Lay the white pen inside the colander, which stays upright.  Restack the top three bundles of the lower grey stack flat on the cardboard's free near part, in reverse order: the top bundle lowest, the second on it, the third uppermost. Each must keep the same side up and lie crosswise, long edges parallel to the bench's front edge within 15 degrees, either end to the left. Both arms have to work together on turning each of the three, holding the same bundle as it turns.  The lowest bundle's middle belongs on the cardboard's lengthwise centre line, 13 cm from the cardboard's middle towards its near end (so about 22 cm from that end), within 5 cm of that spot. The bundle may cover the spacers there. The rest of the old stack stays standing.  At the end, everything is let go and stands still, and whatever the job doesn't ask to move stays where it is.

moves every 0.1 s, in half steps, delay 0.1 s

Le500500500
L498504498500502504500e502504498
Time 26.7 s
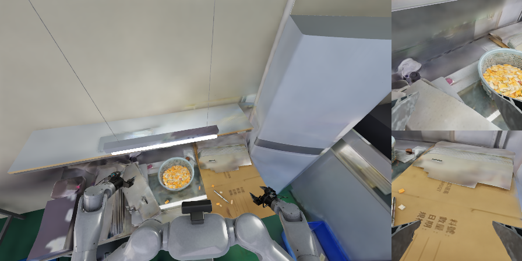C549 R594758347463558573589500545082e602692230 L397728361525559577594502467082e394703237

L499510496501502508500e504508497
L499514494501504512500e509512495
L499518490500506514500e509516493
L499520490502508516500e511520493
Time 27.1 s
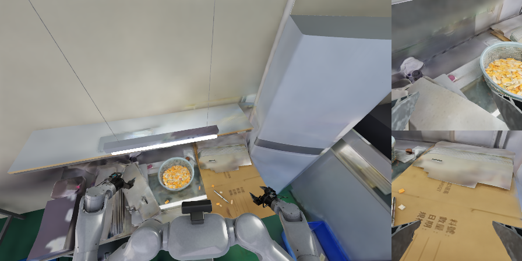C549 R594758347463558573589500545082e602692230 L397730360522561576593511464082e395705236

L497524488502508520500e513522492
L497526488499508524500e515526494
L500528486499510524500e517528494
L500530486499512526500e519530494
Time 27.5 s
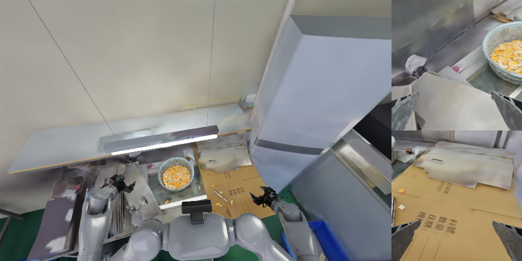C549 R594758347463558573589500545082e602692230 L396736357516565574587526458082e398709235

L498532486497510528500e521532496
L500532486497510528500e520534498
L498530486496512530500e524536499
L496530485494510530500e524538501
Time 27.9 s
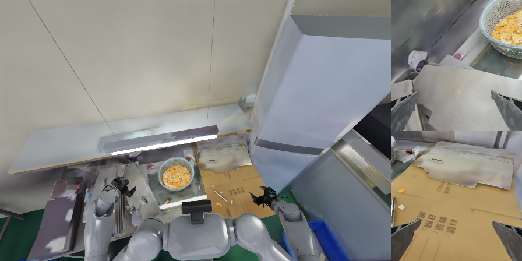C549 R594758347463558573589500545082e602692230 L394743354507570571575543450082e402716234

L496528487494508530500e524538503
L496526487494508530500e526536503
L494522487492508529500e526536505
L491518489493506527500e523536509
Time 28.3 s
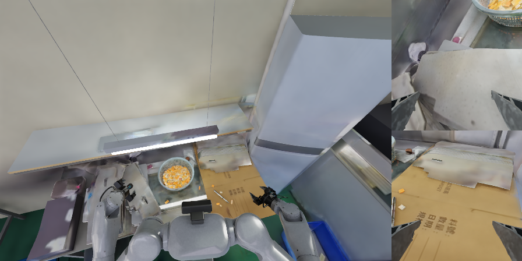C549 R594758347463558573589500545082e602692230 L392749351493574567561556443082e407723235

L489512491493504527500e523534509
L489510491493502525500e523532509
L489506491493502523500e523530511
L489504491493500521500e523528511
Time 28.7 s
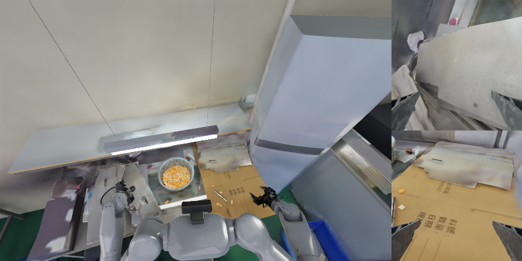C549 R594758347463558573589500545082e602692230 L388751348480576562547563439082e411729237

L489500493494498519500e521524511
L493498493496498518500e517522510
L493496493496498514500e517518508
L495498493497498510500e513514508
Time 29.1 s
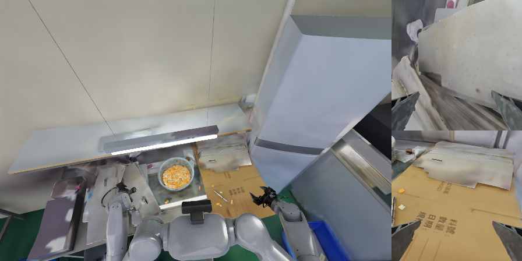C549 R594758347463558573589500545082e602692230 L385751346469575559540566437082e414733238

L496498498499500508500e509510505
L500500498500500504500e506506503
Le501504504
hold
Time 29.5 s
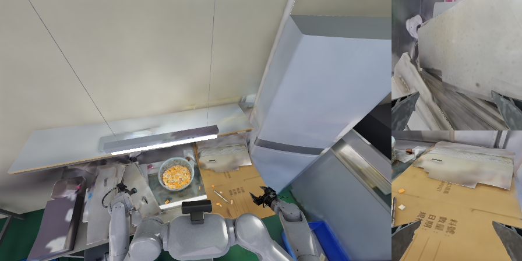C549 R594758347463558573589500545082e602692230 L385751345465574558538567436082e416734239

hold
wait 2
R494502503498498500500e505496507
R478506515493492495500e523488523
R452510526483484490500e544476550
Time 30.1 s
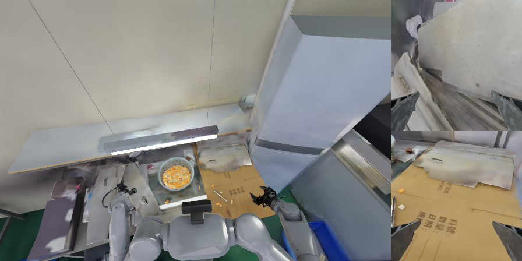C549 R594759348463560571589500546082e605690234 L385751345465574558538567436082e417735239

R421516533478474485500e561468578
R396526530474468483500e566466601
R375534517470462480500e566470621
R361538499470456478500e556478636
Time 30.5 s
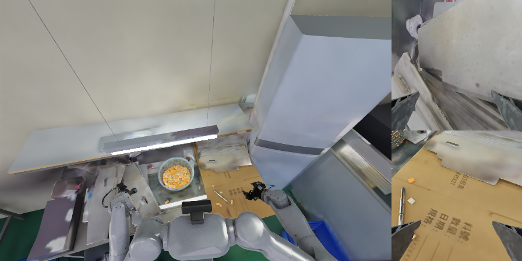C549 R577764353461576552579499561082e614686250 L385751345465574558538567436082e417735239

R357538482475454477500e542488638
R365536467478456479500e528498632
R382528461484460484500e514506617
R408520463487468488500e505510591
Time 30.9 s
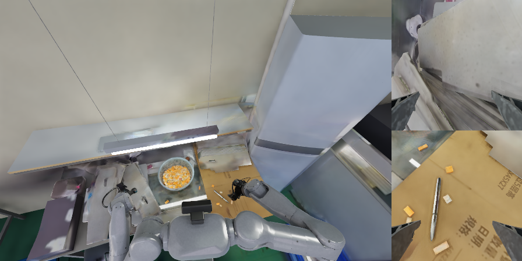C549 R553771349463589528559499580082e621684272 L385751345465574558538567436082e417735239

R441510473493480493500e501508557
R473504489498490498500e499504524
R493502495
hold
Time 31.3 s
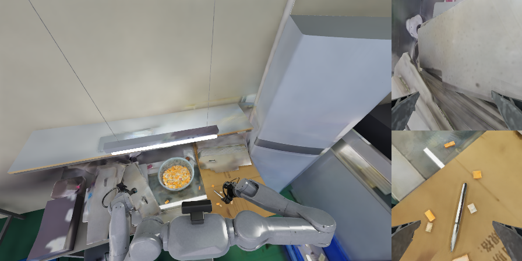C549 R546773346464591522552500585082e622685282 L385751345465574558538567436082e417735239

hold
hold
R496512501500508500460
R495524505500516500460
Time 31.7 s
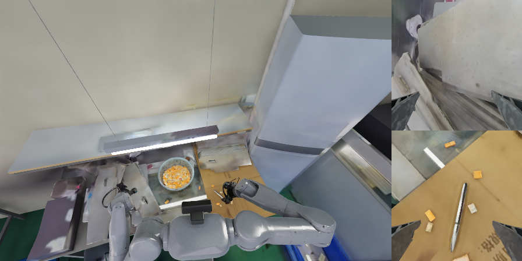C549 R546773346465590524555499584069e621685283 L385751345465574558538567436082e417735239

R489558505498522500460
R489586509498528500478
R492580499496516500490
R495560491
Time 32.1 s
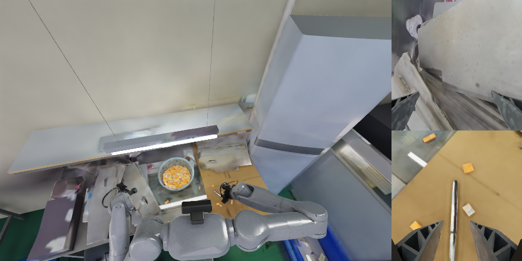C549 R544784348468590529567499574029e621687290 L385751345465574558538567436082e417735239

R499530496
R500512496
hold
hold
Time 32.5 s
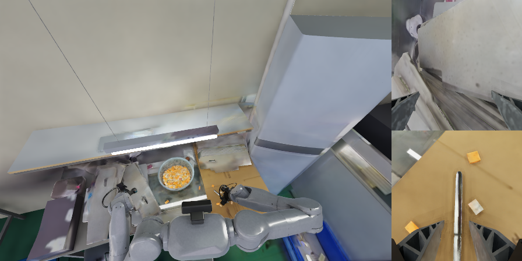C549 R544790347469591528567500574028e620689294 L385751345465574558538567436082e417735239

hold
R500504502
R500506502
R500508500
R500506500
R500506500
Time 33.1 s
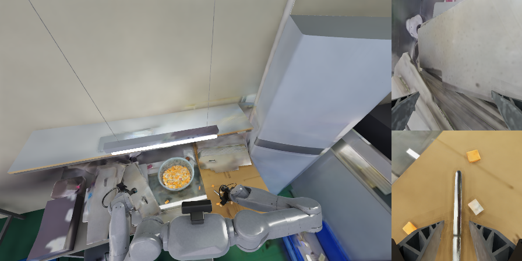C549 R544791348469591528567500574028e620689295 L385751345465574558538567436082e417735239

R500508500
R500510500
R500506500
R500506500
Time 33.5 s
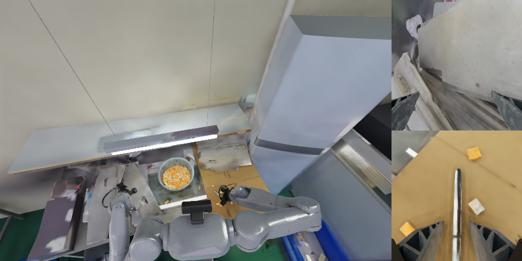C549 R544792348469591528567500574028e620690296 L385751345465574558538567436082e417735239

R500508500
R500510500
R500506500
R500506500
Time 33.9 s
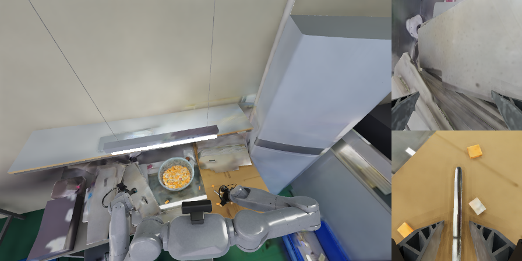C549 R544794348469591528567500574028e619690296 L385751345465574558538567436082e417735239

R500500500
R500500500
hold
hold
R500500500500500500472
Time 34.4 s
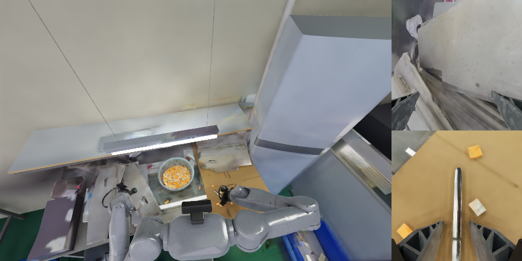C549 R544794348468591528567500574028e619690297 L385751345465574558538567436082e417735239

R500498500500500500472
R496484501500500500485
R492470503500500500493
R485436510502500502493
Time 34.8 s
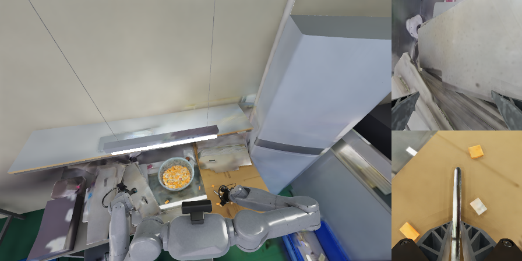C549 R543791348469591527567501574007e619690296 L385751345465574558538567436082e417735239

R478412513502500500493
R461392525
R446386534
R418406544506498503494
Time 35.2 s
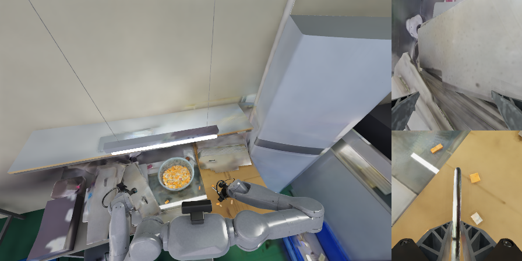C549 R537773350470592526568501573007e618688298 L385751345465574558538567436082e417735239

R397430552506496503494
R381464552504494500494
R374484555504494500494
R369494552504494500494
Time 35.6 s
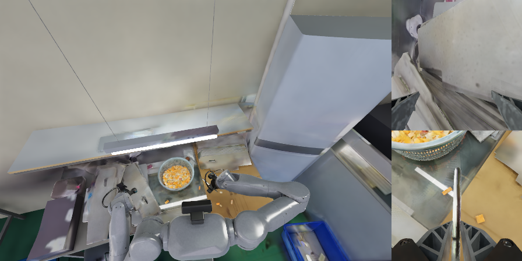C549 R519765359469591528568501573007e611688315 L385751345465574558538567436082e417735239

R371496553e393496620
R369496550e384492605
R373496553
R371496551
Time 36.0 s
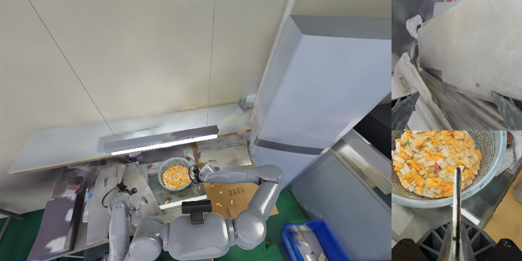C549 R492765371469591528567500574007e588689339 L385751345465574558538567436082e417735239

R371496551
R382498544
R395500537
R424500525
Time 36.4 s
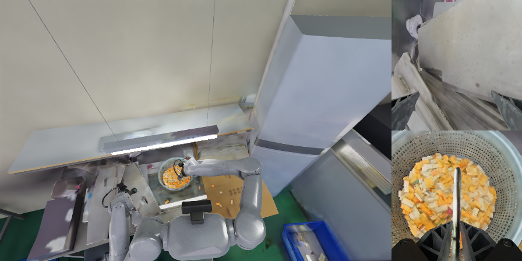C549 R470765381469591528567500574007e568690348 L385751345465574558538567436082e417735239

R448498516e446488510
R475498507e473486505
R491496507
hold
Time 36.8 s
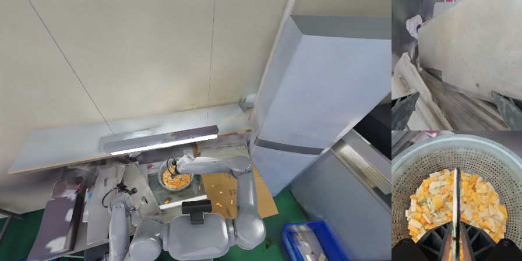C549 R464765382468591528566500575007e560689350 L385751345465574558538567436082e417735239

hold
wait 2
R498510504
R493522505
R489550507
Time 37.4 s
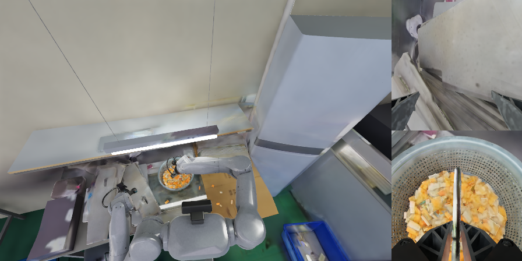C549 R463766383468590529567500575007e558691350 L385751345465574558538567436082e417735239

R483570510
R487580506
R490576503
R496558500
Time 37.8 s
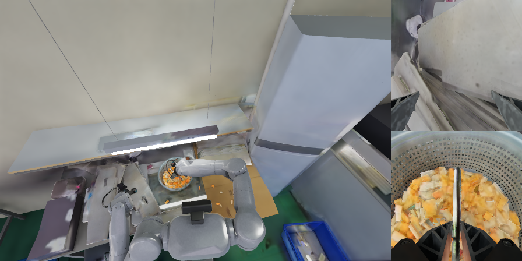C549 R460780386468590529566499575007e554696349 L385751345465574558538567436082e417735239

R498540498
R498520498498500500519
R500508498498500500519
R500502500500500500515
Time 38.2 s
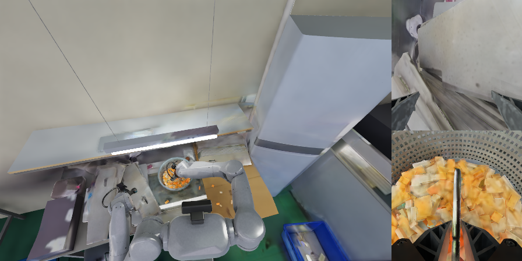C549 R460785386468591528566500575023e552699349 L385751345465574558538567436082e417735239

hold
hold
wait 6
R499484494500494502500 L500502500
R497470488500486502500 L498502498
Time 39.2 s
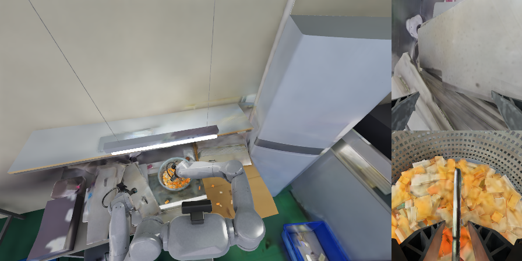C549 R460784385468591527565500576025e553698349 L385751345465574558538567436082e416734238

R497434477501472506516 L497506494498500500489e484478486
R495408471501462508516 L497510490496500500489e480472479
R480408467503454510520 L494516483494500499480
R464420465503450510512 L494518483496500498486
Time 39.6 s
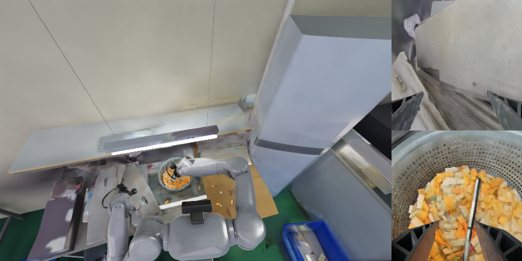C549 R457770378457588518543503590046e556690350 L385752344466575557538566435067e415731236

R443448459501446510514e469446504 L492520481494500497474
R428470459503444510509e443456505 L493524477495500495481e497476475
R420486460505442509513 L493524475495500495471e495472473
R414492459503444508509 L489526472492498497480
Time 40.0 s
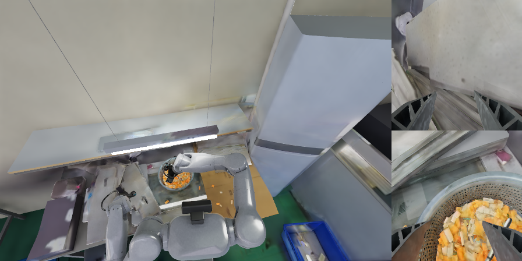C549 R444763369446584498503505600063e549683350 L383757340468578554540563433034e416729233

R412494459503444510512 L493522479494500497477
R413494457503444510508 L494520481496500498486
R418496460503448508510 L496516483496500498488
R422498460501452508506 L498514486496500498494e496484487
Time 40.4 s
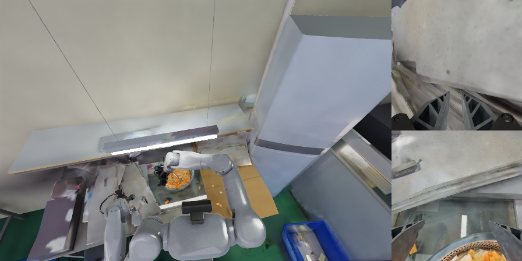C549 R427761361445580477464502593077e531683348 L383760336470580552541560432008e417727230

R443500469501466506506 L497508490498500500491e493482489
R460502479501480504500 L495506491498500500495
R481502490500490500500 L499504496
R492500497 L498502500
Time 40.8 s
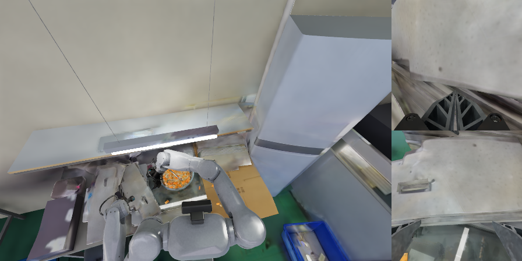C549 R419761357447579468448500585082e519687343 L382762335470581551542559431000e416726228

hold
Re506506503
Re506506503
hold
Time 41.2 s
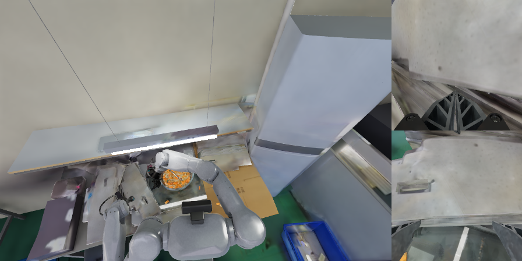C549 R419761357448579467447500585082e518687343 L382762335470581551542559431000e416725228

hold
hold
hold
hold
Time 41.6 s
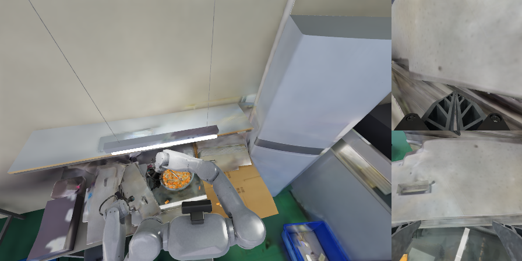C549 R419761357448579467448500585082e518688343 L382762335470581551542559431000e416725228

hold
hold
hold
R500512500 L500510498
R500524502 L500520498500498500500
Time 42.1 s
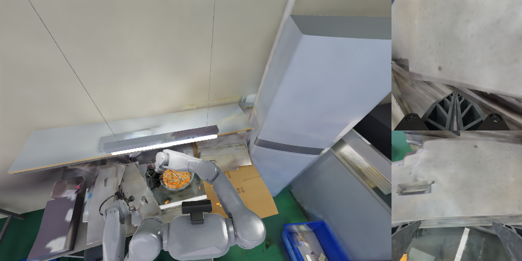C549 R419761357448579468448500585082e518689343 L382762335470580552541559431000e417726228

R498532500 L500530496
R497534496 L500534498
R495526491 L502526498
R491518489 L504518499
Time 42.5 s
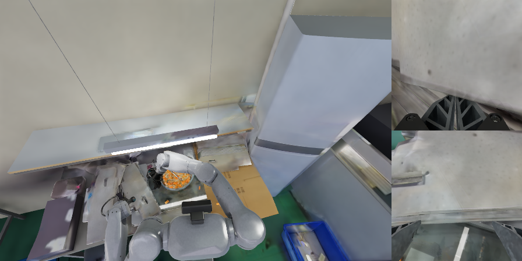C549 R419767358448579468448501585082e516692342 L382768335470581551542559431000e418726228

R487508488500498502500 L506508503
R486502486 L506504503
R488498486 L503500523500512500500
R488496486500496502500e495514495 L501500540500526500500
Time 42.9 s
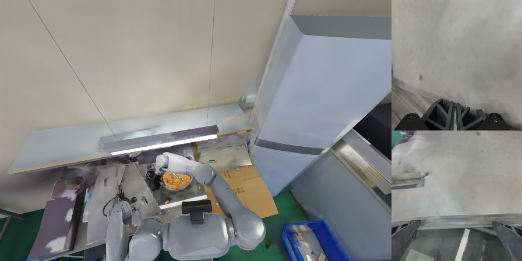C549 R417768356448579467448501585082e515694341 L383769337471581551540559430000e417726229

R486494482e495516495 L506500533502520498500
R479492473493498505500 L512500516502508498500
R480488467493496505500 L521494511502506496500
R478484465495494505500 L525488511502506496500
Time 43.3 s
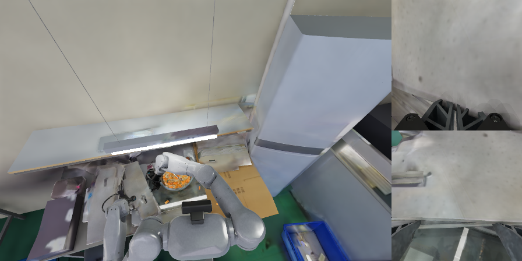C549 R417768357448579468448500585082e515695340 L382769340475581553535559427000e414726231

R478476463495494505500 L525480511502506496500
R478470465495494505500 L527474513502506496500
R478466465495494505500 L526472515502506496500
R478466465495494505500 L526474515504508497500
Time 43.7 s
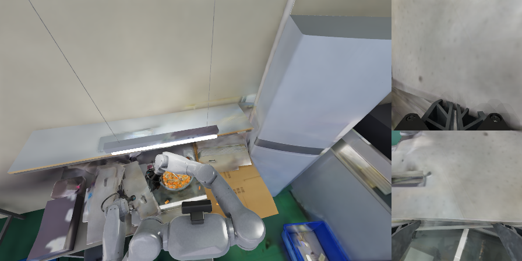C549 R417766357448579468448500585082e515694341 L382766340474581552535558427000e414726231

R478474465495494505500 L525482513504508497500
R478482463493494505500 L527490511502506496500
R480486463493494505500 L527496509502506496500
R478486463495494505500 L525496511502508496500
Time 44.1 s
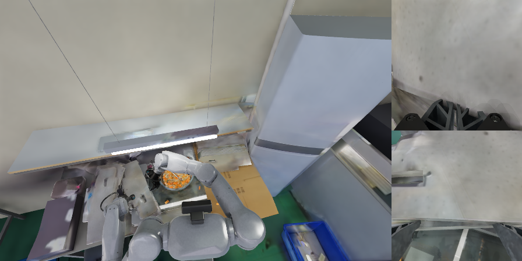C549 R417764357448579468448500585082e516692341 L382764340474581553535559427000e413726231

R478486463495494505500 L525496511502508496500
R478486463495492507500 L525498509502506496500
R478486463493492507500 L527498509502506496500
R478486463493494505500 L527498509502506496500
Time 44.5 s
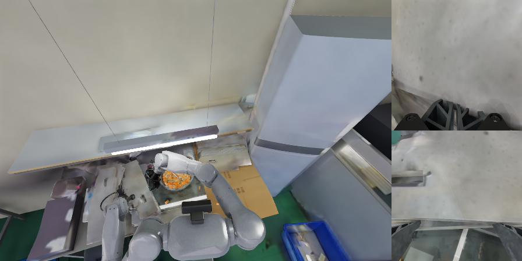C549 R417764357448579468448500585082e516692341 L382764340474580554535559427000e413726231

R479488461495494505500 L525498509500506496500
R477488461495494505500 L523498509500506496500
R478486463495494505500 L525498509502508496500
R494484467495498505500 L538498519502514496500
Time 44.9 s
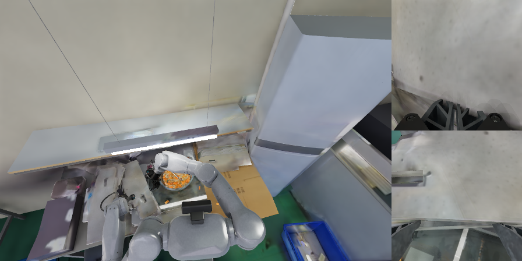C549 R417764357448579469448500586082e519692343 L382764340474580553534559427000e412725232

R508482469495504507500 L553498527500520496500
R547480480495516507500 L587496547500532496500
R576476487495526507500 L613494564501542494500
R597472494495534507500 L636494573501550494500
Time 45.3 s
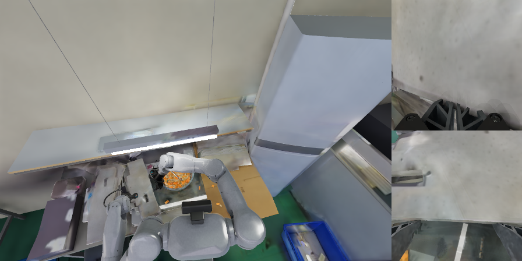C549 R428765359444580477461499592082e534690347 L391764347482581556523559423000e408725236

R603470497495538507500 L644494574501552494500
R605472499497538508500 L650494573501552494500
R602472502497538510500 L653496569501552494500
R601474500497538510500 L656498561499552494500
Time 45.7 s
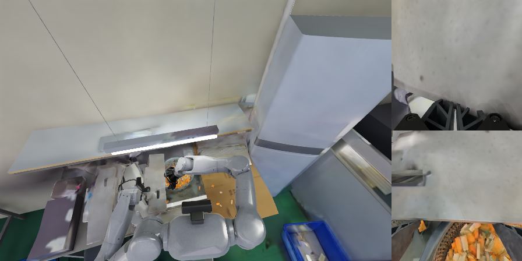C549 R453764362440580495491499600082e564690348 L414763362499580560498560420000e399723250

R598474502499538510500 L656500555497550494500
R594474503501538508500e617522446 L657500551497550494500
R594474505501538508500e608520439 L659500548499550494500
R594476505503538510500 L662500542499550494500
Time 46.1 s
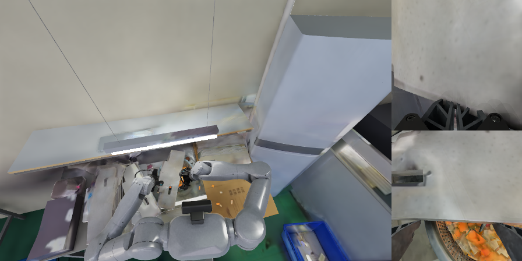C549 R476763364441580512520500598082e588693338 L439763375517581556475559423000e395724271

R596478510503538508500 L666500541499548492500
R595480512503538506500 L669500537499548492500
R595480512505540507500 L671500535499548494500
R596484508505538507500 L674502525497546494500
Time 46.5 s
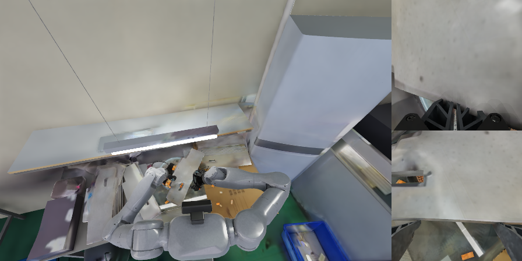C549 R495763364445580526543500590082e603694325 L462763384531581550456559432000e402731289

R598486508505536507500 L675504515497544494500e573516598
R598492502505536505500 L677508506497544494500e570506587
R599496496505536505500 L676512495499546496500
R598500490505534505500 L675514483497544496500
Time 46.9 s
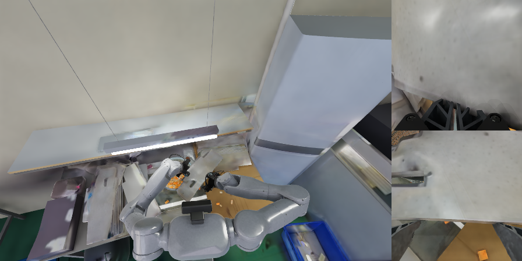C549 R519765363455579541567500574082e616690305 L493765391544581539439559447000e418734309

R598502488506532503500 L672516475497540496500
R599504484506532503500 L671520467497540494500
R597508482506532503500 L670522460497540496500
R593516481506532503500 L667530456497540496500
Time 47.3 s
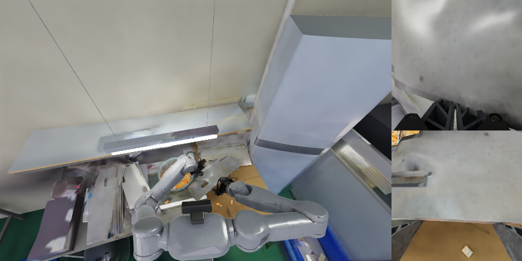C549 R540769357465579550582500557082e621685286 L521769391551581529429559462000e434734319

R591522481506532503500 L665536454497542496500
R583534480508534503500 L658550447496544498500
R579544481508536501500 L654556446496544498500
R564552486506532501500 L636564444496540498500
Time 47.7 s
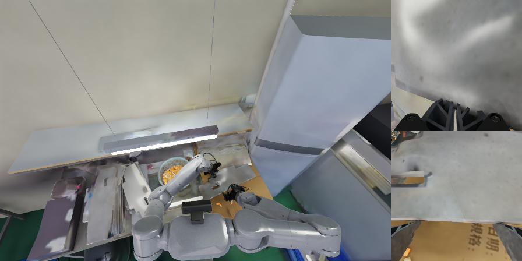C549 R558778350478579558593500536082e622681275 L548779387557580515422559480000e452732326

R556554491506528501500 L620566444496536498500
R530542502508514501500 L579556449496524500500
R511528511508504501500 L546542455496514500500
R498512516508500501500 L522526470496508498500
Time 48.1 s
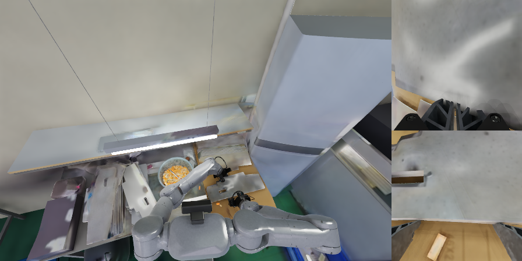C549 R566789346486579560597500523082e622682277 L561789384559580508420559491000e465729327

R497506512506498501500 L515520478496506500500
R494498515 L513512479496506500500
R494492517 L515504480498506498500
R494488517 L514498482
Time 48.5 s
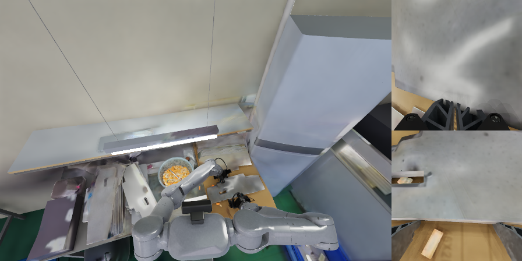C549 R567792345486579560597500523082e622683279 L562792383559581507420559491000e466729327

R494488517 L513498479
R494488517 L513498479
R494488517 L512500481
R494488517 L514500482
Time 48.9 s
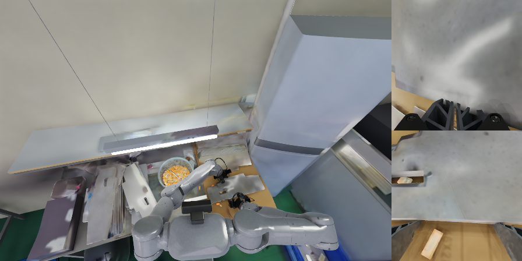C549 R567792345486579560597500523082e622683279 L562792383559580507420559491000e466729327

R494488517 L515500480
R494488517 L515500480
R494488517 L515500480
R495494505502500500500 L507500493498502500500
R499500492500500500500 L500502504500500500500
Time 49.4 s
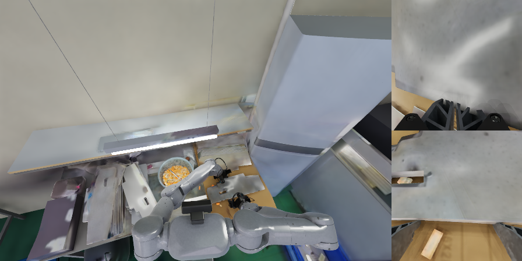C549 R567792345486579560597500523082e622683278 L562792383559581507420559491000e466729327

R502494486 L501494506
R502490480 L501488510
R500474486 L501470512
R499462494 L499456512
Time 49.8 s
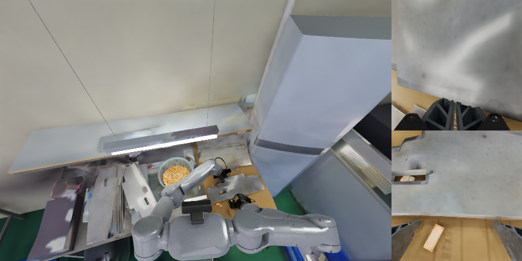C549 R567789342486579559597500524082e622681276 L561791384558581506420559491000e465728328

R482452518500496500500 L475444523500492500500
R466450532502492500500 L449444534498482500500
R433444556502482502500 L411438552496466498500
R415444568498476500500 L386432559495454495500
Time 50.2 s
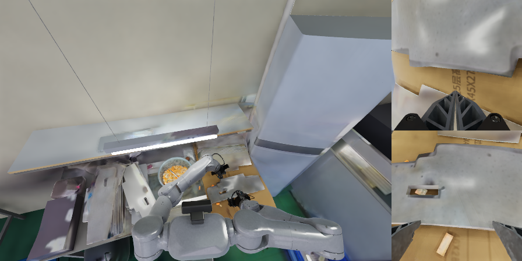C549 R561781347483581557596500529082e621681275 L552779390557581512422559479000e457729328

R396440576500470500500 L364432556495444493500
R387442569500468500500 L359430547493438493500
R381448554500466500500 L349436528493438493500
R380452546500464500500 L345438515495438491500
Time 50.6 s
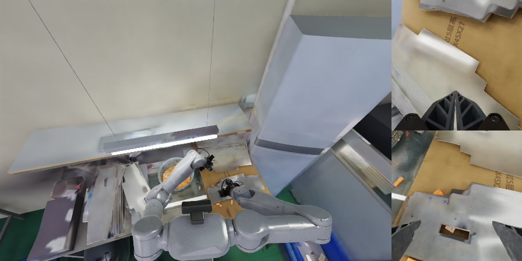C549 R544772358474582550589500546082e621686287 L527767399552580529437559449000e442732324

R378460529498462500500 L339450496497440494500
R374464523498462498500 L339458484499444494500
R374472513498460498500 L338470472500450496500
R372476507500458498500 L335480464500456500500
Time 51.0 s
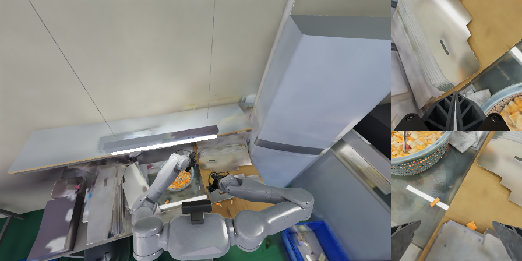C549 R519765363463585538573500569082e613691310 L491757398538579548471560426000e422735311

R373482497500458500500 L337490452500462502500
R372486490500456500500 L340496442500466502500e396470397
R375492487502458500500 L341506434501468504500e397456385
R373492484502460502500 L337508430501470508500
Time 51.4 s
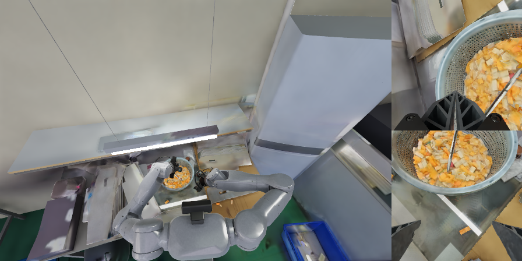C549 R495763362454585526550500587082e600693329 L459755387524578557490561421000e404731291

R373494482500458502500e401482581 L343514420499472508500
R374494489502454500500e392470575 L343514418499470510500
R376496495504450499500 L348520409497466510500
R372498494502448498500 L353522401497464510500
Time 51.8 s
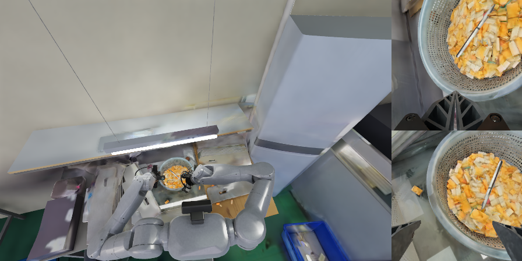C549 R471763359448585510521501598082e580690343 L428757372508579561504561421000e394722264

R371502496502446500500 L366526397495464507500
R373502499502444500500 L373524398495462505500
R377502501502446498500e345464519 L385522399495458505500
R373502503504446499500 L391518400495456505500
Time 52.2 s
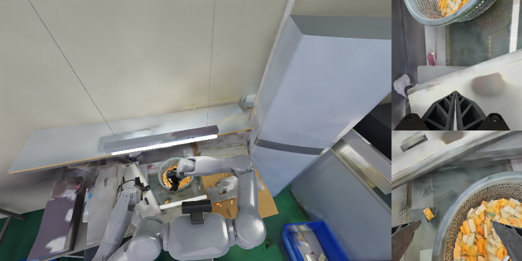C549 R447763359447584489482502598082e553686349 L402761353488580559521560423000e402721241

R373504499504448499500 L404516410498458504500
R374506495504450499500 L411516419498460504500
R403508488502468500500 L434514446498476502500
R431510486502488500500 L451512470498490502500
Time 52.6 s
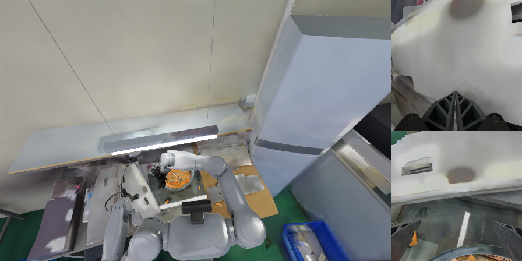C549 R425763359453585474452500588082e526685346 L386764338472581552538559429000e411722229

R467508488 L473506487
R487502492 L491502495
R499502496
hold
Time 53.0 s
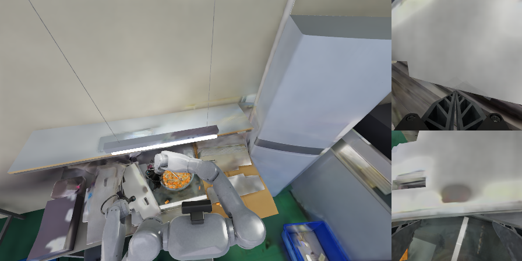C549 R421764358454585474451500587082e518688343 L382765337471581551539559429000e413722228

hold
R500512500 L498510500
R502522500 L500522500
R502530500 L502532498
R500532498 L502534498
R495526495 L502524500
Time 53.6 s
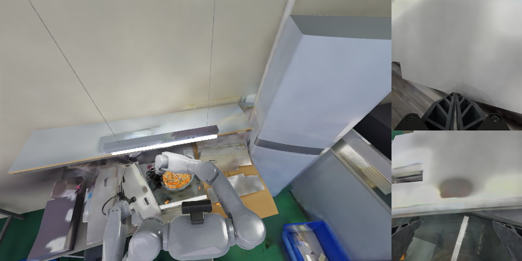C549 R422769359454585474451500587082e517690342 L382770337471581552539559429000e414722228

R491518493 L504516502
R487508490 L505506507
R487502488 L507502507502502498500
R487498488500498500500 L505500525502514498500
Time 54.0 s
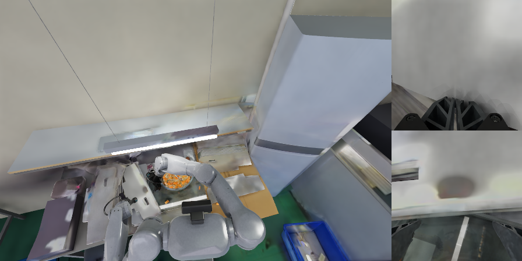C549 R420772357454585474451500587082e515693341 L384772337472581552539559429000e413723228

R489496489498498502500e497516496 L503502539500526498500
R486496484498496504500e499516496 L506500533500520500500
R483492478495498505500 L512498518502508500500
R483488472496496503500 L521494513502506498500
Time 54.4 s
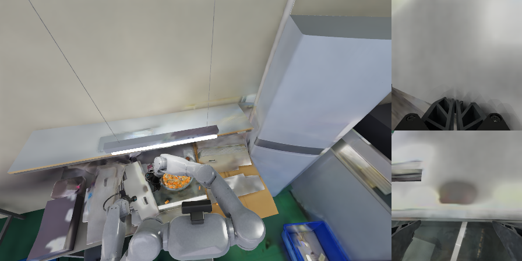C549 R419772358454585474451500587082e515694340 L383773342477581554531559425000e411723231

R480484467495494505500 L525488511502506496500
R480470467495494505500 L525472511502506496500
R480456467495494505500 L527458513502506496500
R480448467493494505500 L526454515504508497500
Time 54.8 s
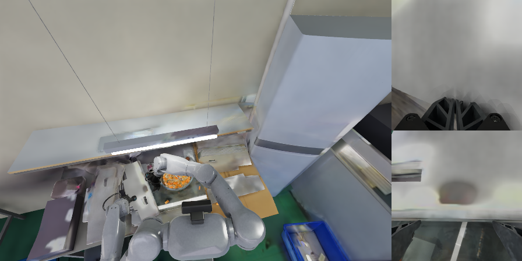C549 R419769357454585474451500587082e515693341 L383769341477581553531558425000e410722231

R482446470493494505500 L524454515504508497500
R480462467495494505500e504496502 L525470513502508496500
R480478467495494505500e502506500 L525486513502506498500
R480488463493496507500 L525494511502506496500
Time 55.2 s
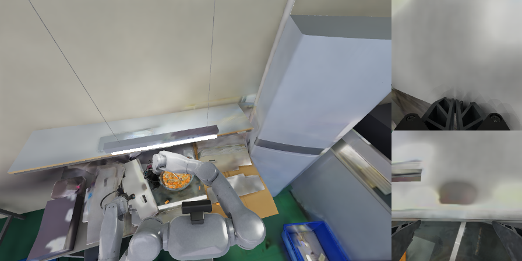C549 R419764358454585475451499587082e516690342 L383764342477581554531559425000e409722231

R482488466493494505500 L527496511502508496500
R482488466493494505500 L527496511502508496500
R480488465495494505500 L525496511502506496500
R480488465495494505500 L525496509502506496500
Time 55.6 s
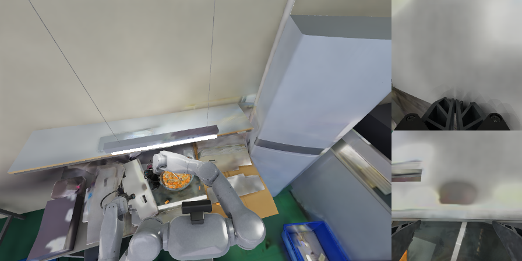C549 R419764358454585475451500587082e517691342 L383764342477581554531559425000e409722231

R480488465495494505500 L525496509502508496500
R480488467493494505500 L525496511502508496500
R480488467493494505500 L525496511502506496500
R496486469495500505500 L540496519502512496500
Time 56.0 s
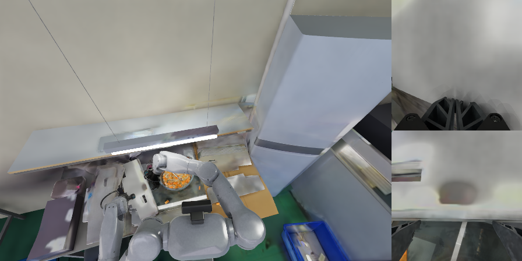C549 R419764358454585474451500587082e520691343 L383764342477581554531559425000e409722232

R513484473497506506500 L555496527502518498500
R554478484495518507500 L593494548502534498500
R586476492495528507500 L619494565500544496500
R607474499495536507500 L642492576501550494500
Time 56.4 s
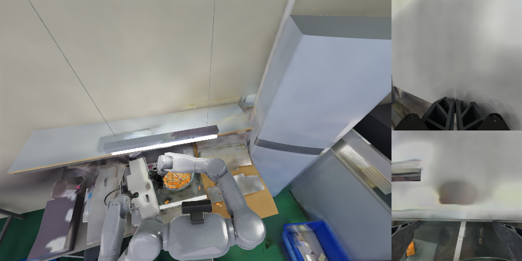C549 R432764359451585483465499594082e535691347 L393763349485581557519559422000e405721237

R611472501497538508500 L650492575501554494500
R611474501497540508500 L656494572501554494500
R611476501497540510500 L657498566499552494500
R606478503499540510500 L660500560499552496500
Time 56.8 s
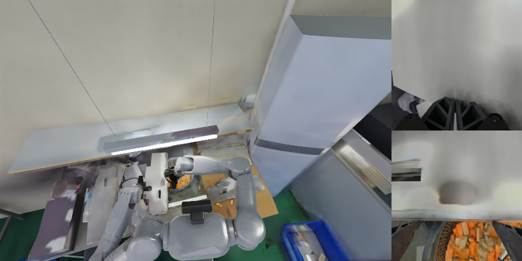C549 R457763362448586498496500600082e565693347 L418762364504580559495559420000e395720253

R604478505499540510500e622504457 L660500556499552496500
R602478504501540508500e613490449 L663500550497552494500
R604478509503540506500 L667498549497552494500
R603480511503540506500 L672498545499550494500
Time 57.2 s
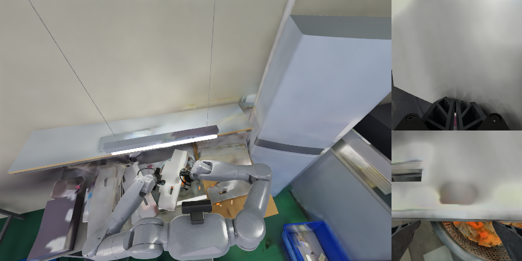C549 R481762363449585513526500597082e589695337 L444763377521581554470558424000e393721276

R603482515503542506500 L674496543501550494500
R603486513505542507500e584474424 L677498538501548494500
R605488513505540507500e576468419 L680500530499548494500
R608490507506538503500 L681504518497548494500
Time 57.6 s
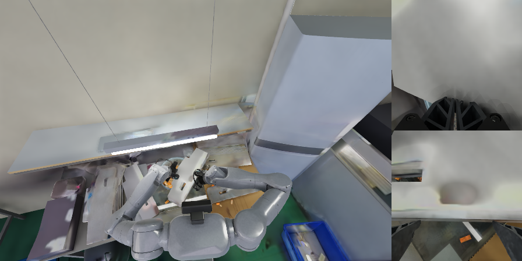C549 R503763363455585527552501585082e606694322 L472763387536581546449558437000e405731297

R606492505506540503500 L680506510499546494500
R605498497505538505500 L680512496499544494500
R608502493505536505500 L679516486497542496500
R608506487506534503500 L679518474497542496500
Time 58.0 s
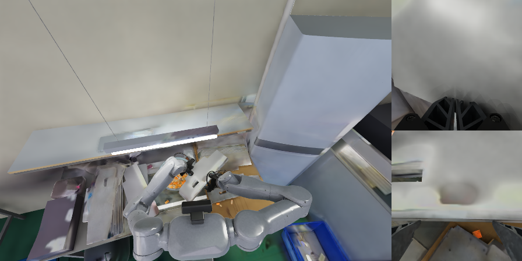C549 R526765361463585538572500569082e617689303 L502766392547581536435559451000e422734313

R607508483506534503500 L675520467497542496500
R603514480506534503500 L674526459497542496500
R601518480506534501500 L673528457499542496500
R597526478506536501500 L669538450499544496500
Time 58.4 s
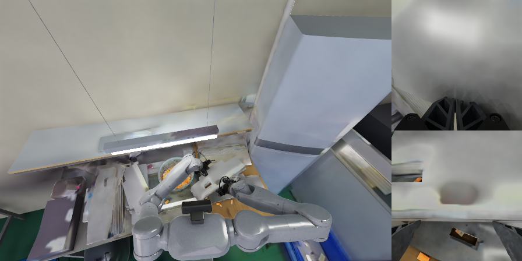C549 R547770355473585546586500551082e621684283 L531771390554581524426559468000e440733323

R593532477506538501500 L666544446496544498500
R581542478506536501500 L650554442496542498500
R573546483508532501500 L638558440496540498500
R543540493508518501500 L591552447496526500500
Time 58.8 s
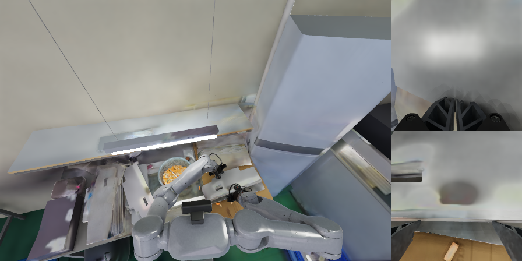C549 R564781347485585551596501528082e621680273 L557781385559580510421560487000e457730327

R521528507508506499500 L554542454496514500500
R504516513506500501500 L524528471496508498500
R499510510 L513522479496506500500
R496498514 L510510481
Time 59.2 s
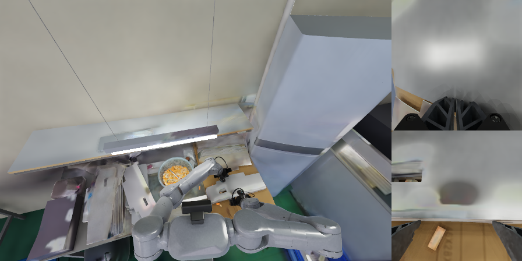C549 R567787344486585552597501525082e621680274 L561787383559580508420559489000e464729327

R496494514 L512504481
R496490516 L512500483
R496490516 L512500483
R496490516 L512500483
R496490516 L512500483
R496490516 L512500483
R496490516 L512500483
R500496504502500500500 L507500495500504500500
R501502490498500498500 L499502506502500500500
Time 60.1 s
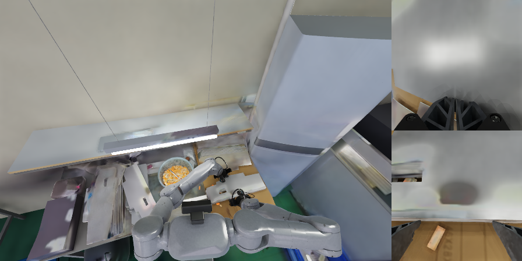C549 R567787344486585552597501525082e621680274 L561788383559581507420559489000e465729327

R504496484 L499494510
R502490480 L496488514
R503472492 L501472510
R500458504 L505458507
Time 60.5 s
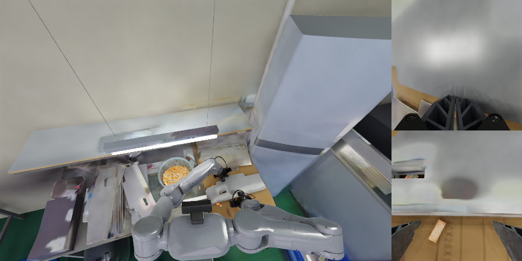C549 R567785341487585550597500525082e621679271 L561786384558581508420559489000e464728328

R485450522502498500500 L488448517500492498500
R470454531502494500500 L464446528498484498500
R443456551508486503500 L422448547496468498500
R419460567511478505500 L396446558494456497500
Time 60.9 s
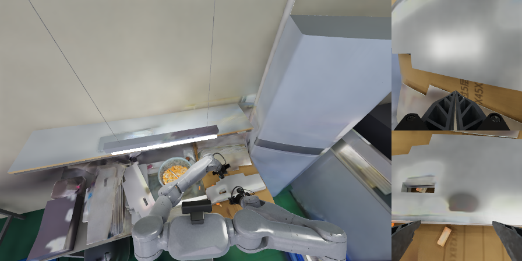C549 R562777347485585551596500529082e621679272 L554776389558581513422559479000e458728328

R403460569513474506500 L374446557493444495500
R397460568513472506500 L367440552491438493500
R390462555511470505500 L359442535491436491500
R388464545513468506500 L352442524493432489500
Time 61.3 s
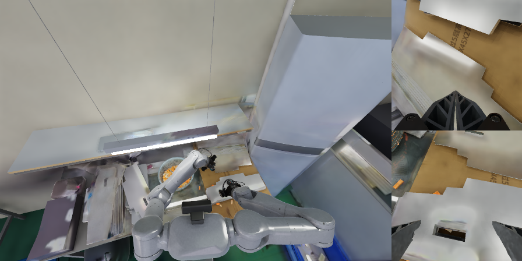C549 R543770359472580553589500546082e621686285 L528764400551580532442559444000e443732324

R385466530511464507500 L346450505495434491500
R385470520511464507500 L346454493497438492500
R385472514511464509500 L345464481501446494500
R382476506509462509500 L344472473500452498500
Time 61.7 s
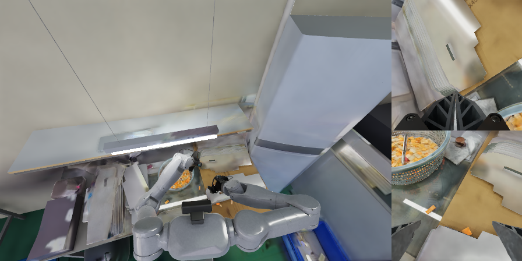C549 R524765363458575551577500564082e618690299 L501756400539578548472560425000e429735316

R385482500505462505500 L344484461500460500500e398486429
R384486496502460502500 L344490455502466502500e393476418
R382488492502460502500 L342502444501470506500
R382490490502460500500 L346506439499472506500
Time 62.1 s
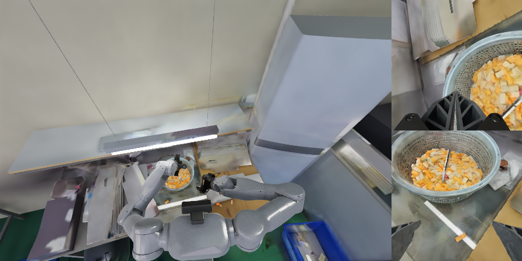C549 R499762362442572537555501584082e609694317 L466753391524578558496560420000e408732297

R381494485502458500500 L349512431499474506500
R378492489502458502500 L349512429499476508500e425442372
R378494489502454502500 L353518419497476510500e438434365
R378494491502452500500 L351520415497474512500
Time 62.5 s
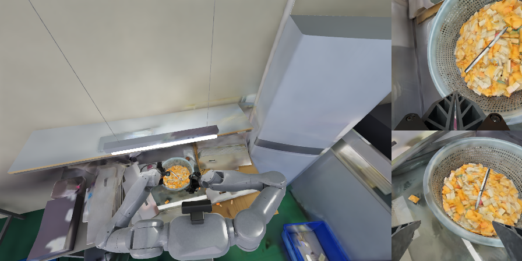C549 R476762359433572518527501596082e594696333 L436754377510579561508560421000e396725273

R378498495502450500500 L360526406497472512500
R376498495502446500500 L363526403495470509500
R377500497502446500500 L375528400495468507500
R377500499504446500500 L381526403495466507500
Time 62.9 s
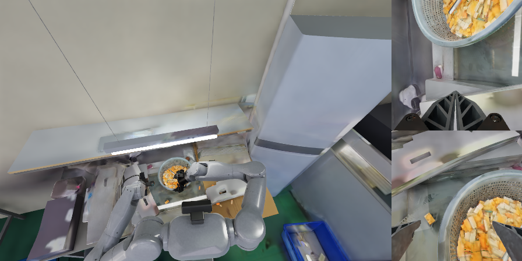C549 R453762358430571492490501599082e570694346 L409758359492580560520560423000e398720248

R375502499504446499500 L395524403495464505500
R371502496502448498500 L399520405495464505500
R378512493502456500500 L413526421498470504500
R389522488502464500500 L421534434498476504500
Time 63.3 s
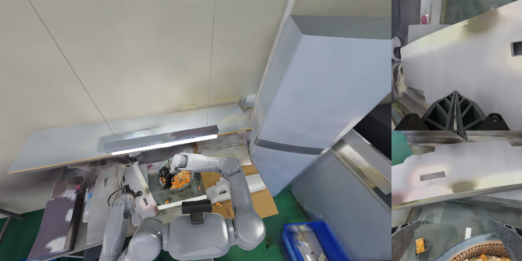C549 R430762358438571468455500589082e541694348 L389763342476580555535560428000e408721232

R425530485502480498500 L447538457498488504500
R449530486502492500500 L466534478
R479520491 L485520492
R493508495 L495508495
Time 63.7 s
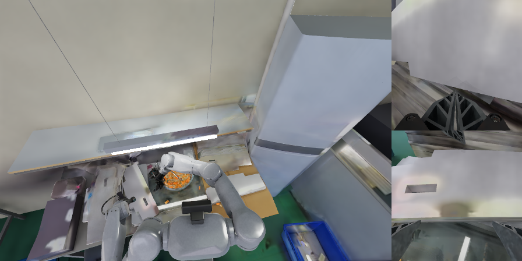C549 R420768356441572463447500585082e522697344 L381769337472580553538560429000e413721227

hold
hold
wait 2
R502510502 L500512500
R502522502500502500500 L500524502498502500500
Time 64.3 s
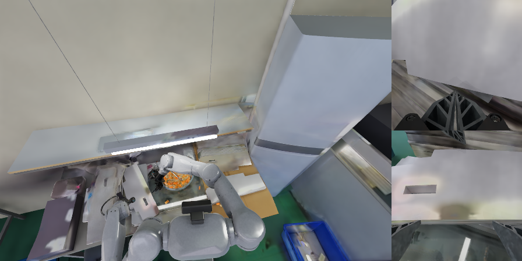C549 R420768356441572463447500585082e521699343 L381769337472580553537560429000e414722227

R502534500 L500536502
R499538496 L500536504
R495532495 L504528502
R491522491 L506520503
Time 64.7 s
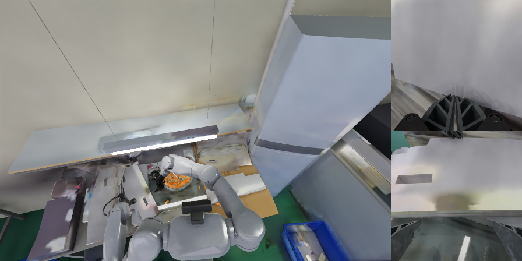C549 R420775357441572464448500585082e520701341 L382776337473581552537559428000e414722228

R487508488 L505510505
R485502488 L507502505
R487498488 L506500517502508500500
R490498487498498502500 L507502527502514498500
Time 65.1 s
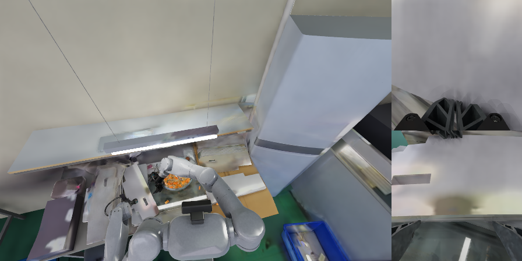C549 R418776355441572464448500585082e517703340 L383777338473581553536559428000e414723228

R488494482 L509502521502510498500
R485492478498496504500 L516500514502508498500
R481488472498496504500 L521494511502506496500
R480482469495494505500 L525490513500506496500
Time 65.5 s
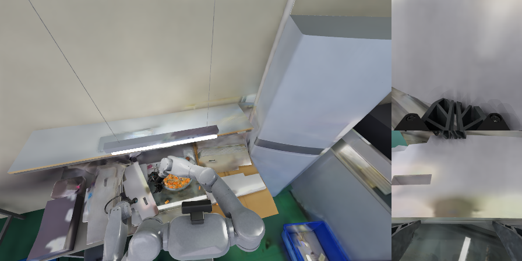C549 R418776355441572464448500586082e517703340 L382778340475580554533559427000e412723229

R480470467495494505500e500504498 L527478513500506496500
R478460469495494505500e504498502 L528466516504508497500
R476440467493496507500 L524448515504508497500
R480426467495494507500 L527438511503506494500
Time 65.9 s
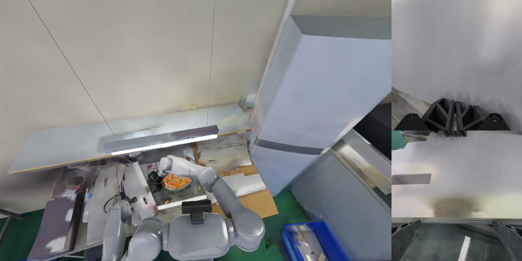C549 R418772355442573464448501586082e519702341 L382773340475581553533559426000e411722230

R480430469495494507500 L524444515502506496500
R479444471495494507500 L524458515504508497500
R480464469495494507500 L525478513502508496500
R480476467495494507500 L527488511502508496500
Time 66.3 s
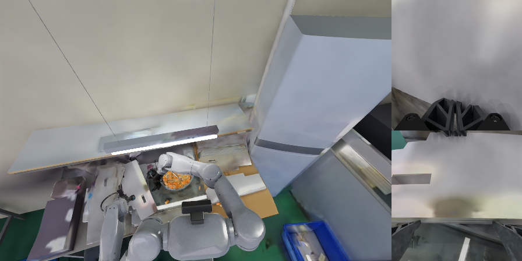C549 R418764356441572464448500585082e521698343 L382765340475581553533559426000e410721230

R482482468495494505500 L527494511502506496500
R480482467495494505500 L527496511502506496500
R480482467495494505500 L525496511502506496500
R480482467495494505500 L525498511502508496500
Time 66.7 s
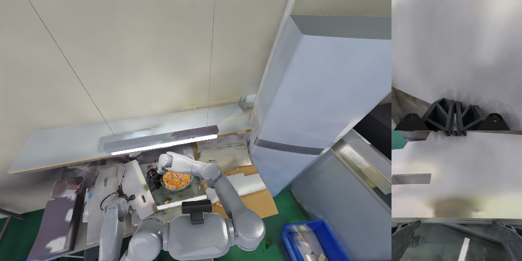C549 R418764356441573464448500586082e522698343 L382765340475581554533559426000e410721230

R480482467495494505500 L525498511502508496500
R480482465495494505500 L525498509502506496500
R480484465495494505500 L525498509500506496500
R480482467495494507500 L525498509500506496500
R495482471495498507500 L540496519503510494500
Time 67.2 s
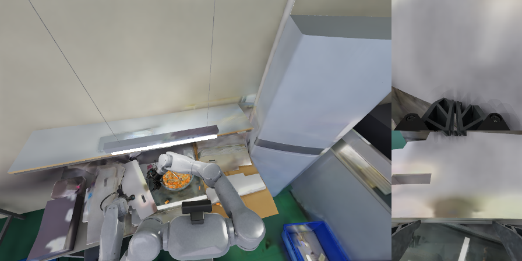C549 R418764356441573465448500586082e524697344 L382765340475581553533559426000e410721230

R511480475495504507500 L553496527503514492500
R548476486495518505500 L587492549503528492500
R575472493495528505500 L611490564503538494500
R599468500497534508500 L634490575501548494500
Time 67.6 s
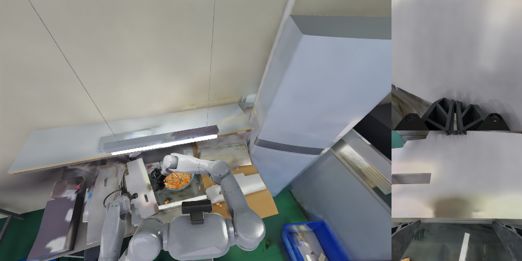C549 R429764357437573474462500592082e540697347 L391764347482581556525559423000e406721235

R604466505497538510500 L644490578501552494500
R606466505497538510500 L648490575501552494500
R604468507497538508500 L651494569499552494500
R600470506499538508500 L651496563497552494500
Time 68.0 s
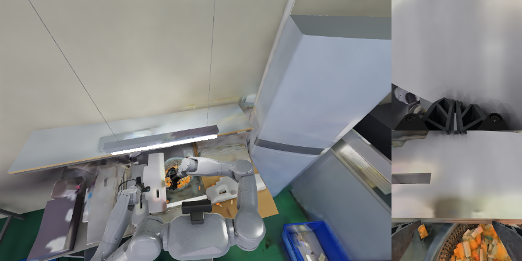C549 R453762361432573494491500600082e570698345 L414762362500580560501560420000e396719251

R598470506501538510500 L652498557497550494500
R596472506501538510500 L655498551497548494500
R596472506501538508500 L657498548499548496500
R596474508503538508500 L662498544499550496500
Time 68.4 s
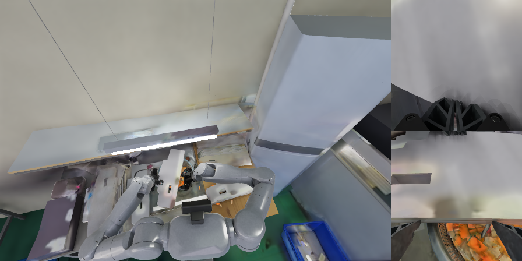C549 R476761363433573513520500598082e593699334 L439762375517581556477559422000e391719273

R598476510503538506500 L666498543499548494500
R597480512503540506500 L669498539499548492500
R597480514505540507500 L669498535499546492500
R597484512505538507500 L672500527497546494500
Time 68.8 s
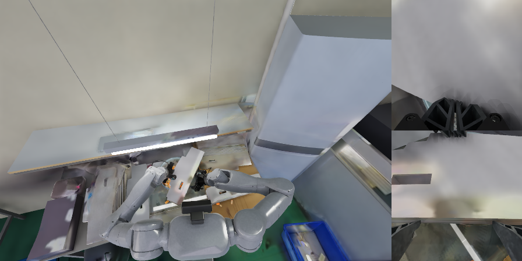C549 R497761364439572532546500589082e608697317 L466762386532581549456559432000e401728293

R599484512505536505500 L673502521497546494500
R600488510505536505500 L674504513497544494500
R600490508505536505500 L672508507497542496500
R600494506503534504500 L673510499497542496500
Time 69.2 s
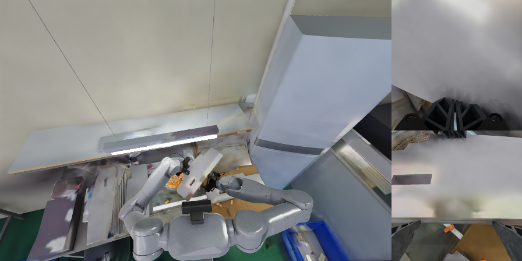C549 R518762364448572547567500574082e618692300 L494763393544581539441559445000e418732311

R600494504506534503500 L672510493497542496500
R601498500506534503500 L673512485497542496500
R601500498506532503500 L672514479497540496500
R598506490506532501500 L668520464497540496500
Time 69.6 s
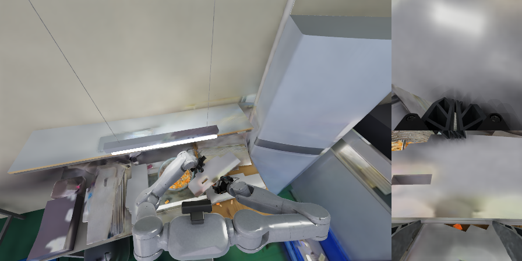C549 R537764362459572556581501559082e621685285 L519765396551581529431559459000e434732322

R593510481508534501500 L665524454499542496500
R585518468508534501500 L657534437496542498500
R580524459506534501500 L650540424496542498500
R570530458506530501500 L633546420496538498500
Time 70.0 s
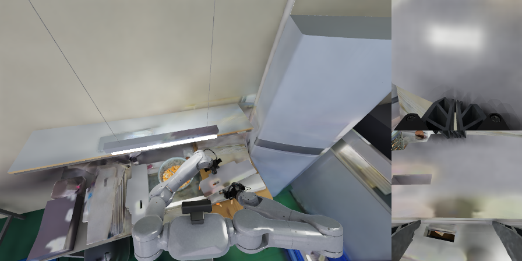C549 R555770355473572564592500538082e621678273 L546771392557580517423559477000e452729329

R559534465508526501500 L619550420496534498500
R534530484508514501500 L578544435494522497500
R514524502506504501500 L546538451494514499500
R501512512506500501500 L522528470496508500500
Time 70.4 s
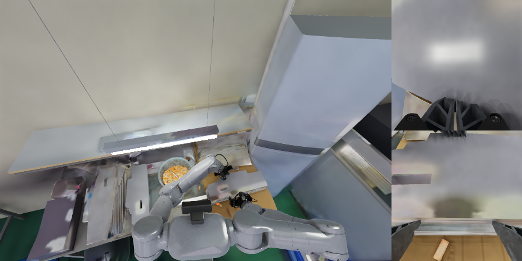C549 R566780345484572567597500523082e621676272 L562781383559580507420559488000e464727329

R499508510 L513520479498504500500
R496498514506500503500 L510510481
R494492513 L510506481
R494488515 L510504483
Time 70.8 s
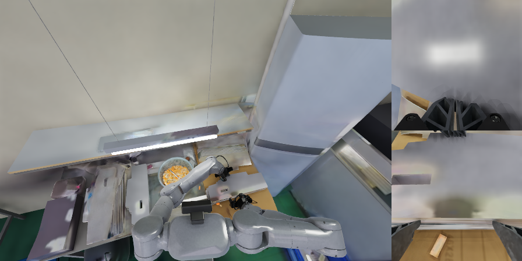C549 R567782345484572567597500523082e621677273 L563783383559581507420559489000e465728328

R496488518506498501500 L510502483
R496488518506498501500 L510502483
R496488518506498501500 L510502483
R496488518506498501500 L510502483
R496488518506498501500 L510502483
R497494506504500500500 L504502497
R501498492500500500500 L497502510498500500500
R504494486 L499494512
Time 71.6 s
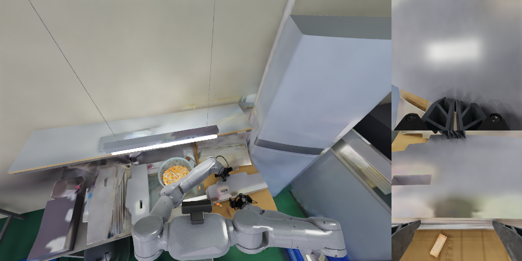C549 R566782344484572568597500523082e621677273 L563784383559581506420559489000e465727328

R504490480 L498488514
R518484488 L499480510
R531478496 L499474506
R560460505 L494452503502500498522
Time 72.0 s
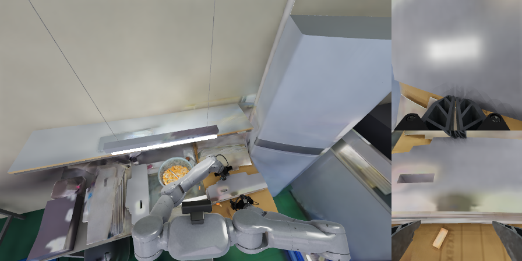C549 R569779342483572567597501524082e619672267 L563781384558581506420559489000e465726329

R580444508 L485438504502498498522
R575448509 L473432509500498500540
R562464508503504494500 L467434510500500500540
R530482504 L472450511502498498540
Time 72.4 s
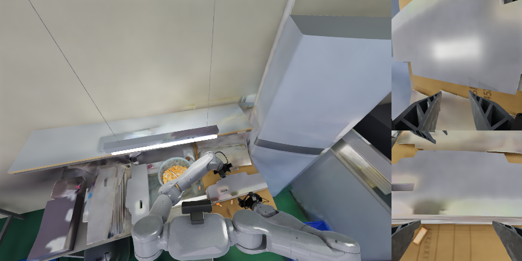C549 R580771343483572567597501524082e615664258 L558769384558581505420559489049e462725331

R514494502 L481466508502498498533
L490484503500500500519
L495494505500500500508
L498498504
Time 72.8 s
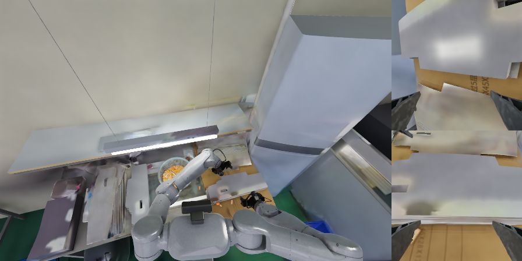C549 R582770343484572567597500523082e614662256 L556765385559581506420559489081e459725331

L500498504
L500498502
L500496502
hold
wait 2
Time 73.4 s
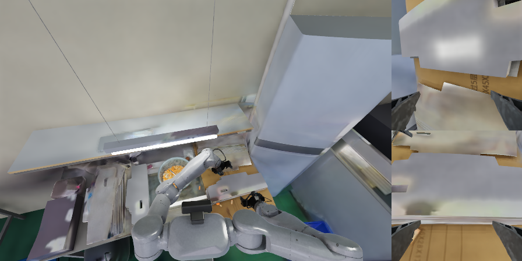C549 R582770343484572567597500523082e614662256 L556765385559581506420559489081e459725331

hold
hold
hold
hold
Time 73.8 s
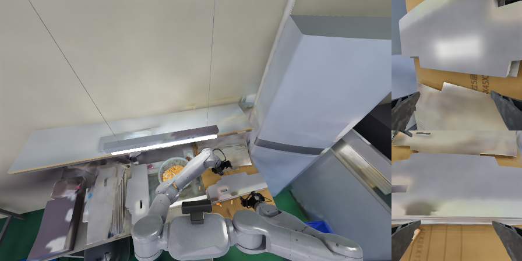C549 R582770343484572567597500523082e614662256 L556765385559581506420559489081e459725332

hold
hold
hold
hold
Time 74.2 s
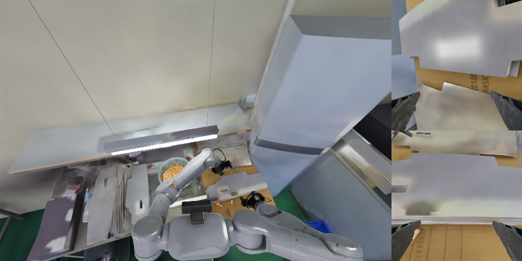C549 R582770343484572567597500523082e614662256 L556765385559581506420559489081e459725332

hold
hold
hold
hold
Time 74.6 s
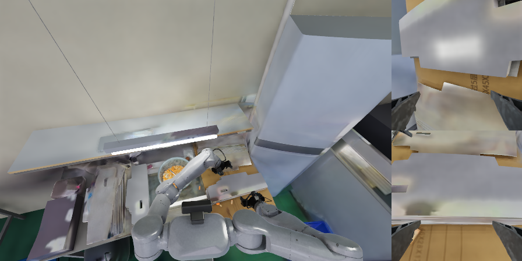C549 R582770343484572567597500523082e614662256 L556765385559581506420559489081e459725332

done
